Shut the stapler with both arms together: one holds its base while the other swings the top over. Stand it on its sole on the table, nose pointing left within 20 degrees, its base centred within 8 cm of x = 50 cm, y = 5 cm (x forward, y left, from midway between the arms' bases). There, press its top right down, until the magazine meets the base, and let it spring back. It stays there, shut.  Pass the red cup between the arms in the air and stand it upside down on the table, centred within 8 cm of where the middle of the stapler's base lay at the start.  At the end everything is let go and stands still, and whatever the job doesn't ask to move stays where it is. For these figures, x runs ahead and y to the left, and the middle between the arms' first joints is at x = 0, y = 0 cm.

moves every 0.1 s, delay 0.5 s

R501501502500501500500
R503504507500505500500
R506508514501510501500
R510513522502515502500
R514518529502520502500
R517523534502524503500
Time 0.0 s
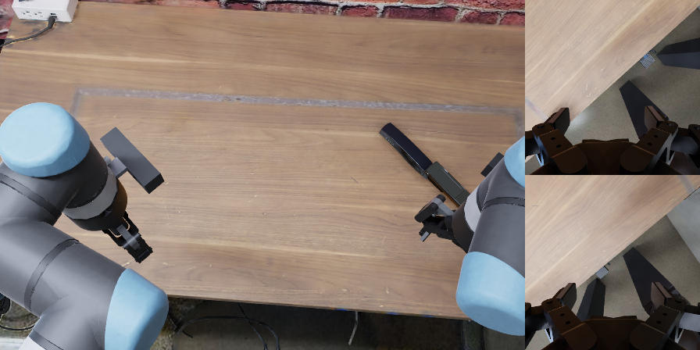C566 R572687301499600495572498430085 L450684311502600500569499427085

R519528537502528504500
R521532540502530505500
R523537541501533505500
R525540541501534505500
R526542539501536506500
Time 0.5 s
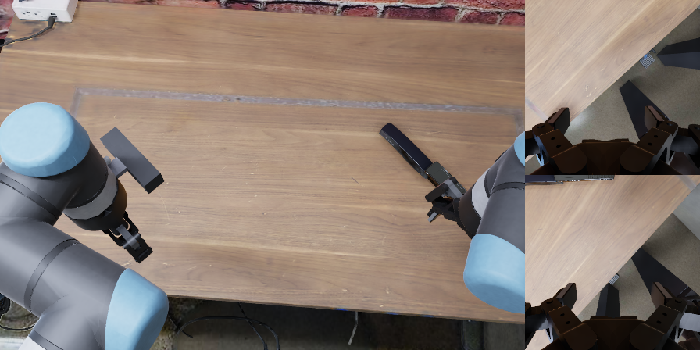C566 R576692310497600499556501417085 L450684311502600500569499427085

R526544537501536507500
R526546535501536508500
R526547532500535507500
R525546528500534508500
R522545523499532508500
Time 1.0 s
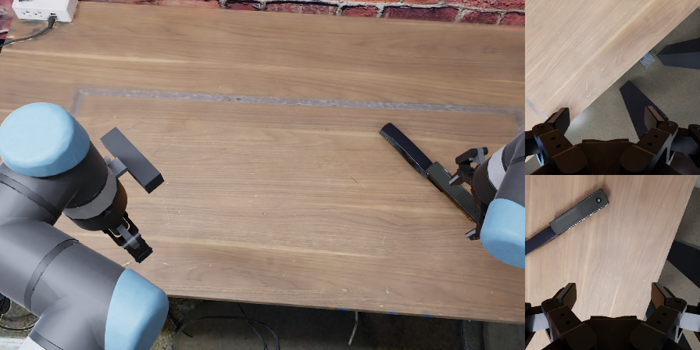C566 R587706328491599506510507401085 L450684311502600500569499427085

R520542519500529508500
R517539516499526507500
R515534512499523506500
R511528509499519506500
R508521505499514505500
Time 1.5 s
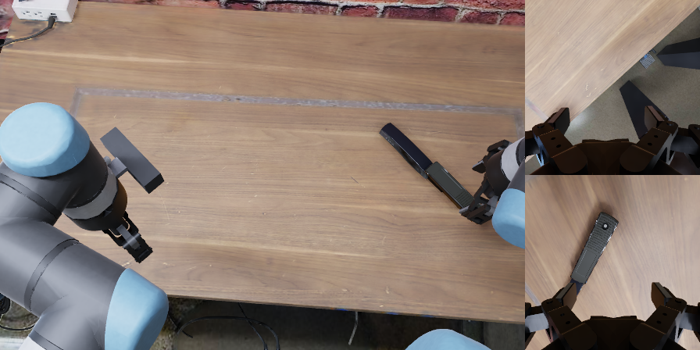C566 R600725343486598515456507410085 L450684311502600500569499427085

R504514502500508503500
R501508499499504501500
R500504499
R499503498
R499503498
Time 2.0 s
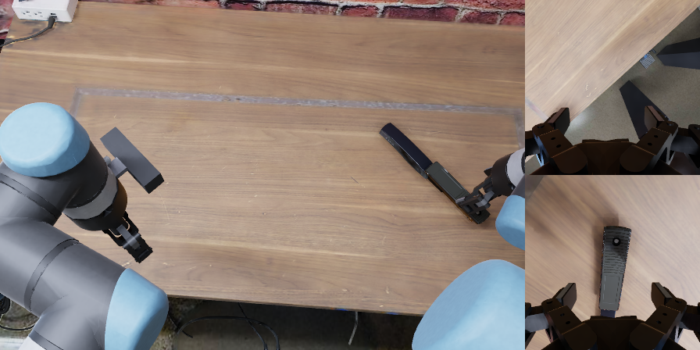C566 R608739350483596521427502432085 L450684311502600500569499427085

R499503498
R499503498
R499502499
hold
hold
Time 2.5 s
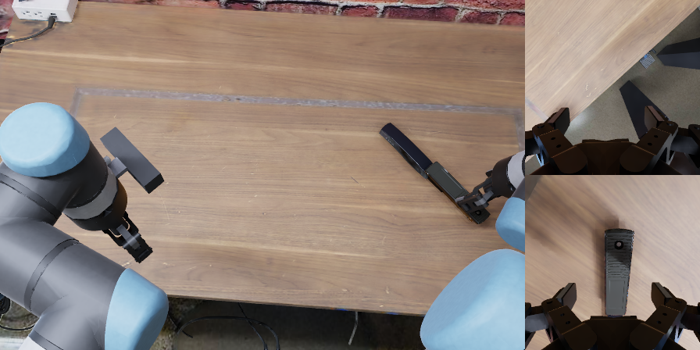C566 R609742351483596521423501436085 L450684311502600500569499427085

L502499503500501500500
L509496511500504500500
L520493523500510499500
L532490537500515499500
L543489549499520499500
L555491559499524499500
L566496567499528498500
L577503572500530498500
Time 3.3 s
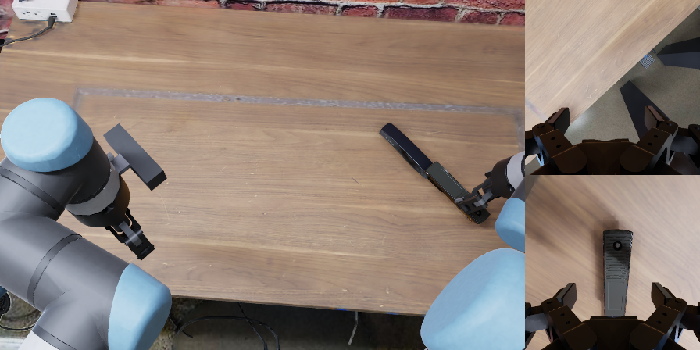C566 R608742351483596521423500436085 L452683313502600500567499426085

L586512575500532497500
L594523576500534497500
L600534574499536497500
L604545569500536497500
L605556562500536497500
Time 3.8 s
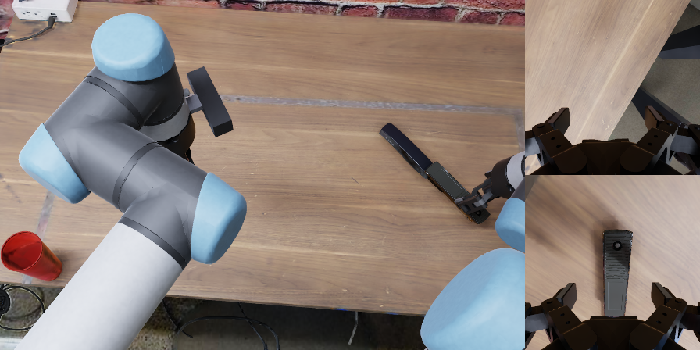C566 R608742351483596521423500436085 L475680336504600498537497407085

L604566554500535497500
L600573545500535497500
L594576535500533497500
L584578526500530497500
L575575518500526497500
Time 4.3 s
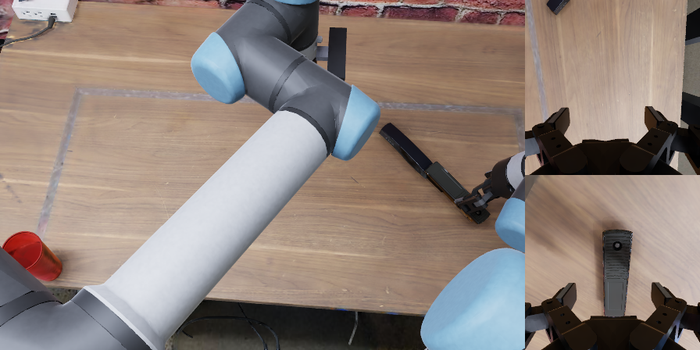C566 R608742351483596521423500436085 L520693367507600495484496401085

L562568511500523497500
L550557505500519498500
L536545502500514499500
L523528500500508499500
L510513500499504499500
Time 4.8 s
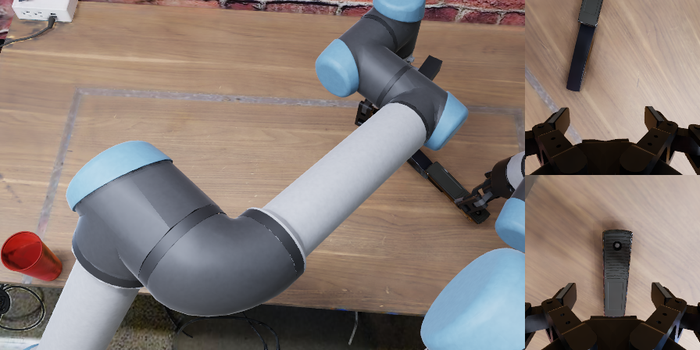C566 R608742351483596521423500436085 L562725383508599491438498422085

L504505499
L501502499
L500502499
L500502499
L500502499
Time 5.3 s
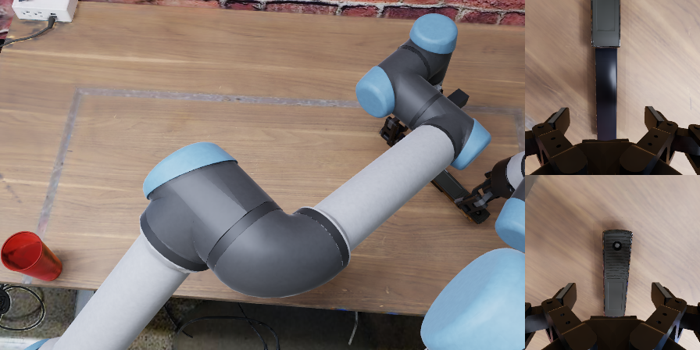C566 R608742351483596521423500436085 L580746385508599489421500438085

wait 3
R499504500500500500487 L500505499500500500487
R498507500500501500487 L500508499500500500487
R497509501500501500488 L500509499500500500488
R498508501 L500508500
R498508501 L500508499
R499507500501501500500 L500509499
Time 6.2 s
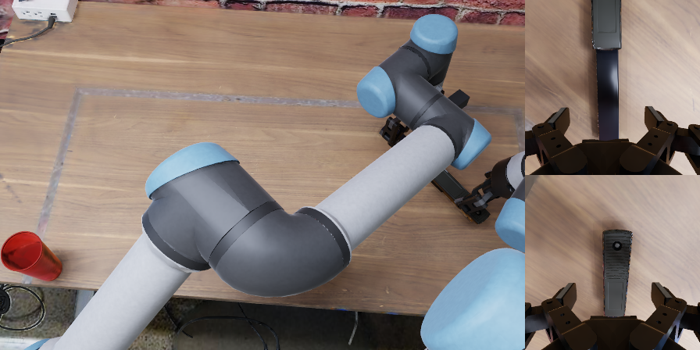C566 R608742351483596521423500436084 L581746385509599489421500439085

R499506501 L500508499
R500505501 L500507500
R500505501 L500506500
R500505500500501500500 L500506500
R500504501 L500506499
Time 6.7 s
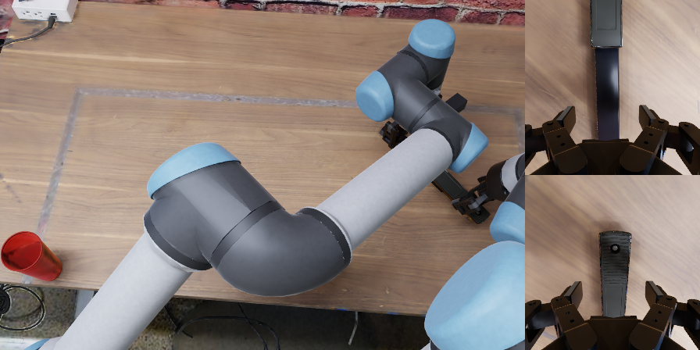C566 R607746351483596521422500437072 L581750385509599489421500439072

R500504501 L500505499
R500503501 L500505499
R501502501 L500504500
R501502501500500500482 L500504500500500500476
R500502501500500500482 L500504500500500500476
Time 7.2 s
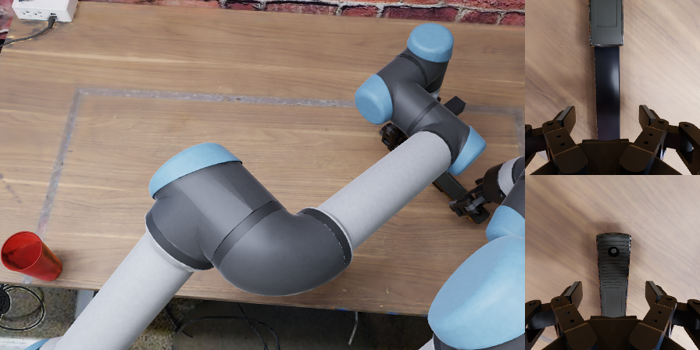C566 R607749351483596522421500438072 L581752385509599489421500439072

R500502501500500499482 L500504500500500500477
R501502501 L500504500500500500491
R501502501 L499504499
R501502501 L499504499
R501502501 L499504499
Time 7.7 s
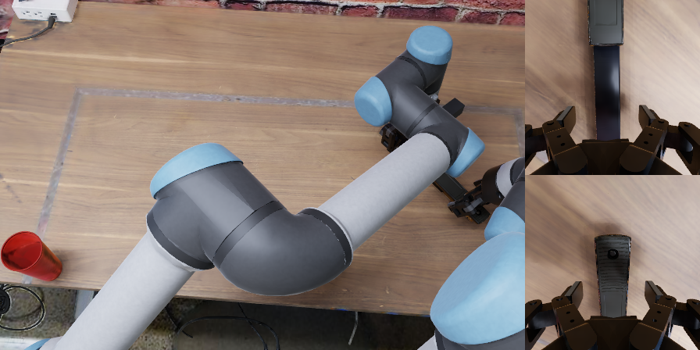C566 R607750351482596521421499439063 L581753385509599489421500439065

R501503501 L500502500
R501503501 L500503500
R500502500 L500503500
R500501500 L500503500
R500500500500500500460 L500502500500500500460
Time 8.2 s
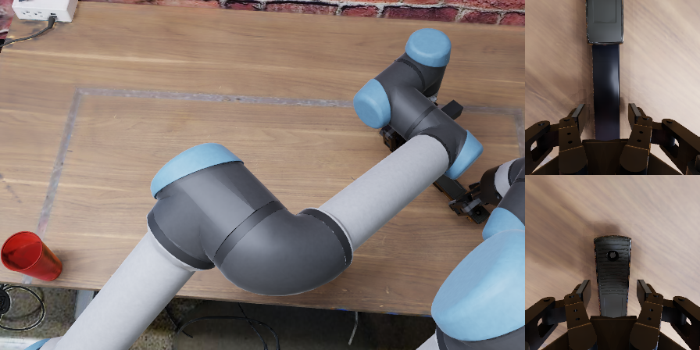C566 R607751351483596521421500439053 L581755385509599489421500439049

R501500501501500500460 L500501500500500500460
R501499501501500500460 L500500500500500500460
R501499501501500500464 L500500500500500501467
R501499501500500500465 L500500500500500500470
R501499501500500500465 L500500500500500500470
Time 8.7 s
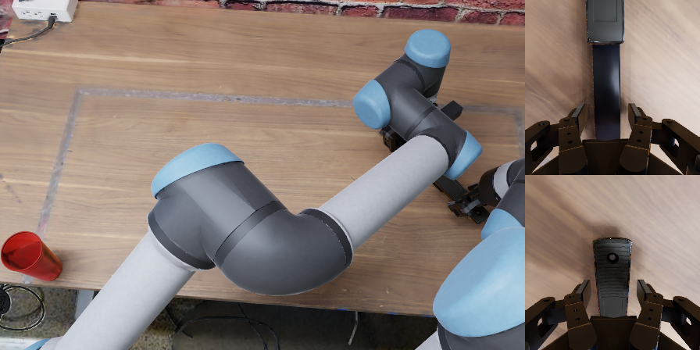C566 R607752351483596521421500439052 L581755385509599489421500439048

L500500500500500500470
hold
hold
hold
hold
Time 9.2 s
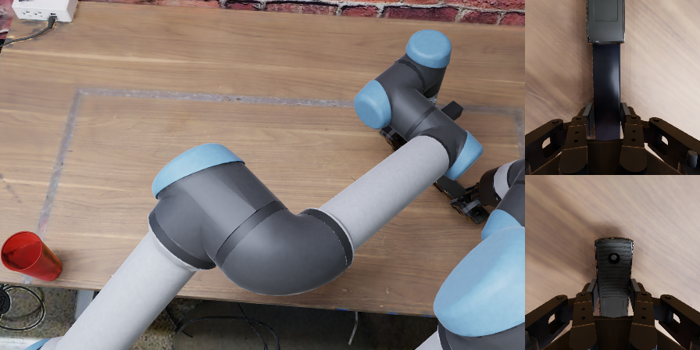C566 R607752351483596522421500439035 L581756385509599489421500439030

R498496500501499501490 L496496498499499499490
R496492500502498502490 L492491497498498499490
R496491500502497502490 L492491497498497498490
R498491501504495503490 L492490497497495497490
R499492502506493505490 L491490495496493495490
R499490503508491507490 L488486494494491494490
R499493502506494505490 L492490496496494495490
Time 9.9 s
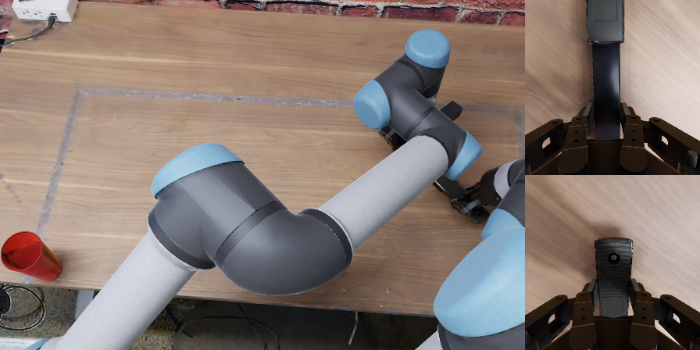C566 R607752351482596522421499438035 L580755384509599488421500439030

R499493502505494505490 L493489496496494495490
R499492503506494505490 L492489495496493494490
R498490504507491507490 L489485493494491493490
R498490504507491508490 L490485493494490492490
R498490504507490509490 L490485493495490492490
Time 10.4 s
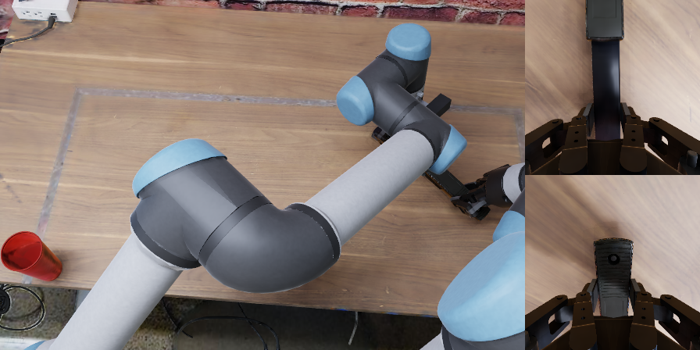C566 R606749351473592527428499431035 L576752383515597483427499432030

R497491505507491509490 L491485492495490492490
R496491505506491509490 L491485492496491492490
R496491505506491509490 L491484492496491492490
R496491505506491509490 L492485492496491492490
R495492506506491509490 L492484492496491491490
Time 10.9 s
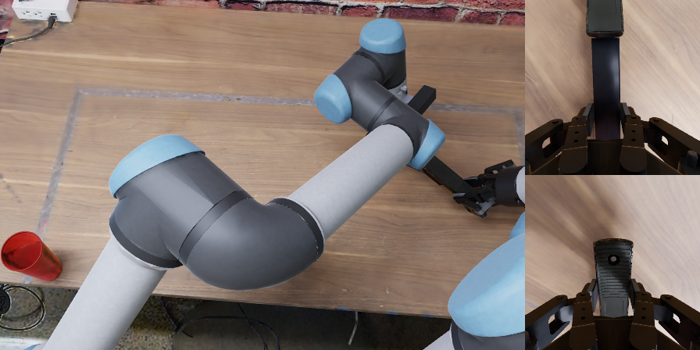C566 R605745353461587532436500423035 L572748380526594477436499423030

R495491506505490510490 L492485491496490491490
R495492506504490510490 L493485491496490491490
R494491506504491510490 L494484491497490491490
R493492506504491510490 L494484491497491491490
R493492505504491510490 L494484491497491491490
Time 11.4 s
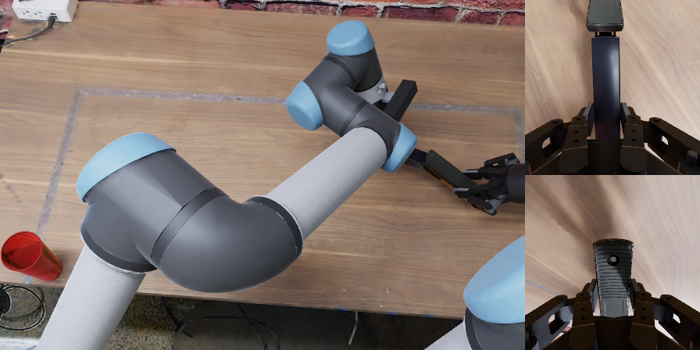C566 R604741355445577533448500415035 L567744377539588475448499415030

R493492505504490510490 L495484491497491491490
R492491506504490511490 L495484491498490490490
R492492505503491510490 L496484492498491491490
R490492506502491511490 L496484492498491490490
R489491505502490511490 L496484491498490490490
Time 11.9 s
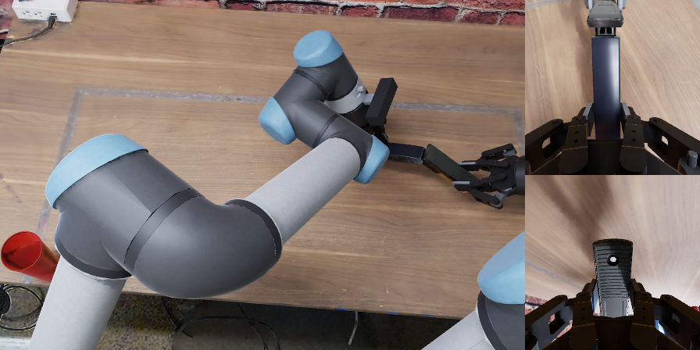C566 R601737357430565529462500408035 L564739373554581477461499408030

R489492505502491510490 L496485492499490490490
R489492505502491510490 L497484492500490491490
R488492505501490511490 L497484492500490490490
R488492505501490511490 L497484492500491491490
R488492504500491510490 L498485492500492490490
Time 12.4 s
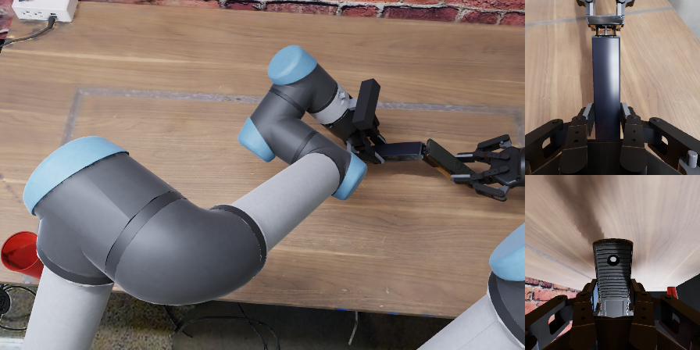C566 R598733360417552521475500403035 L562735369567572482474499403030

R487492504500491511490 L498485493500491490490
R487492504500491510490 L498485493500491491490
R487493503500491511490 L499486493500491491490
R486492502499490511490 L500486493501491491490
R487493502499490511490 L500487493501491490490
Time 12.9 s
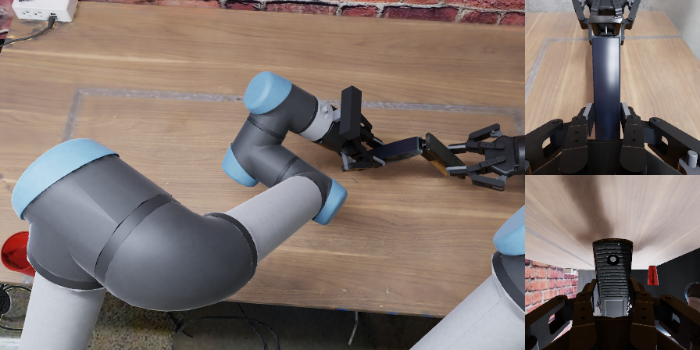C566 R594729362408537510490500401035 L560730365578562492490500401030

R486492502499490510490 L500487493501491491490
R486492501499491510490 L500488494501491491490
R486492501498491510490 L501488494502491491490
R486493501498491510490 L501489495502491491490
R485492501497490510490 L501489495502491491490
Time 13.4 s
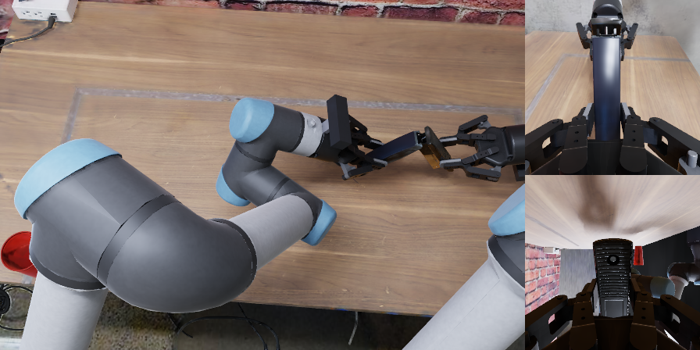C566 R589725364402521496504500400035 L560725363587550503504500400030

R485492500497490511490 L501489495502491491490
R485492498497494511490 L501489496502495491490
R485492497497497511490 L501489498503498491490
R486492496497499510490 L501490499503500492490
R486491497497499510490 L501490499503500492490
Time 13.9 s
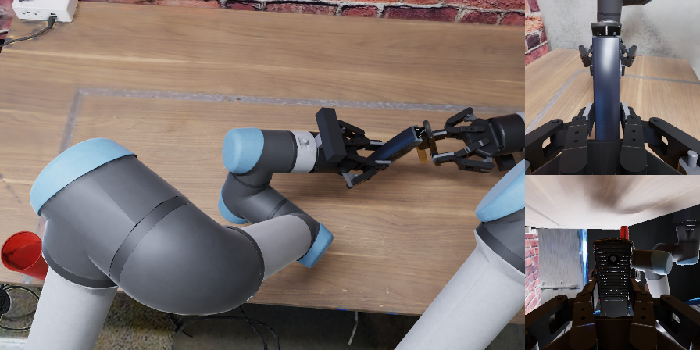C566 R584721365402505483518501402035 L560720361591537517518500402030

R486491496497500510490 L501489499502500491490
R485491497497500510490 L501489500502500491490
R485491496497500510490 L501490500502500491490
R485491497496500510490 L501490500503501491490
R485490496496500510490 L501490500503501491490
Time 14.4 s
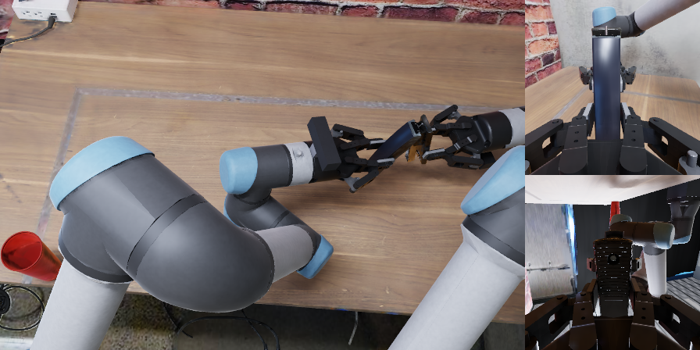C566 R578717364404488476524501403035 L560716360594524524525500403030

R485491497496500510490 L501490500503501492490
R485491496497500511490 L501490499502500492490
R485491496496500511490 L501491499502500491490
R489494497497500507490 L501494499501500494490
R494497499498500503490 L501497499
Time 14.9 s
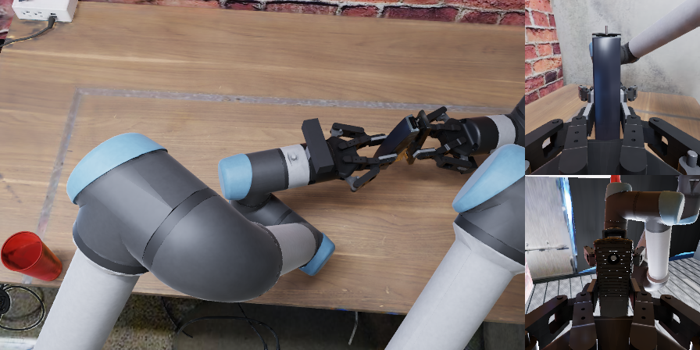C566 R572713363407473476524501403035 L560711360596510525525500403030

R498500500
R498500500
R498500499
R498500499
R498500500
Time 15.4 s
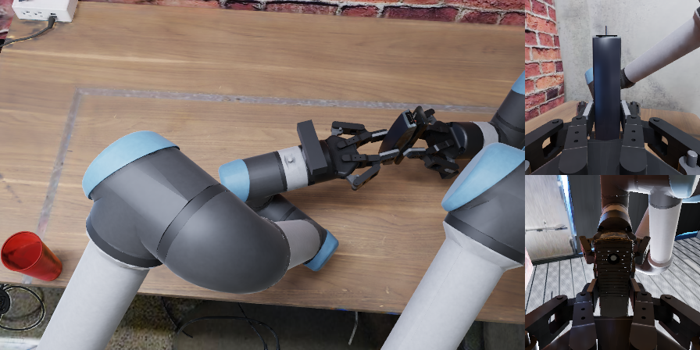C566 R567709362411460478524501403035 L560708360597498525525500403030

hold
hold
hold
hold
hold
hold
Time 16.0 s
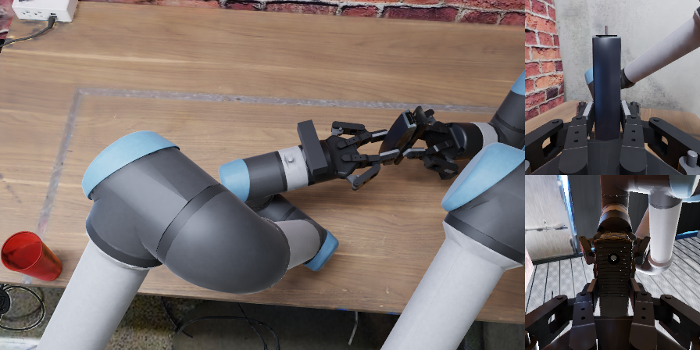C566 R567709362411459478524501403035 L561708360597499525525500403030

R499499500500499500540
R499499500500499500540
R499499500500500500540
R499500500500500500540
R500500500500501497528 L494500498500501501490
R501500500501501495515 L488501497500502502490
R502501500501502493500 L483501496500502504490
R503502500501501493500 L483500497500501504490
R503501499501502493500 L483500498500501504490
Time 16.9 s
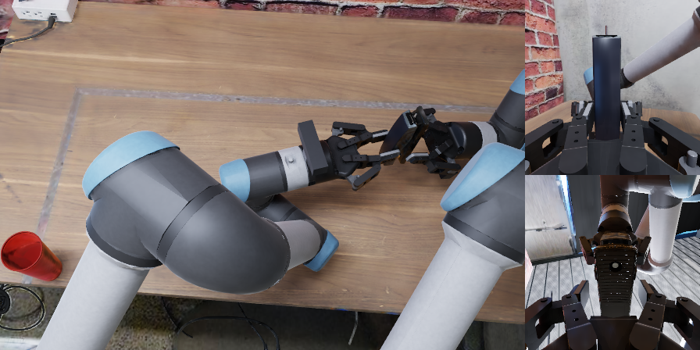C566 R567709362411459478524501403063 L561708360597499525525500403030

R503500498501502493500 L482501498500501503490
R502500497501502493500 L482501498500501503490
R503500497501501493500 L482501498500501503490
R502500498501502493500 L482501499500501503490
R502499498501502493500 L482502499500502503490
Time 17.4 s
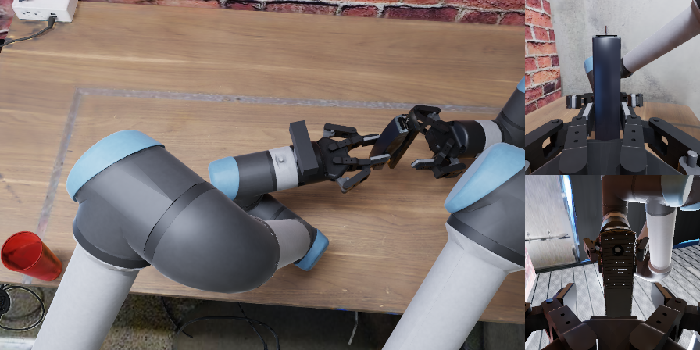C566 R567710362408467479523499403085 L556709358597503522522500402030

R500499498501502493500 L482502499500501504490
R501498497501502493500 L482501498500501504490
R501499497501502493500 L482501498500501504490
R501498497501502493500 L482502499500502503490
R500499498501502493500 L482503499500502503490
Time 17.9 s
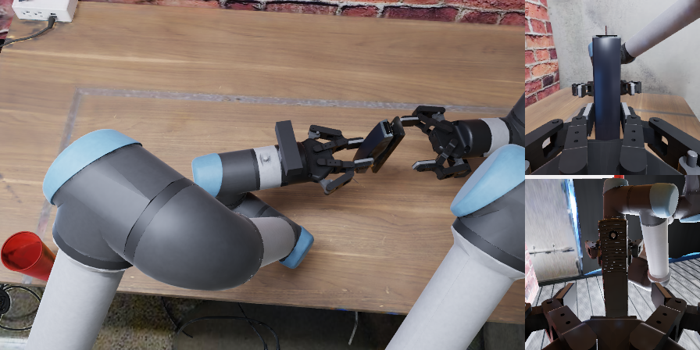C566 R567710361405477481520498402085 L549711357598509519519501402030

R500498498501502493500 L482503499500501503490
R501499498501502493500 L483502498500501503490
R501498498501502493500 L483502499500501503490
R501498498501502493500 L482502499500501504490
R501498498501502493500 L482503499501501504490
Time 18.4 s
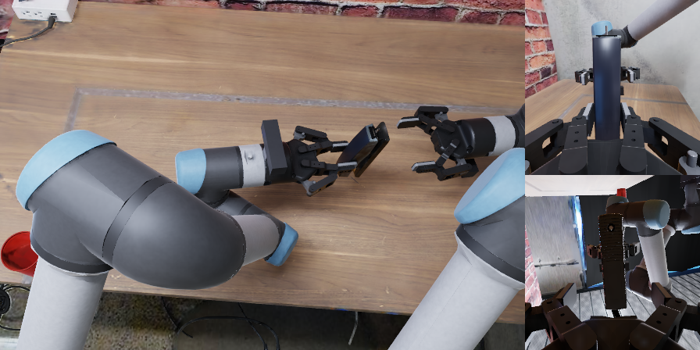C566 R567710360402487483518496402085 L542712356598515516516501401030

R501499498501502493500 L482503499501501504490
R501499498501502493500 L483503499500501503490
R501498498501502493500 L482503499500501503490
R501498498501502493500 L483503498500501503490
R501498498502502493500 L482503499500502503490
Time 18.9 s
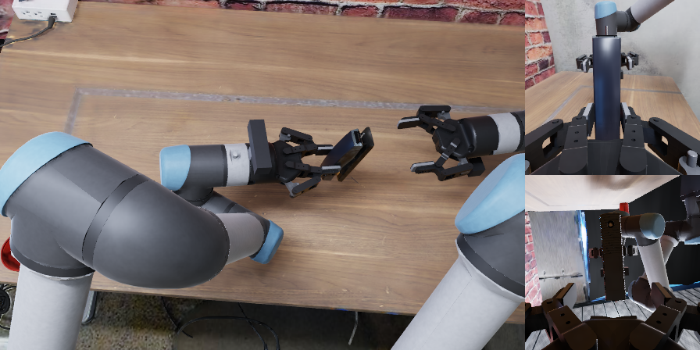C566 R566710360401498485515496401085 L534715355597520514514501401030

R500498498502502493500 L482503499500502504490
R501498498501502493500 L482504499500501504490
R501498498501502493500 L483504498500501504490
R501498498501502493500 L483504499500501503490
R500498498501502493500 L483503499500502503490
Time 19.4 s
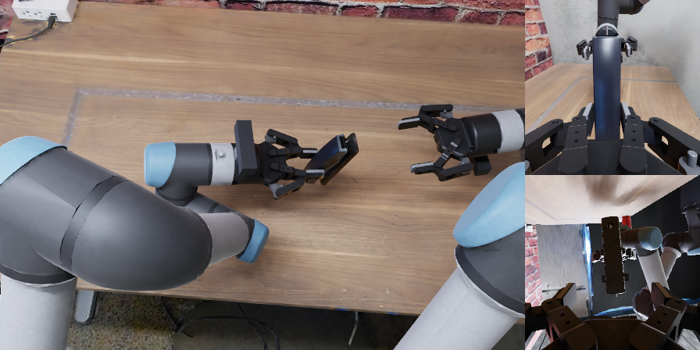C566 R566709359401509488512495401085 L527717354596525511511502401030

R501498498501502493500 L482504499500501503490
R501498499501502493500 L483504498500501504490
R501498499501502493500 L483504499501501504490
R500498498501502493500 L483504499501502504490
R500498498501502493500 L482504499500501503490
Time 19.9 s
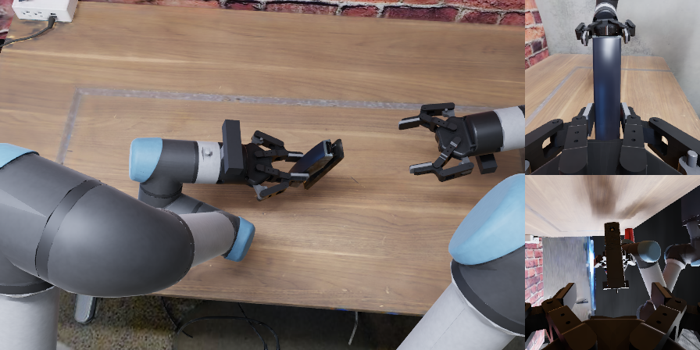C566 R565709358402519490509496401085 L520720354595531508508501400030

R500498498501502493500 L482505499500501503490
R500498498501502493500 L483505499500501503490
R500498498501501493500 L483505499500502504490
R500498498501501493500 L483505498500502504490
R500498498501501493500 L483504498500501503490
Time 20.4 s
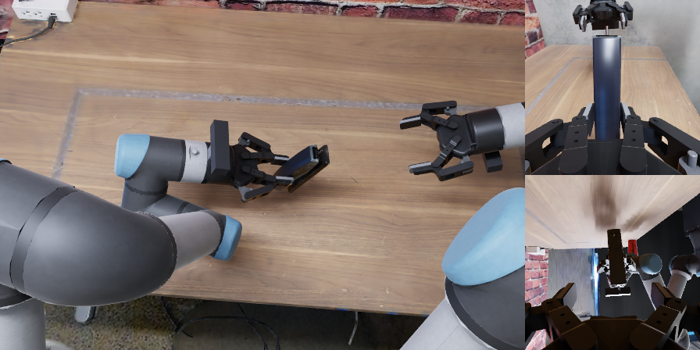C566 R565708358405530493506496400085 L514722353593537506505502400030

R499498498501502493500 L483505499500501503490
R499498499501502492500 L483505499500501503490
R500498499501502492500 L483506499500502504490
R500498498501501493500 L484506499500501504490
R500498498500501493500 L484506499500501504490
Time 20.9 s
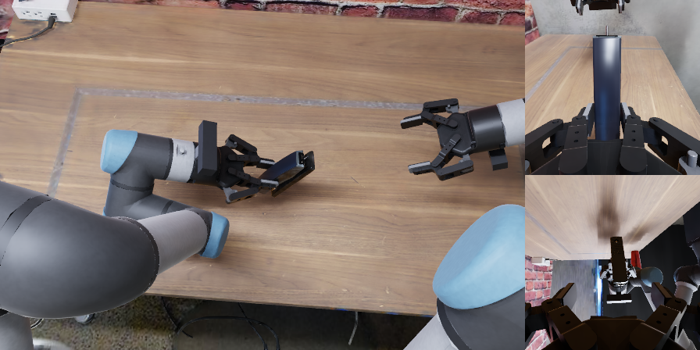C566 R565707358408540496503496400085 L507725352591542503503501400030

R500498498500501493500 L483506499501501504490
R500498499501502493500 L483507499501501504490
R500498499501502493500 L483507499500501504490
R500498499501502493500 L484507499500501503490
R500498498501501493500 L484508499500502503490
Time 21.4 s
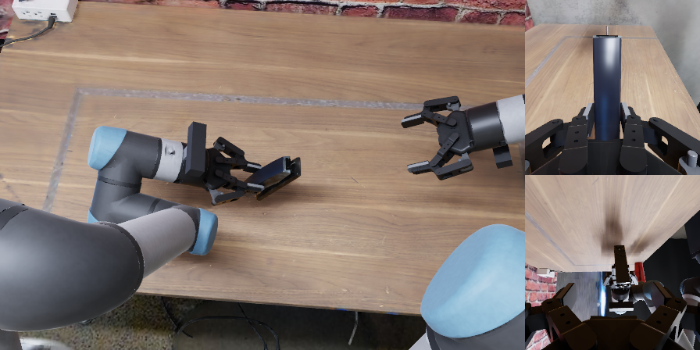C566 R565706357413550499500497400085 L500728352588547500500500400030

R500498498501501493500 L484508500500502504490
R500498499501502493500 L484508500500501504490
R500499499501502493500 L486509501501501504490
R500499499501502493500 L488510501501501504490
R500498499501501492500 L489513501500502504490
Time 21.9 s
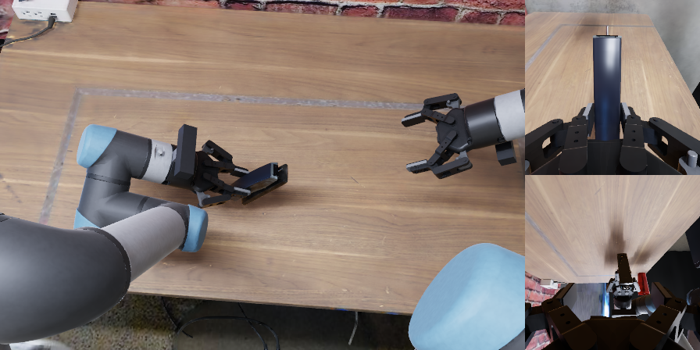C566 R565705357419559501497498400085 L493732351586552498497500400030

R501498499501502493500 L489512501500501504490
R501499499501501495500 L497511502501501510490
L505509502501500517490
L507505502501500514490
L507505502501499514490
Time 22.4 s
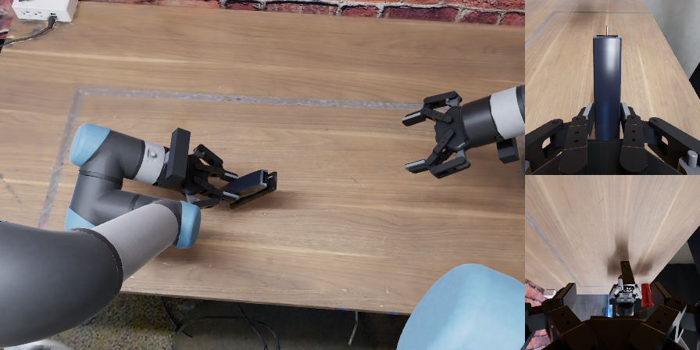C566 R565705357426567504494499400085 L488737350582557495495499400030

L508505502501500515490
L508505501501500514490
L506504501501500513490
L506505502501499513490
L507505501501500515490
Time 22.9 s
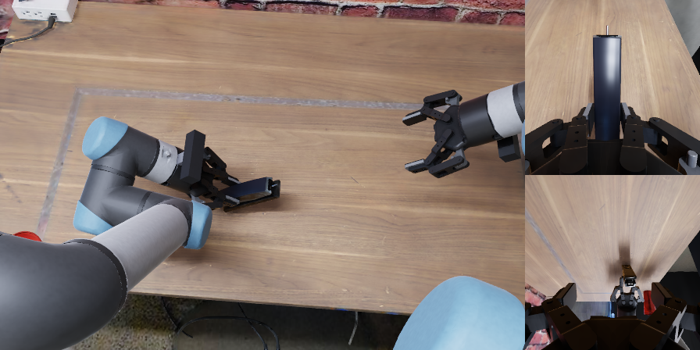C566 R565704357429571505493500400085 L488742350571570495494499400030

L506505502501500514490
L506504502501500512490
L506503502501500512490
L505503502501500510490
L504502502501500510490
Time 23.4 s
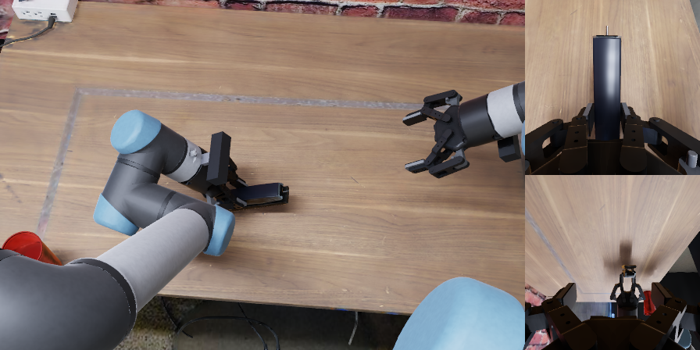C566 R565704357430571505493500400085 L492744350555584496494499400030

L503502503501499508490
L503502503501500508490
L503501503501500507490
L503501502501500507490
L502501502501499506490
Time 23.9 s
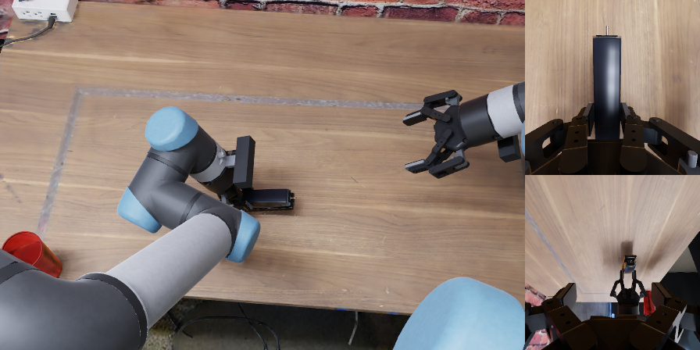C566 R565704357430571505493500400085 L495747349538592497494499400030

L502501503501500504490
L502500503501500504490
L502500503501500504490
L501501502501500504490
L501501503501500504490
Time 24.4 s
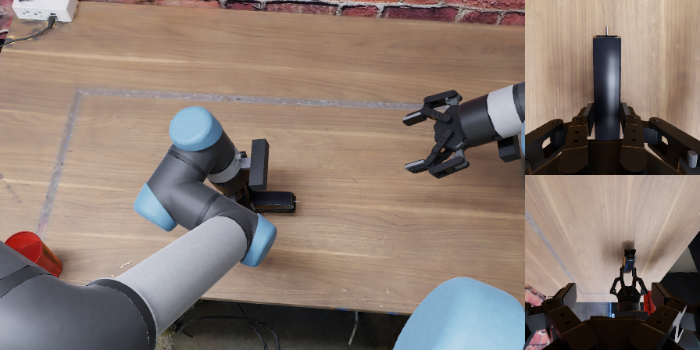C566 R565704357430571505493500400085 L496749349527596497494499400030

L501501502500500504490
L502501502500500504490
L501501502500500504490
L501502503501500504490
L501502503501500505490
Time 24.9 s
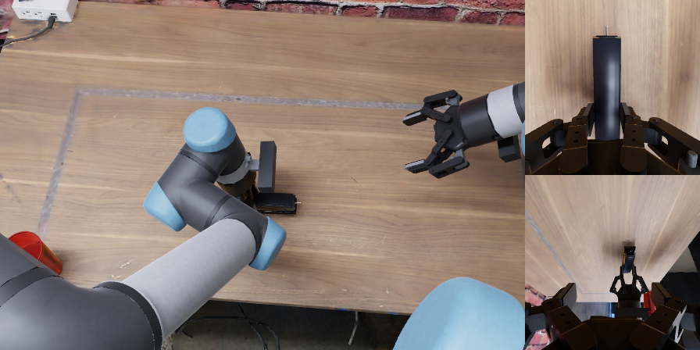C566 R565704357430571505493500400085 L497749349521598498494500400030

L502502502501500504490
L502501502500500504490
L501501502
L500500503
L500500502
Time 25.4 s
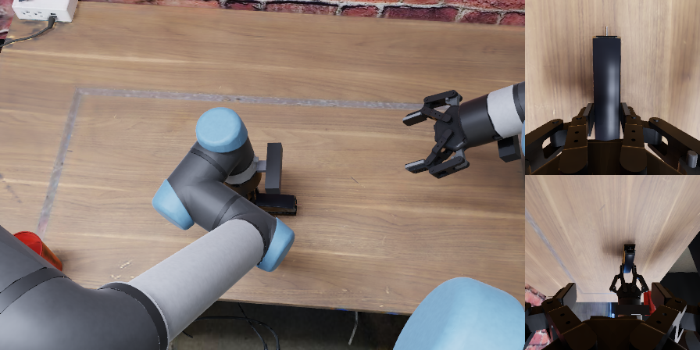C566 R565704357430571505493500400085 L497750349515599499494499400030

L500500502
L500500502
hold
hold
L499500501501499500520
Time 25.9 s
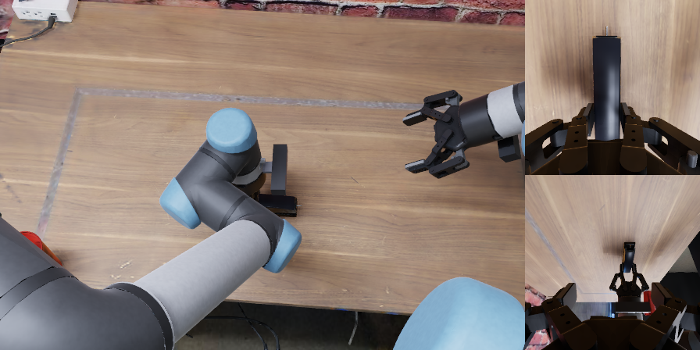C566 R565704357430571505493500400085 L498751349511599499494499400030

L499500501501499500520
L500500500500500500520
L500500500500500500515
hold
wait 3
L492492500500501503500
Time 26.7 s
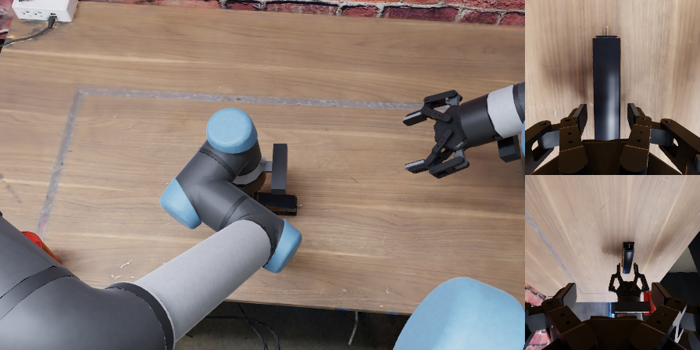C566 R565704357430571505493500400085 L498751350511599499494500400048

L476476501500501509500
L470468501500501512500
L480477502500500508500
L494491501
L500498502
L500498501
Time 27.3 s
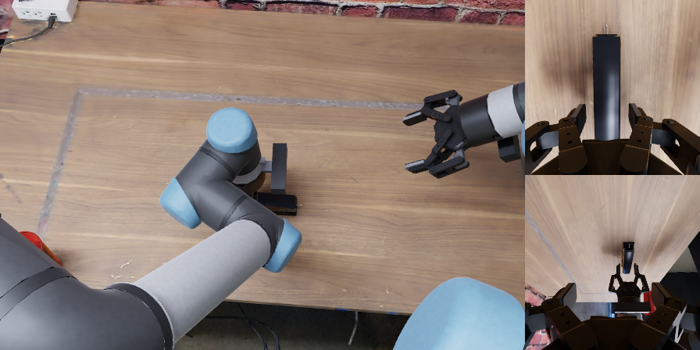C566 R565704357430571505493500400085 L496749350508600499494500400049

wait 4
L501500501501500500460
L500500501501500500460
L500502501500500500460
L500504499500500500466
L500507499500500500481
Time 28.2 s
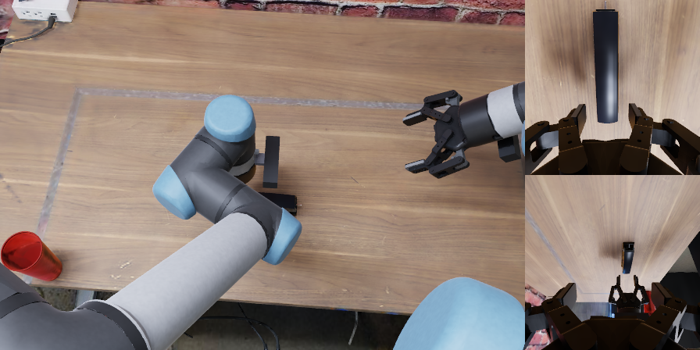C566 R565704357430571505493500400085 L490743350500600499493499400049

L500508499500500500491
L500508500
L500507499
L499507499
L499507499
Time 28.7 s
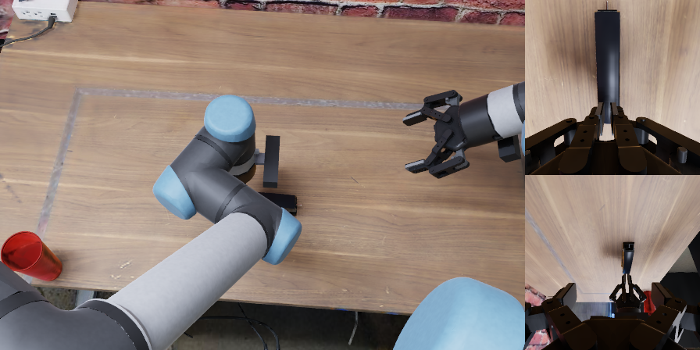C566 R565704357430571505493500400085 L490743351500600500494500400005

L499508499
L499508498
L499508498
L499507498
L499507498
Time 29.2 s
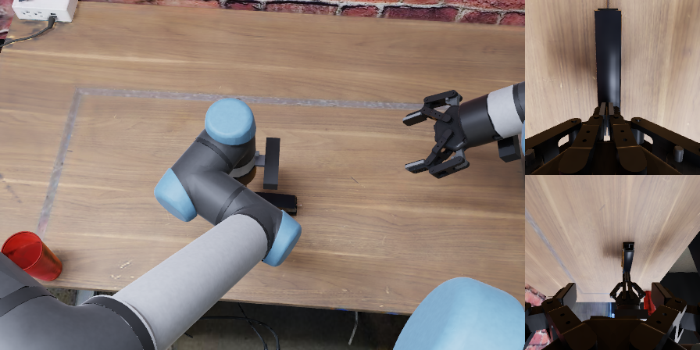C566 R565704357430571505493500400085 L490745351500600500493500400001

L499507498
L499507498
L499507498
L499507498
L499507498
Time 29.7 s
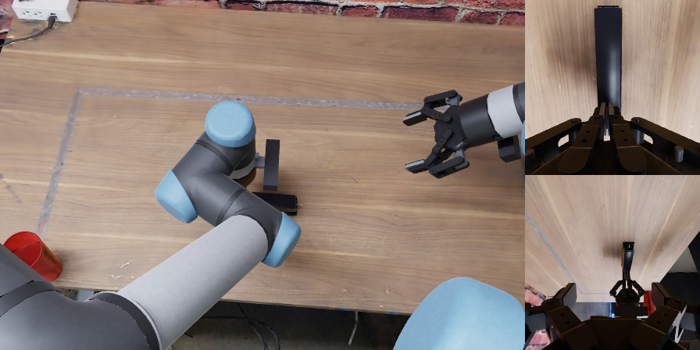C566 R565704357430571505493500400085 L490747351500600500493500400001

L499507498
L499507498
L499507498
L499507497
L499506497
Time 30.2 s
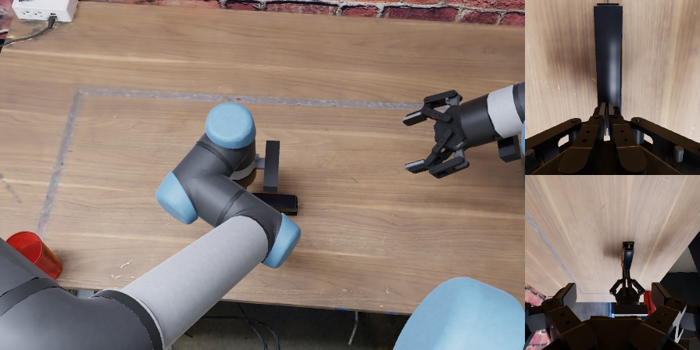C566 R565704357430571505493500400085 L490748351500600501493501400001

L499505497
L499505498
L499505498
L499503498
hold
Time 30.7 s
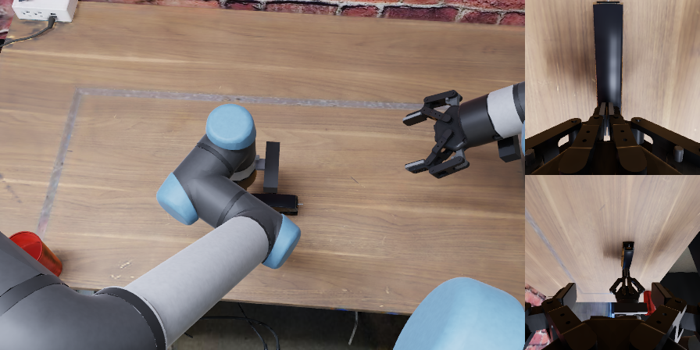C566 R565704357430571505493500400085 L490749351500600501494501400001

hold
L500501499
L500502499
L500502499
hold
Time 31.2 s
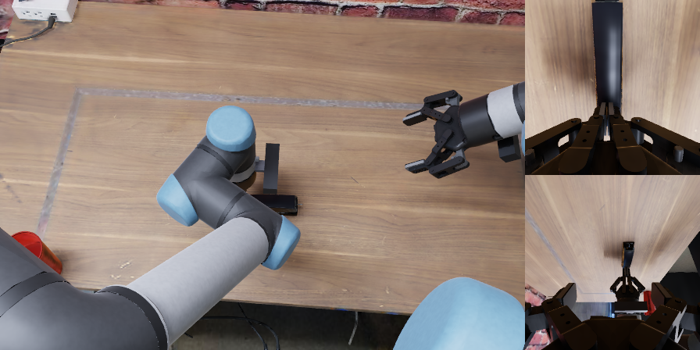C566 R565704357430571505493500400085 L490750351500600500494500400001

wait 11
L500496499
L500491499
L500486499
L501484500
L501482501500500500540
L502481502500500500540
L502486502501500500540
L502491502501500499540
L501496502501500499540
L501497502501500499540
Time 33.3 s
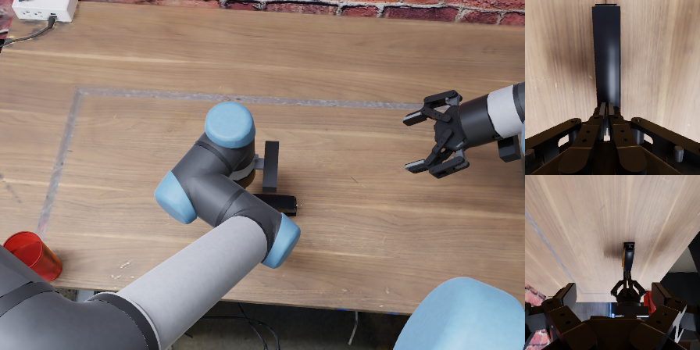C566 R565704357430571505493500400085 L489746350500600499494499400001

L501497502501500500535
L501497502501500500524
L501497501500500500511
L501498501
hold
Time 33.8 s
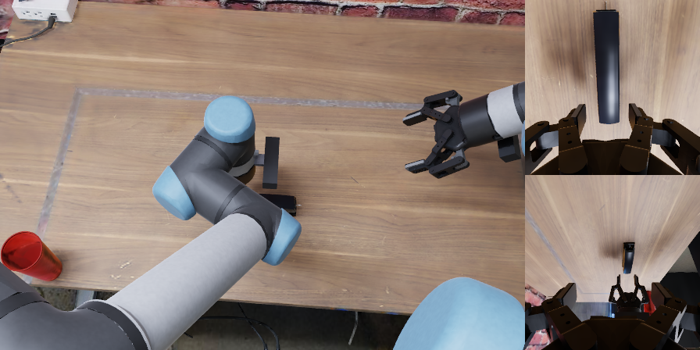C566 R565704357430571505493500400085 L490743350500600499494499400056

hold
hold
L490498498500500502500
L462492488501499509500
L423484474501498519500
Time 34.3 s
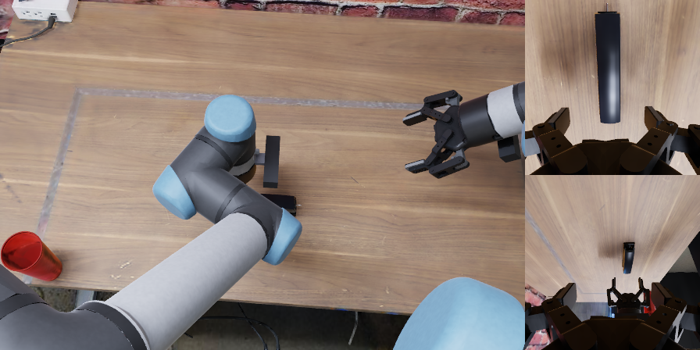C566 R565704357430571505493500400085 L490742350500600500494500400085

L388475458501497529500
L368468446501497534500
L361464437501498537500
L411476457500500524500
L419477458499501522500
L424477458499502522500
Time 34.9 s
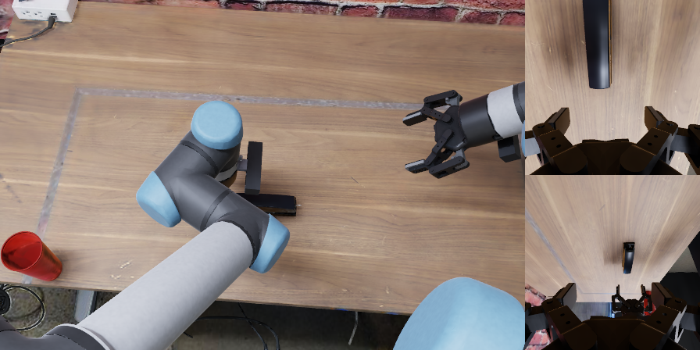C566 R565704357430571505493500400085 L473739346485599501495501400085

L412472450499502526500
L445482468499502517500
L475493485499501507500
L493500495
L499502498
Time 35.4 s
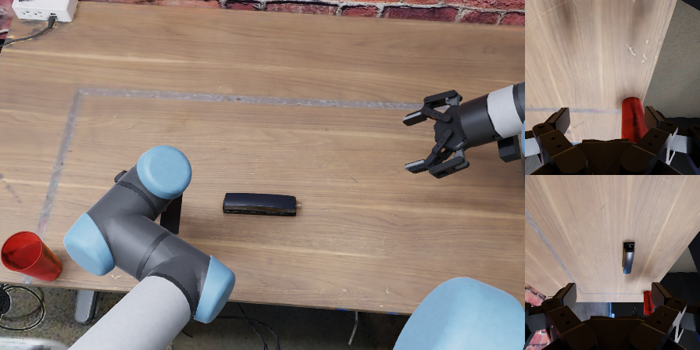C566 R565704357430571505493500400085 L425726326445583504495501400085

L499502498
L499502498
L499502498
L499502498
hold
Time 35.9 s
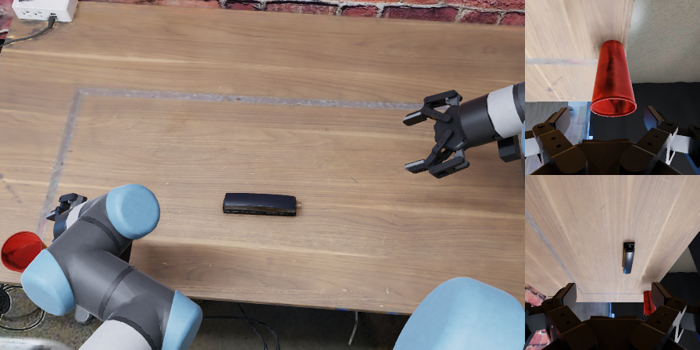C566 R565704357430571505493500400085 L406719317430571505493501400085

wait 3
L492508500500495500500
L474528499500484500500
L456547495500474500500
L458547494500475500500
L477525496500486500500
L494507501500496500500
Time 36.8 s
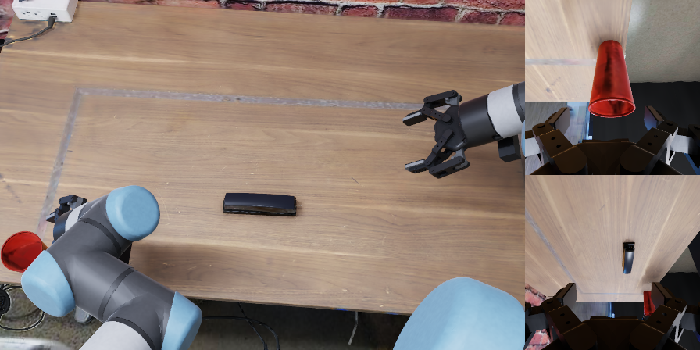C566 R565704357430571505493500400085 L405720316430571505493500400085

L501498502
L501499503
L501498503
L500499503
L500499502
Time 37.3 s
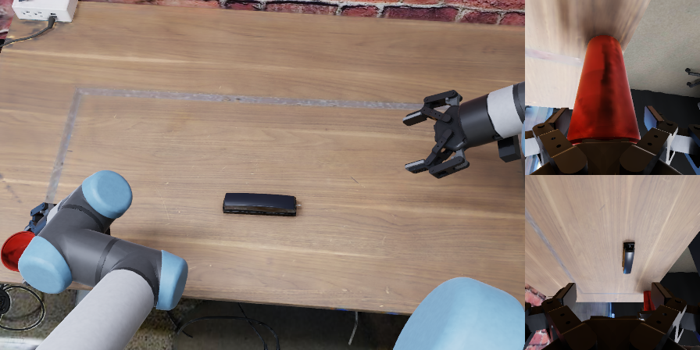C566 R565704357430571505493500400085 L392735314431570485521499402085

hold
hold
hold
L500499500500500500460
L500499500500500500460
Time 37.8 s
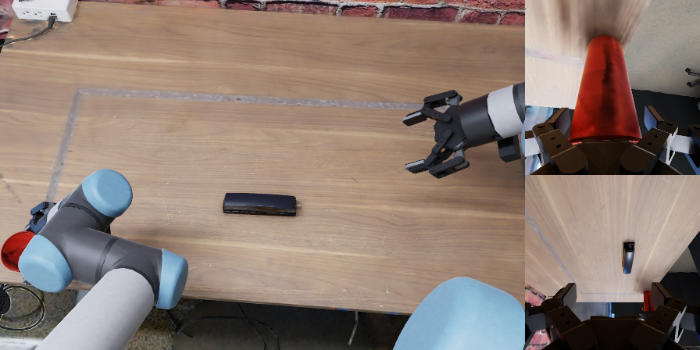C566 R565704357430571505493500400085 L392735315431571485521499402085

L500499500500500500460
L500500500500500500460
L500500500500500500460
L500500500500500500460
L500494500500500500460
L500489500
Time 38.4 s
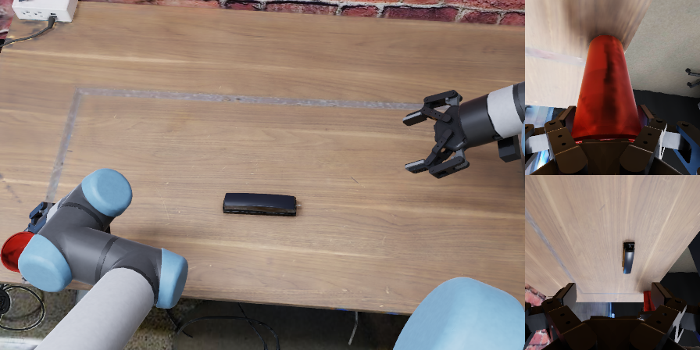C566 R565704357430571505493500400085 L392734315431571485521499402068

L502485500502500493490
L503485500504500485490
L504485500506500480490
L504485500506500480490
L504485500505500480490
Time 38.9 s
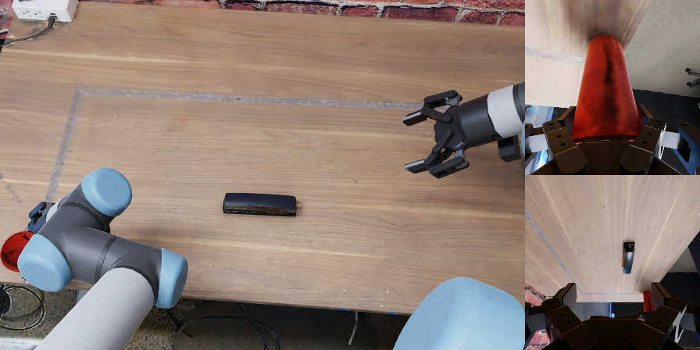C566 R565704357430571505493500400085 L392733315431571485521499402067

L504484501505500479490
L504484501505500480490
L505484501506500480490
L505485501506500480490
L505484501506500479490
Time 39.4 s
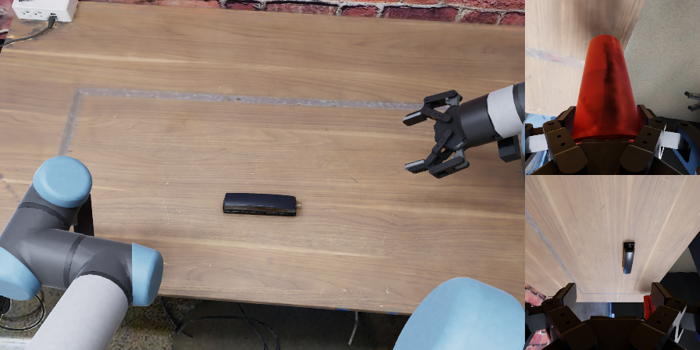C566 R565704357430571505493500400085 L393727315449586489521500402067

L504484501505500480490
L504483501505500480490
L503490501504500487490
L501496500502500494490
hold
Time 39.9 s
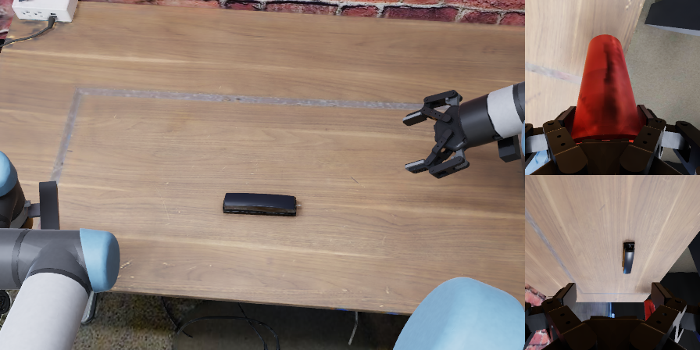C566 R565704357430571505493500400085 L395720315479598495521500402067

hold
hold
hold
L508500510501500499490
L529501537504501495490
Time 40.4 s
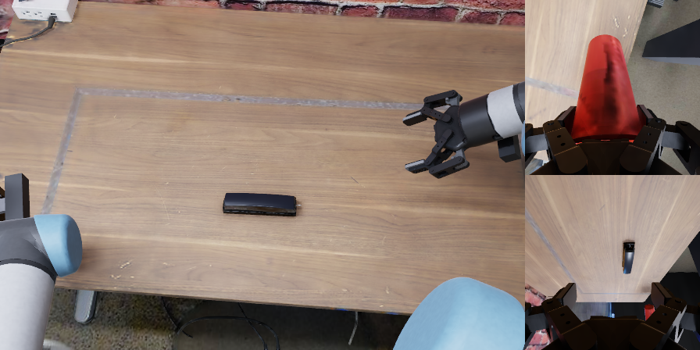C566 R565704357430571505493500400085 L397715315500600500521500402067

L563501573509502489490
L603501602512504483490
L579500572509504487490
L604499574508505484490
L637499573507507478490
L624500564505506481490
L636501545502509479490
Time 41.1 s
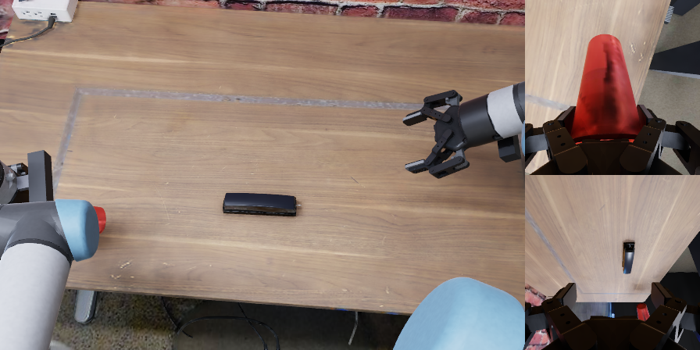C566 R565704357430571505493500400085 L411715331509599506520505402067

L653501529500511477490
L637501523500510480490
L626501503497510482490
L621501490495510483490
L607501489496509485490
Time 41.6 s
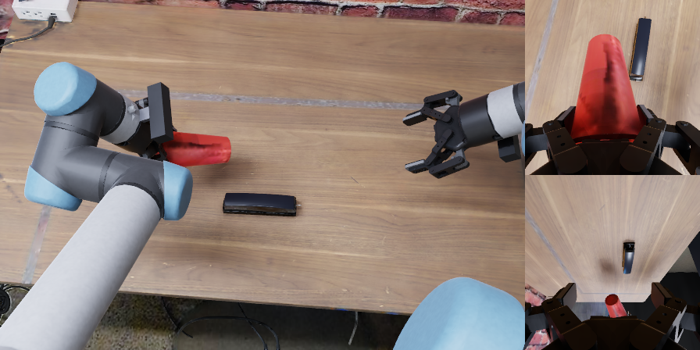C566 R565704357430571505493500400085 L463715361537592514513510401067

L577501483496508489490
L547501487498505494490
L540502489497505495490
L510500496
hold
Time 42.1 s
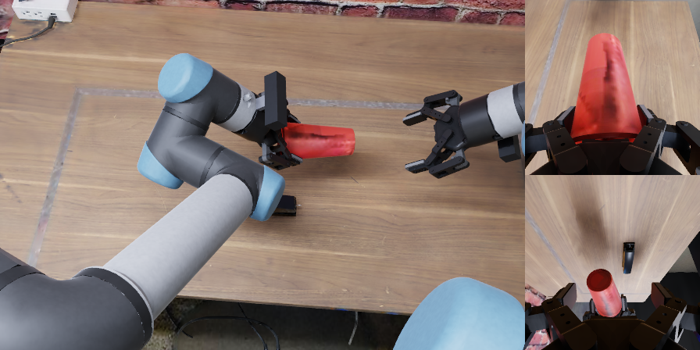C566 R565704357430571505493500400085 L524716363565576502499503400067

hold
hold
R488512502
R466535503
R456545503
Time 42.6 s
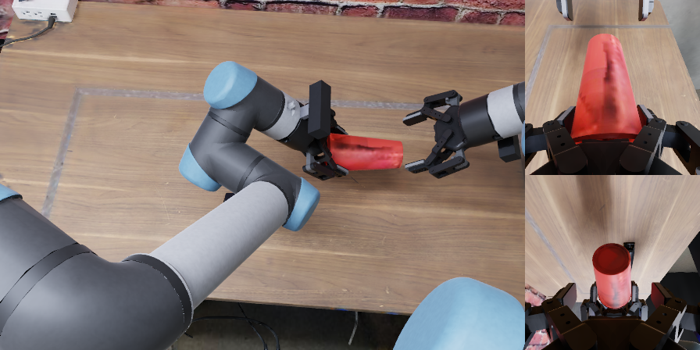C566 R565704357430571505493500400085 L541716359570571495493500400067

R470531500
R490510500
hold
hold
hold
hold
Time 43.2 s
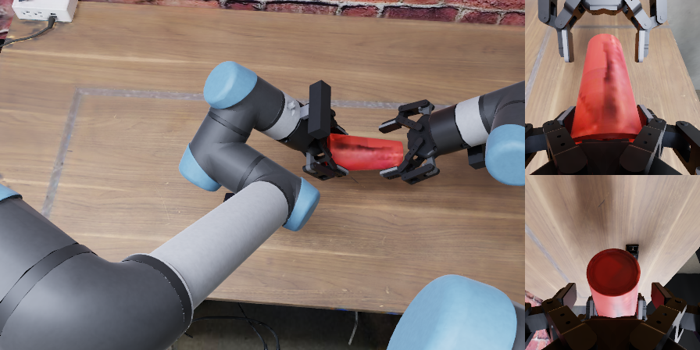C566 R555715358430571505493501400085 L541716359570571495493500400067

R499501500499500500460
R499501500499500500460
R500500500500500500460
R500500500500500500460
R501499499500500500460
R500499500500500500460
R500499500501500500460
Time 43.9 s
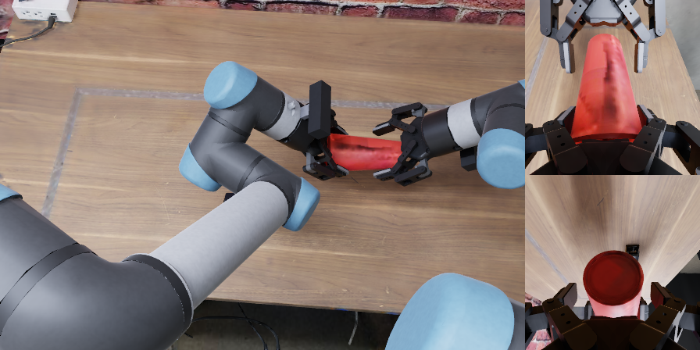C566 R554716358430571505493500400075 L541716359570571495493500400067

hold
hold
hold
hold
L501500500500500500518
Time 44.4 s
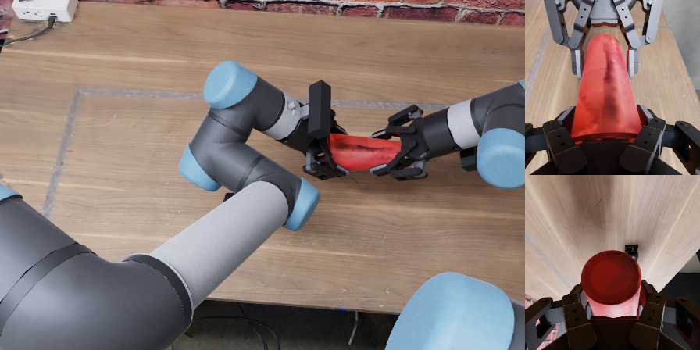C566 R554716358430571505493499400056 L541716359570571495493500400067

L501500500500500500518
L501500500500500500518
L501500500500500500514
L496496501
L491493501
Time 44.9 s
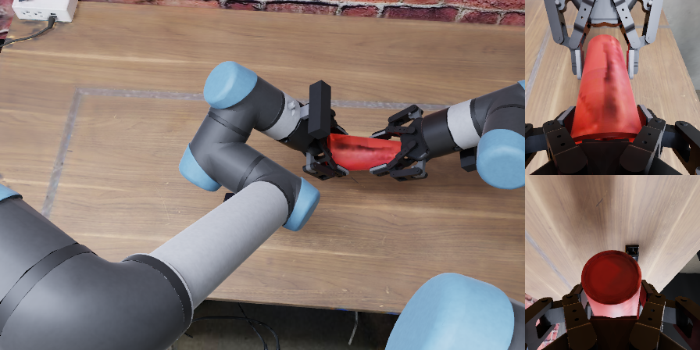C566 R554716358430571505493500400056 L541716359570571495493500400067

R502500499 L487490501
R503500499 L486489501
R509501499499500495490 L487491500
R514502499499500489490 L487493500
R518503500499500485490 L488494500
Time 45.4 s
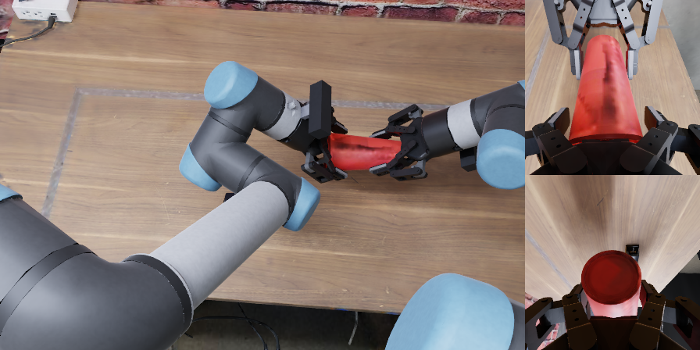C566 R554716358430571505493500400056 L540716359570571495493499400085

R518503500500500484490 L488494500
R518503500500500485490 L488495500
R518502499500500485490 L488496500
R517503499499500485490 L487496500
R517504499499500484490 L487496499
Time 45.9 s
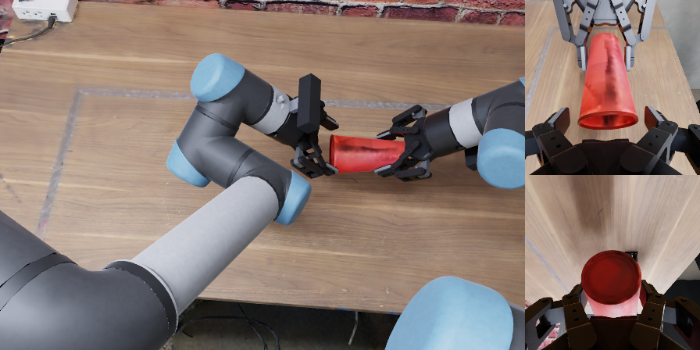C566 R557717358435576504493500400056 L536712359570571495493500400085

R517504500499500484490 L487496499
R517503500500500485490 L487497499
R517503500500500485490 L486497500
R517503500500500485490 L486498500
R517504499500500484490 L486498500
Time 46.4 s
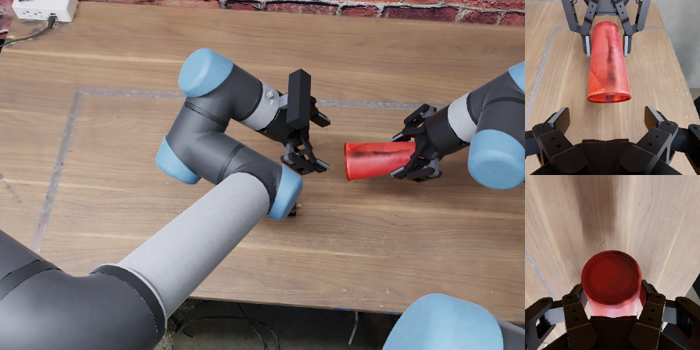C566 R565718357455589503493500400056 L532710359570571495493500400085

R517505499499500484490 L487498499
R517505499499500485490 L487497499
R517505499499500485490 L487498499
R517505499500500485490 L486498499
R516506499500500485490 L486499499
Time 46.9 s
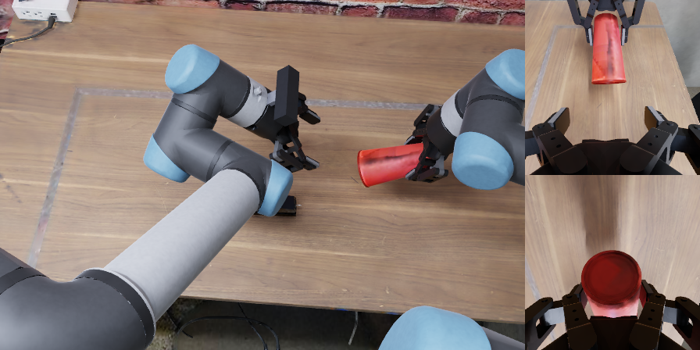C566 R573720357477597502493500400056 L527708360570571495493500400085

R516507499499501485490 L486498499
R516507499499501485490 L487499499
R517507499499500485490 L487499499
R517508498499500485490 L486500499
R517508498499500484490 L486499500
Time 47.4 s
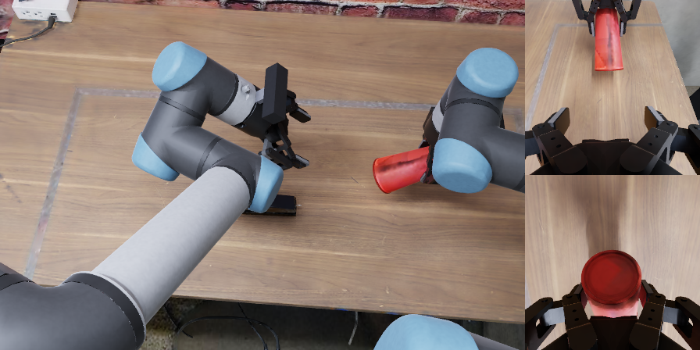C566 R580722356501600500494500400056 L522707360570571495493500400085

R516508498499500484490 L486499499
R516508499499500485490 L487499499
R516509499499500485490 L487499499
R516509499499501485490 L487499500
R515509499499500484490 L486500499
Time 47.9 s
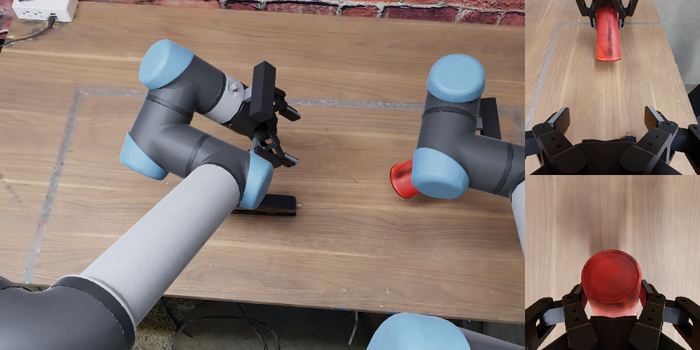C566 R588724355524597499493500400056 L518706360570571495493500400085

R515509499499500485490 L486500499
R514509498499500485490 L486500499
R510506499499500491490 L491500500
R508507499500500491490 L491500499
R508507499500500491490 L491500499
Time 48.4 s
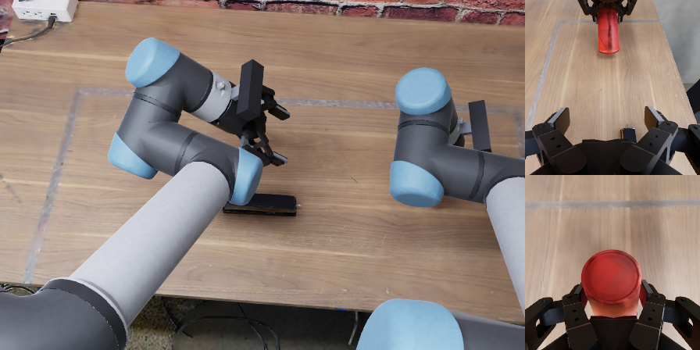C566 R595727355547588497493500400056 L513705361570571495493500400085

R510508499500500489490 L490500499
R510507499499500490490 L491500500
R507506499499500493490 L493500499
R504506499499501496490 L491500499
R503506500 L491499499
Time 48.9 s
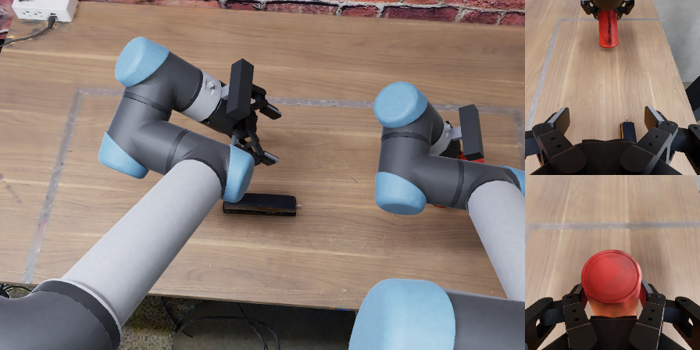C566 R600730354562579496494500400056 L509705361570571495493500400085

R503507500 L490499500
R503506500 L491500500
R503505499 L491500500
R503505499 L492499500
R503505499 L493499499
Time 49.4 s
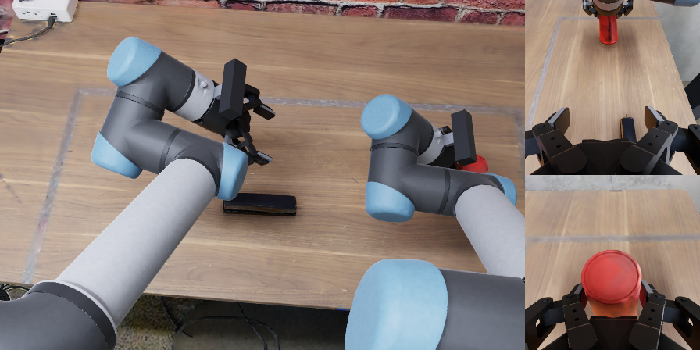C566 R603732354570571495493500400056 L506705361570571495493500400085

R503505499 L493499499
R503505499 L494499499
R503504499 L494500500
R503504499 L494500500
R503504499 L494500499
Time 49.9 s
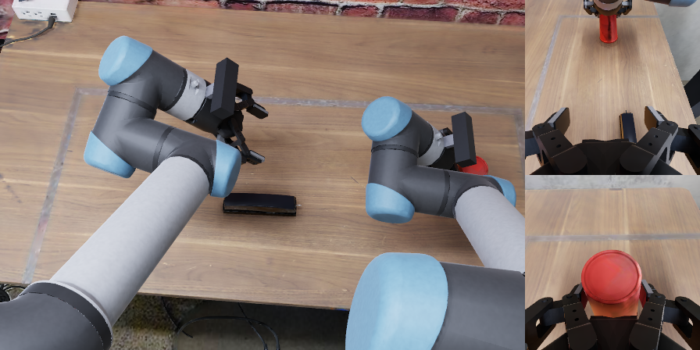C566 R604733354570571495493500400056 L503705361570571494493500400085

R503504499 L495500499
R502504499 L495500499
R502504499 L495500500
R502504499 L494500500
R503504499 L495500500
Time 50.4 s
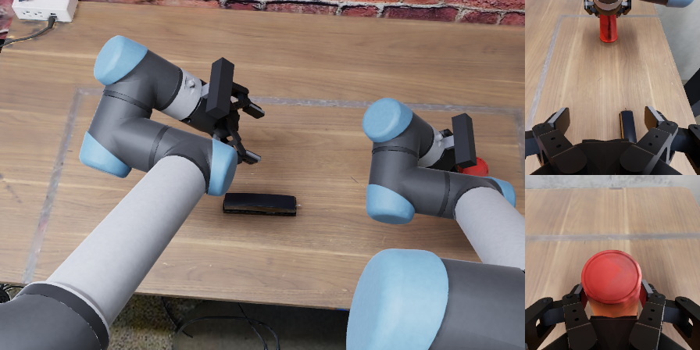C566 R605734354570571495493500400056 L502705361570571495493500400085

R503504499 L495500499
R503504499 L495499499
R502504499 L495499499
R502504499 L495500500
R502503499 L497500500
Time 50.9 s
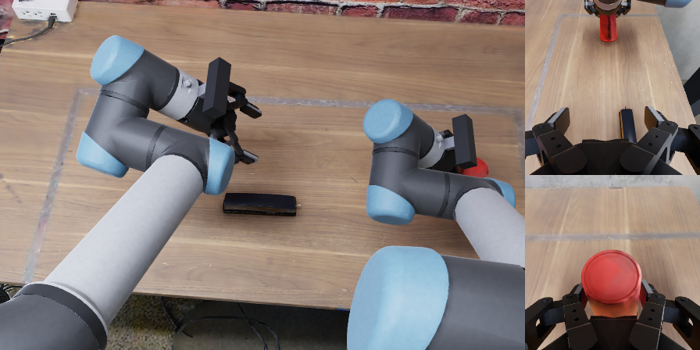C566 R605735354570571495493500400056 L500705362570571495493500400085

R502503499 L497500500
R501502499 L498500500
R501502499 L498500500
hold
hold
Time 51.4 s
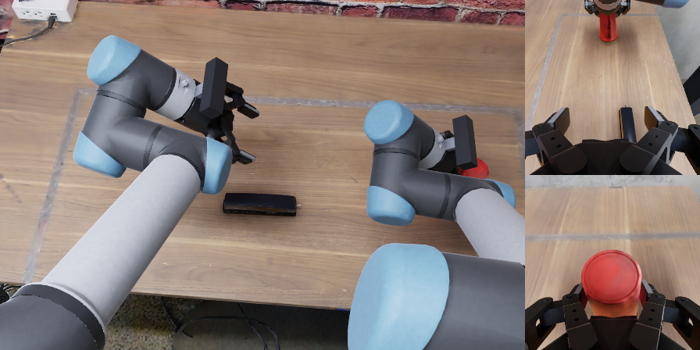C566 R605736354570571495493500400056 L499705362570571495493500400085

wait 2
R500500500500500500529
R500500500500500500529
R500500500500500500529
R500500500500500500521
R500500500500500500508
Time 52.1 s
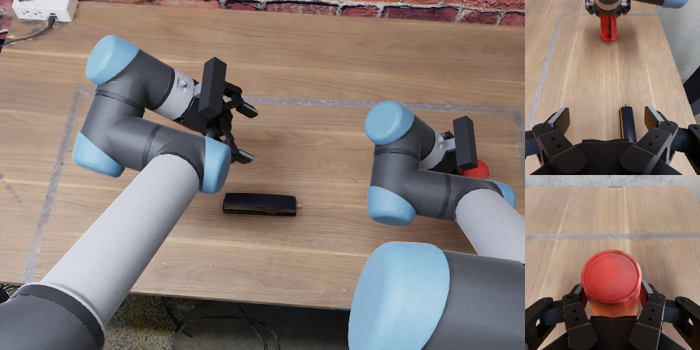C566 R606736354570571495493500400056 L499705362570571495493500400085

hold
hold
R497495501
R489481502
R479462504
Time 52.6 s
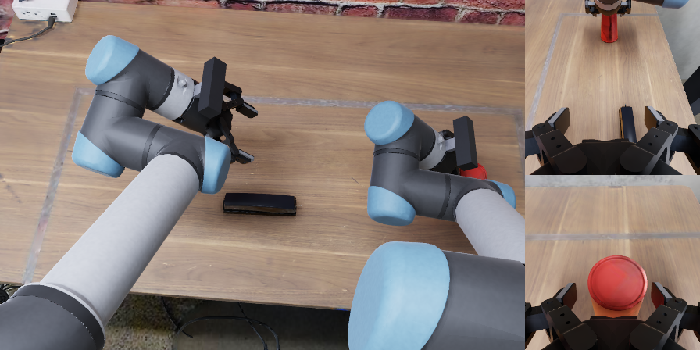C566 R606736354570571495493500400085 L499705362570571495493500400085

R472448504
R472447502
R479460500
R489479500
R496492501
R499496502
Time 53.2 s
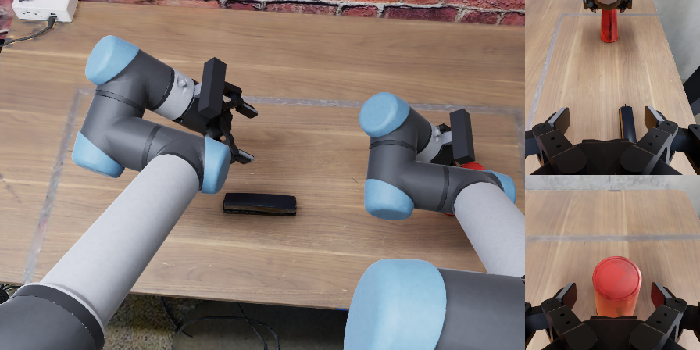C566 R601729354570571494493499400085 L499705362570571495493500400085

R499496502
R499496502
R499498501
hold
hold
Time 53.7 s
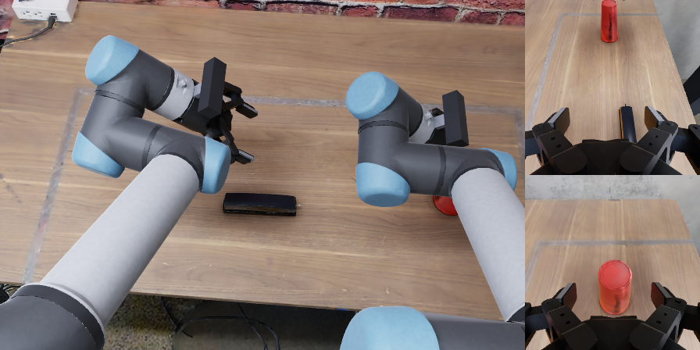C566 R595718354570571494493499400085 L499705362570571495493500400085

hold
hold
hold
hold
hold
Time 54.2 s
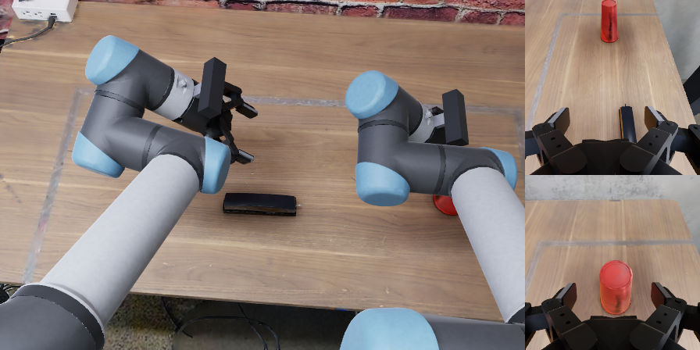C566 R595717354570571495493500400085 L499705362570571495493500400085

hold
hold
hold
hold
hold
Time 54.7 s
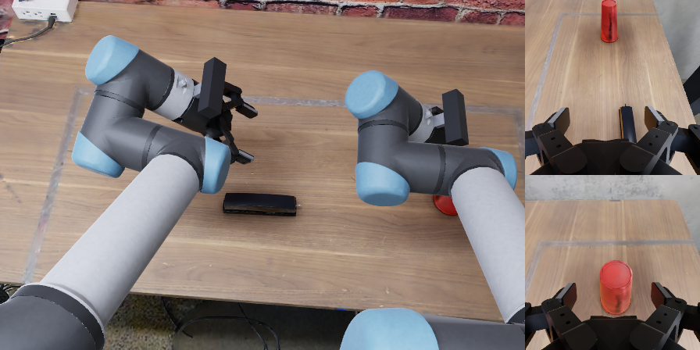C566 R595717354570571495493500400085 L499705362570571495493500400085

hold
hold
hold
hold
hold
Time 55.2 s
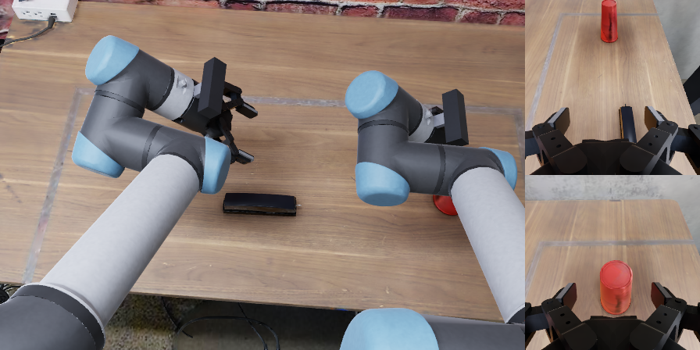C566 R595717354570571495493500400085 L499705362570571495493500400085

done
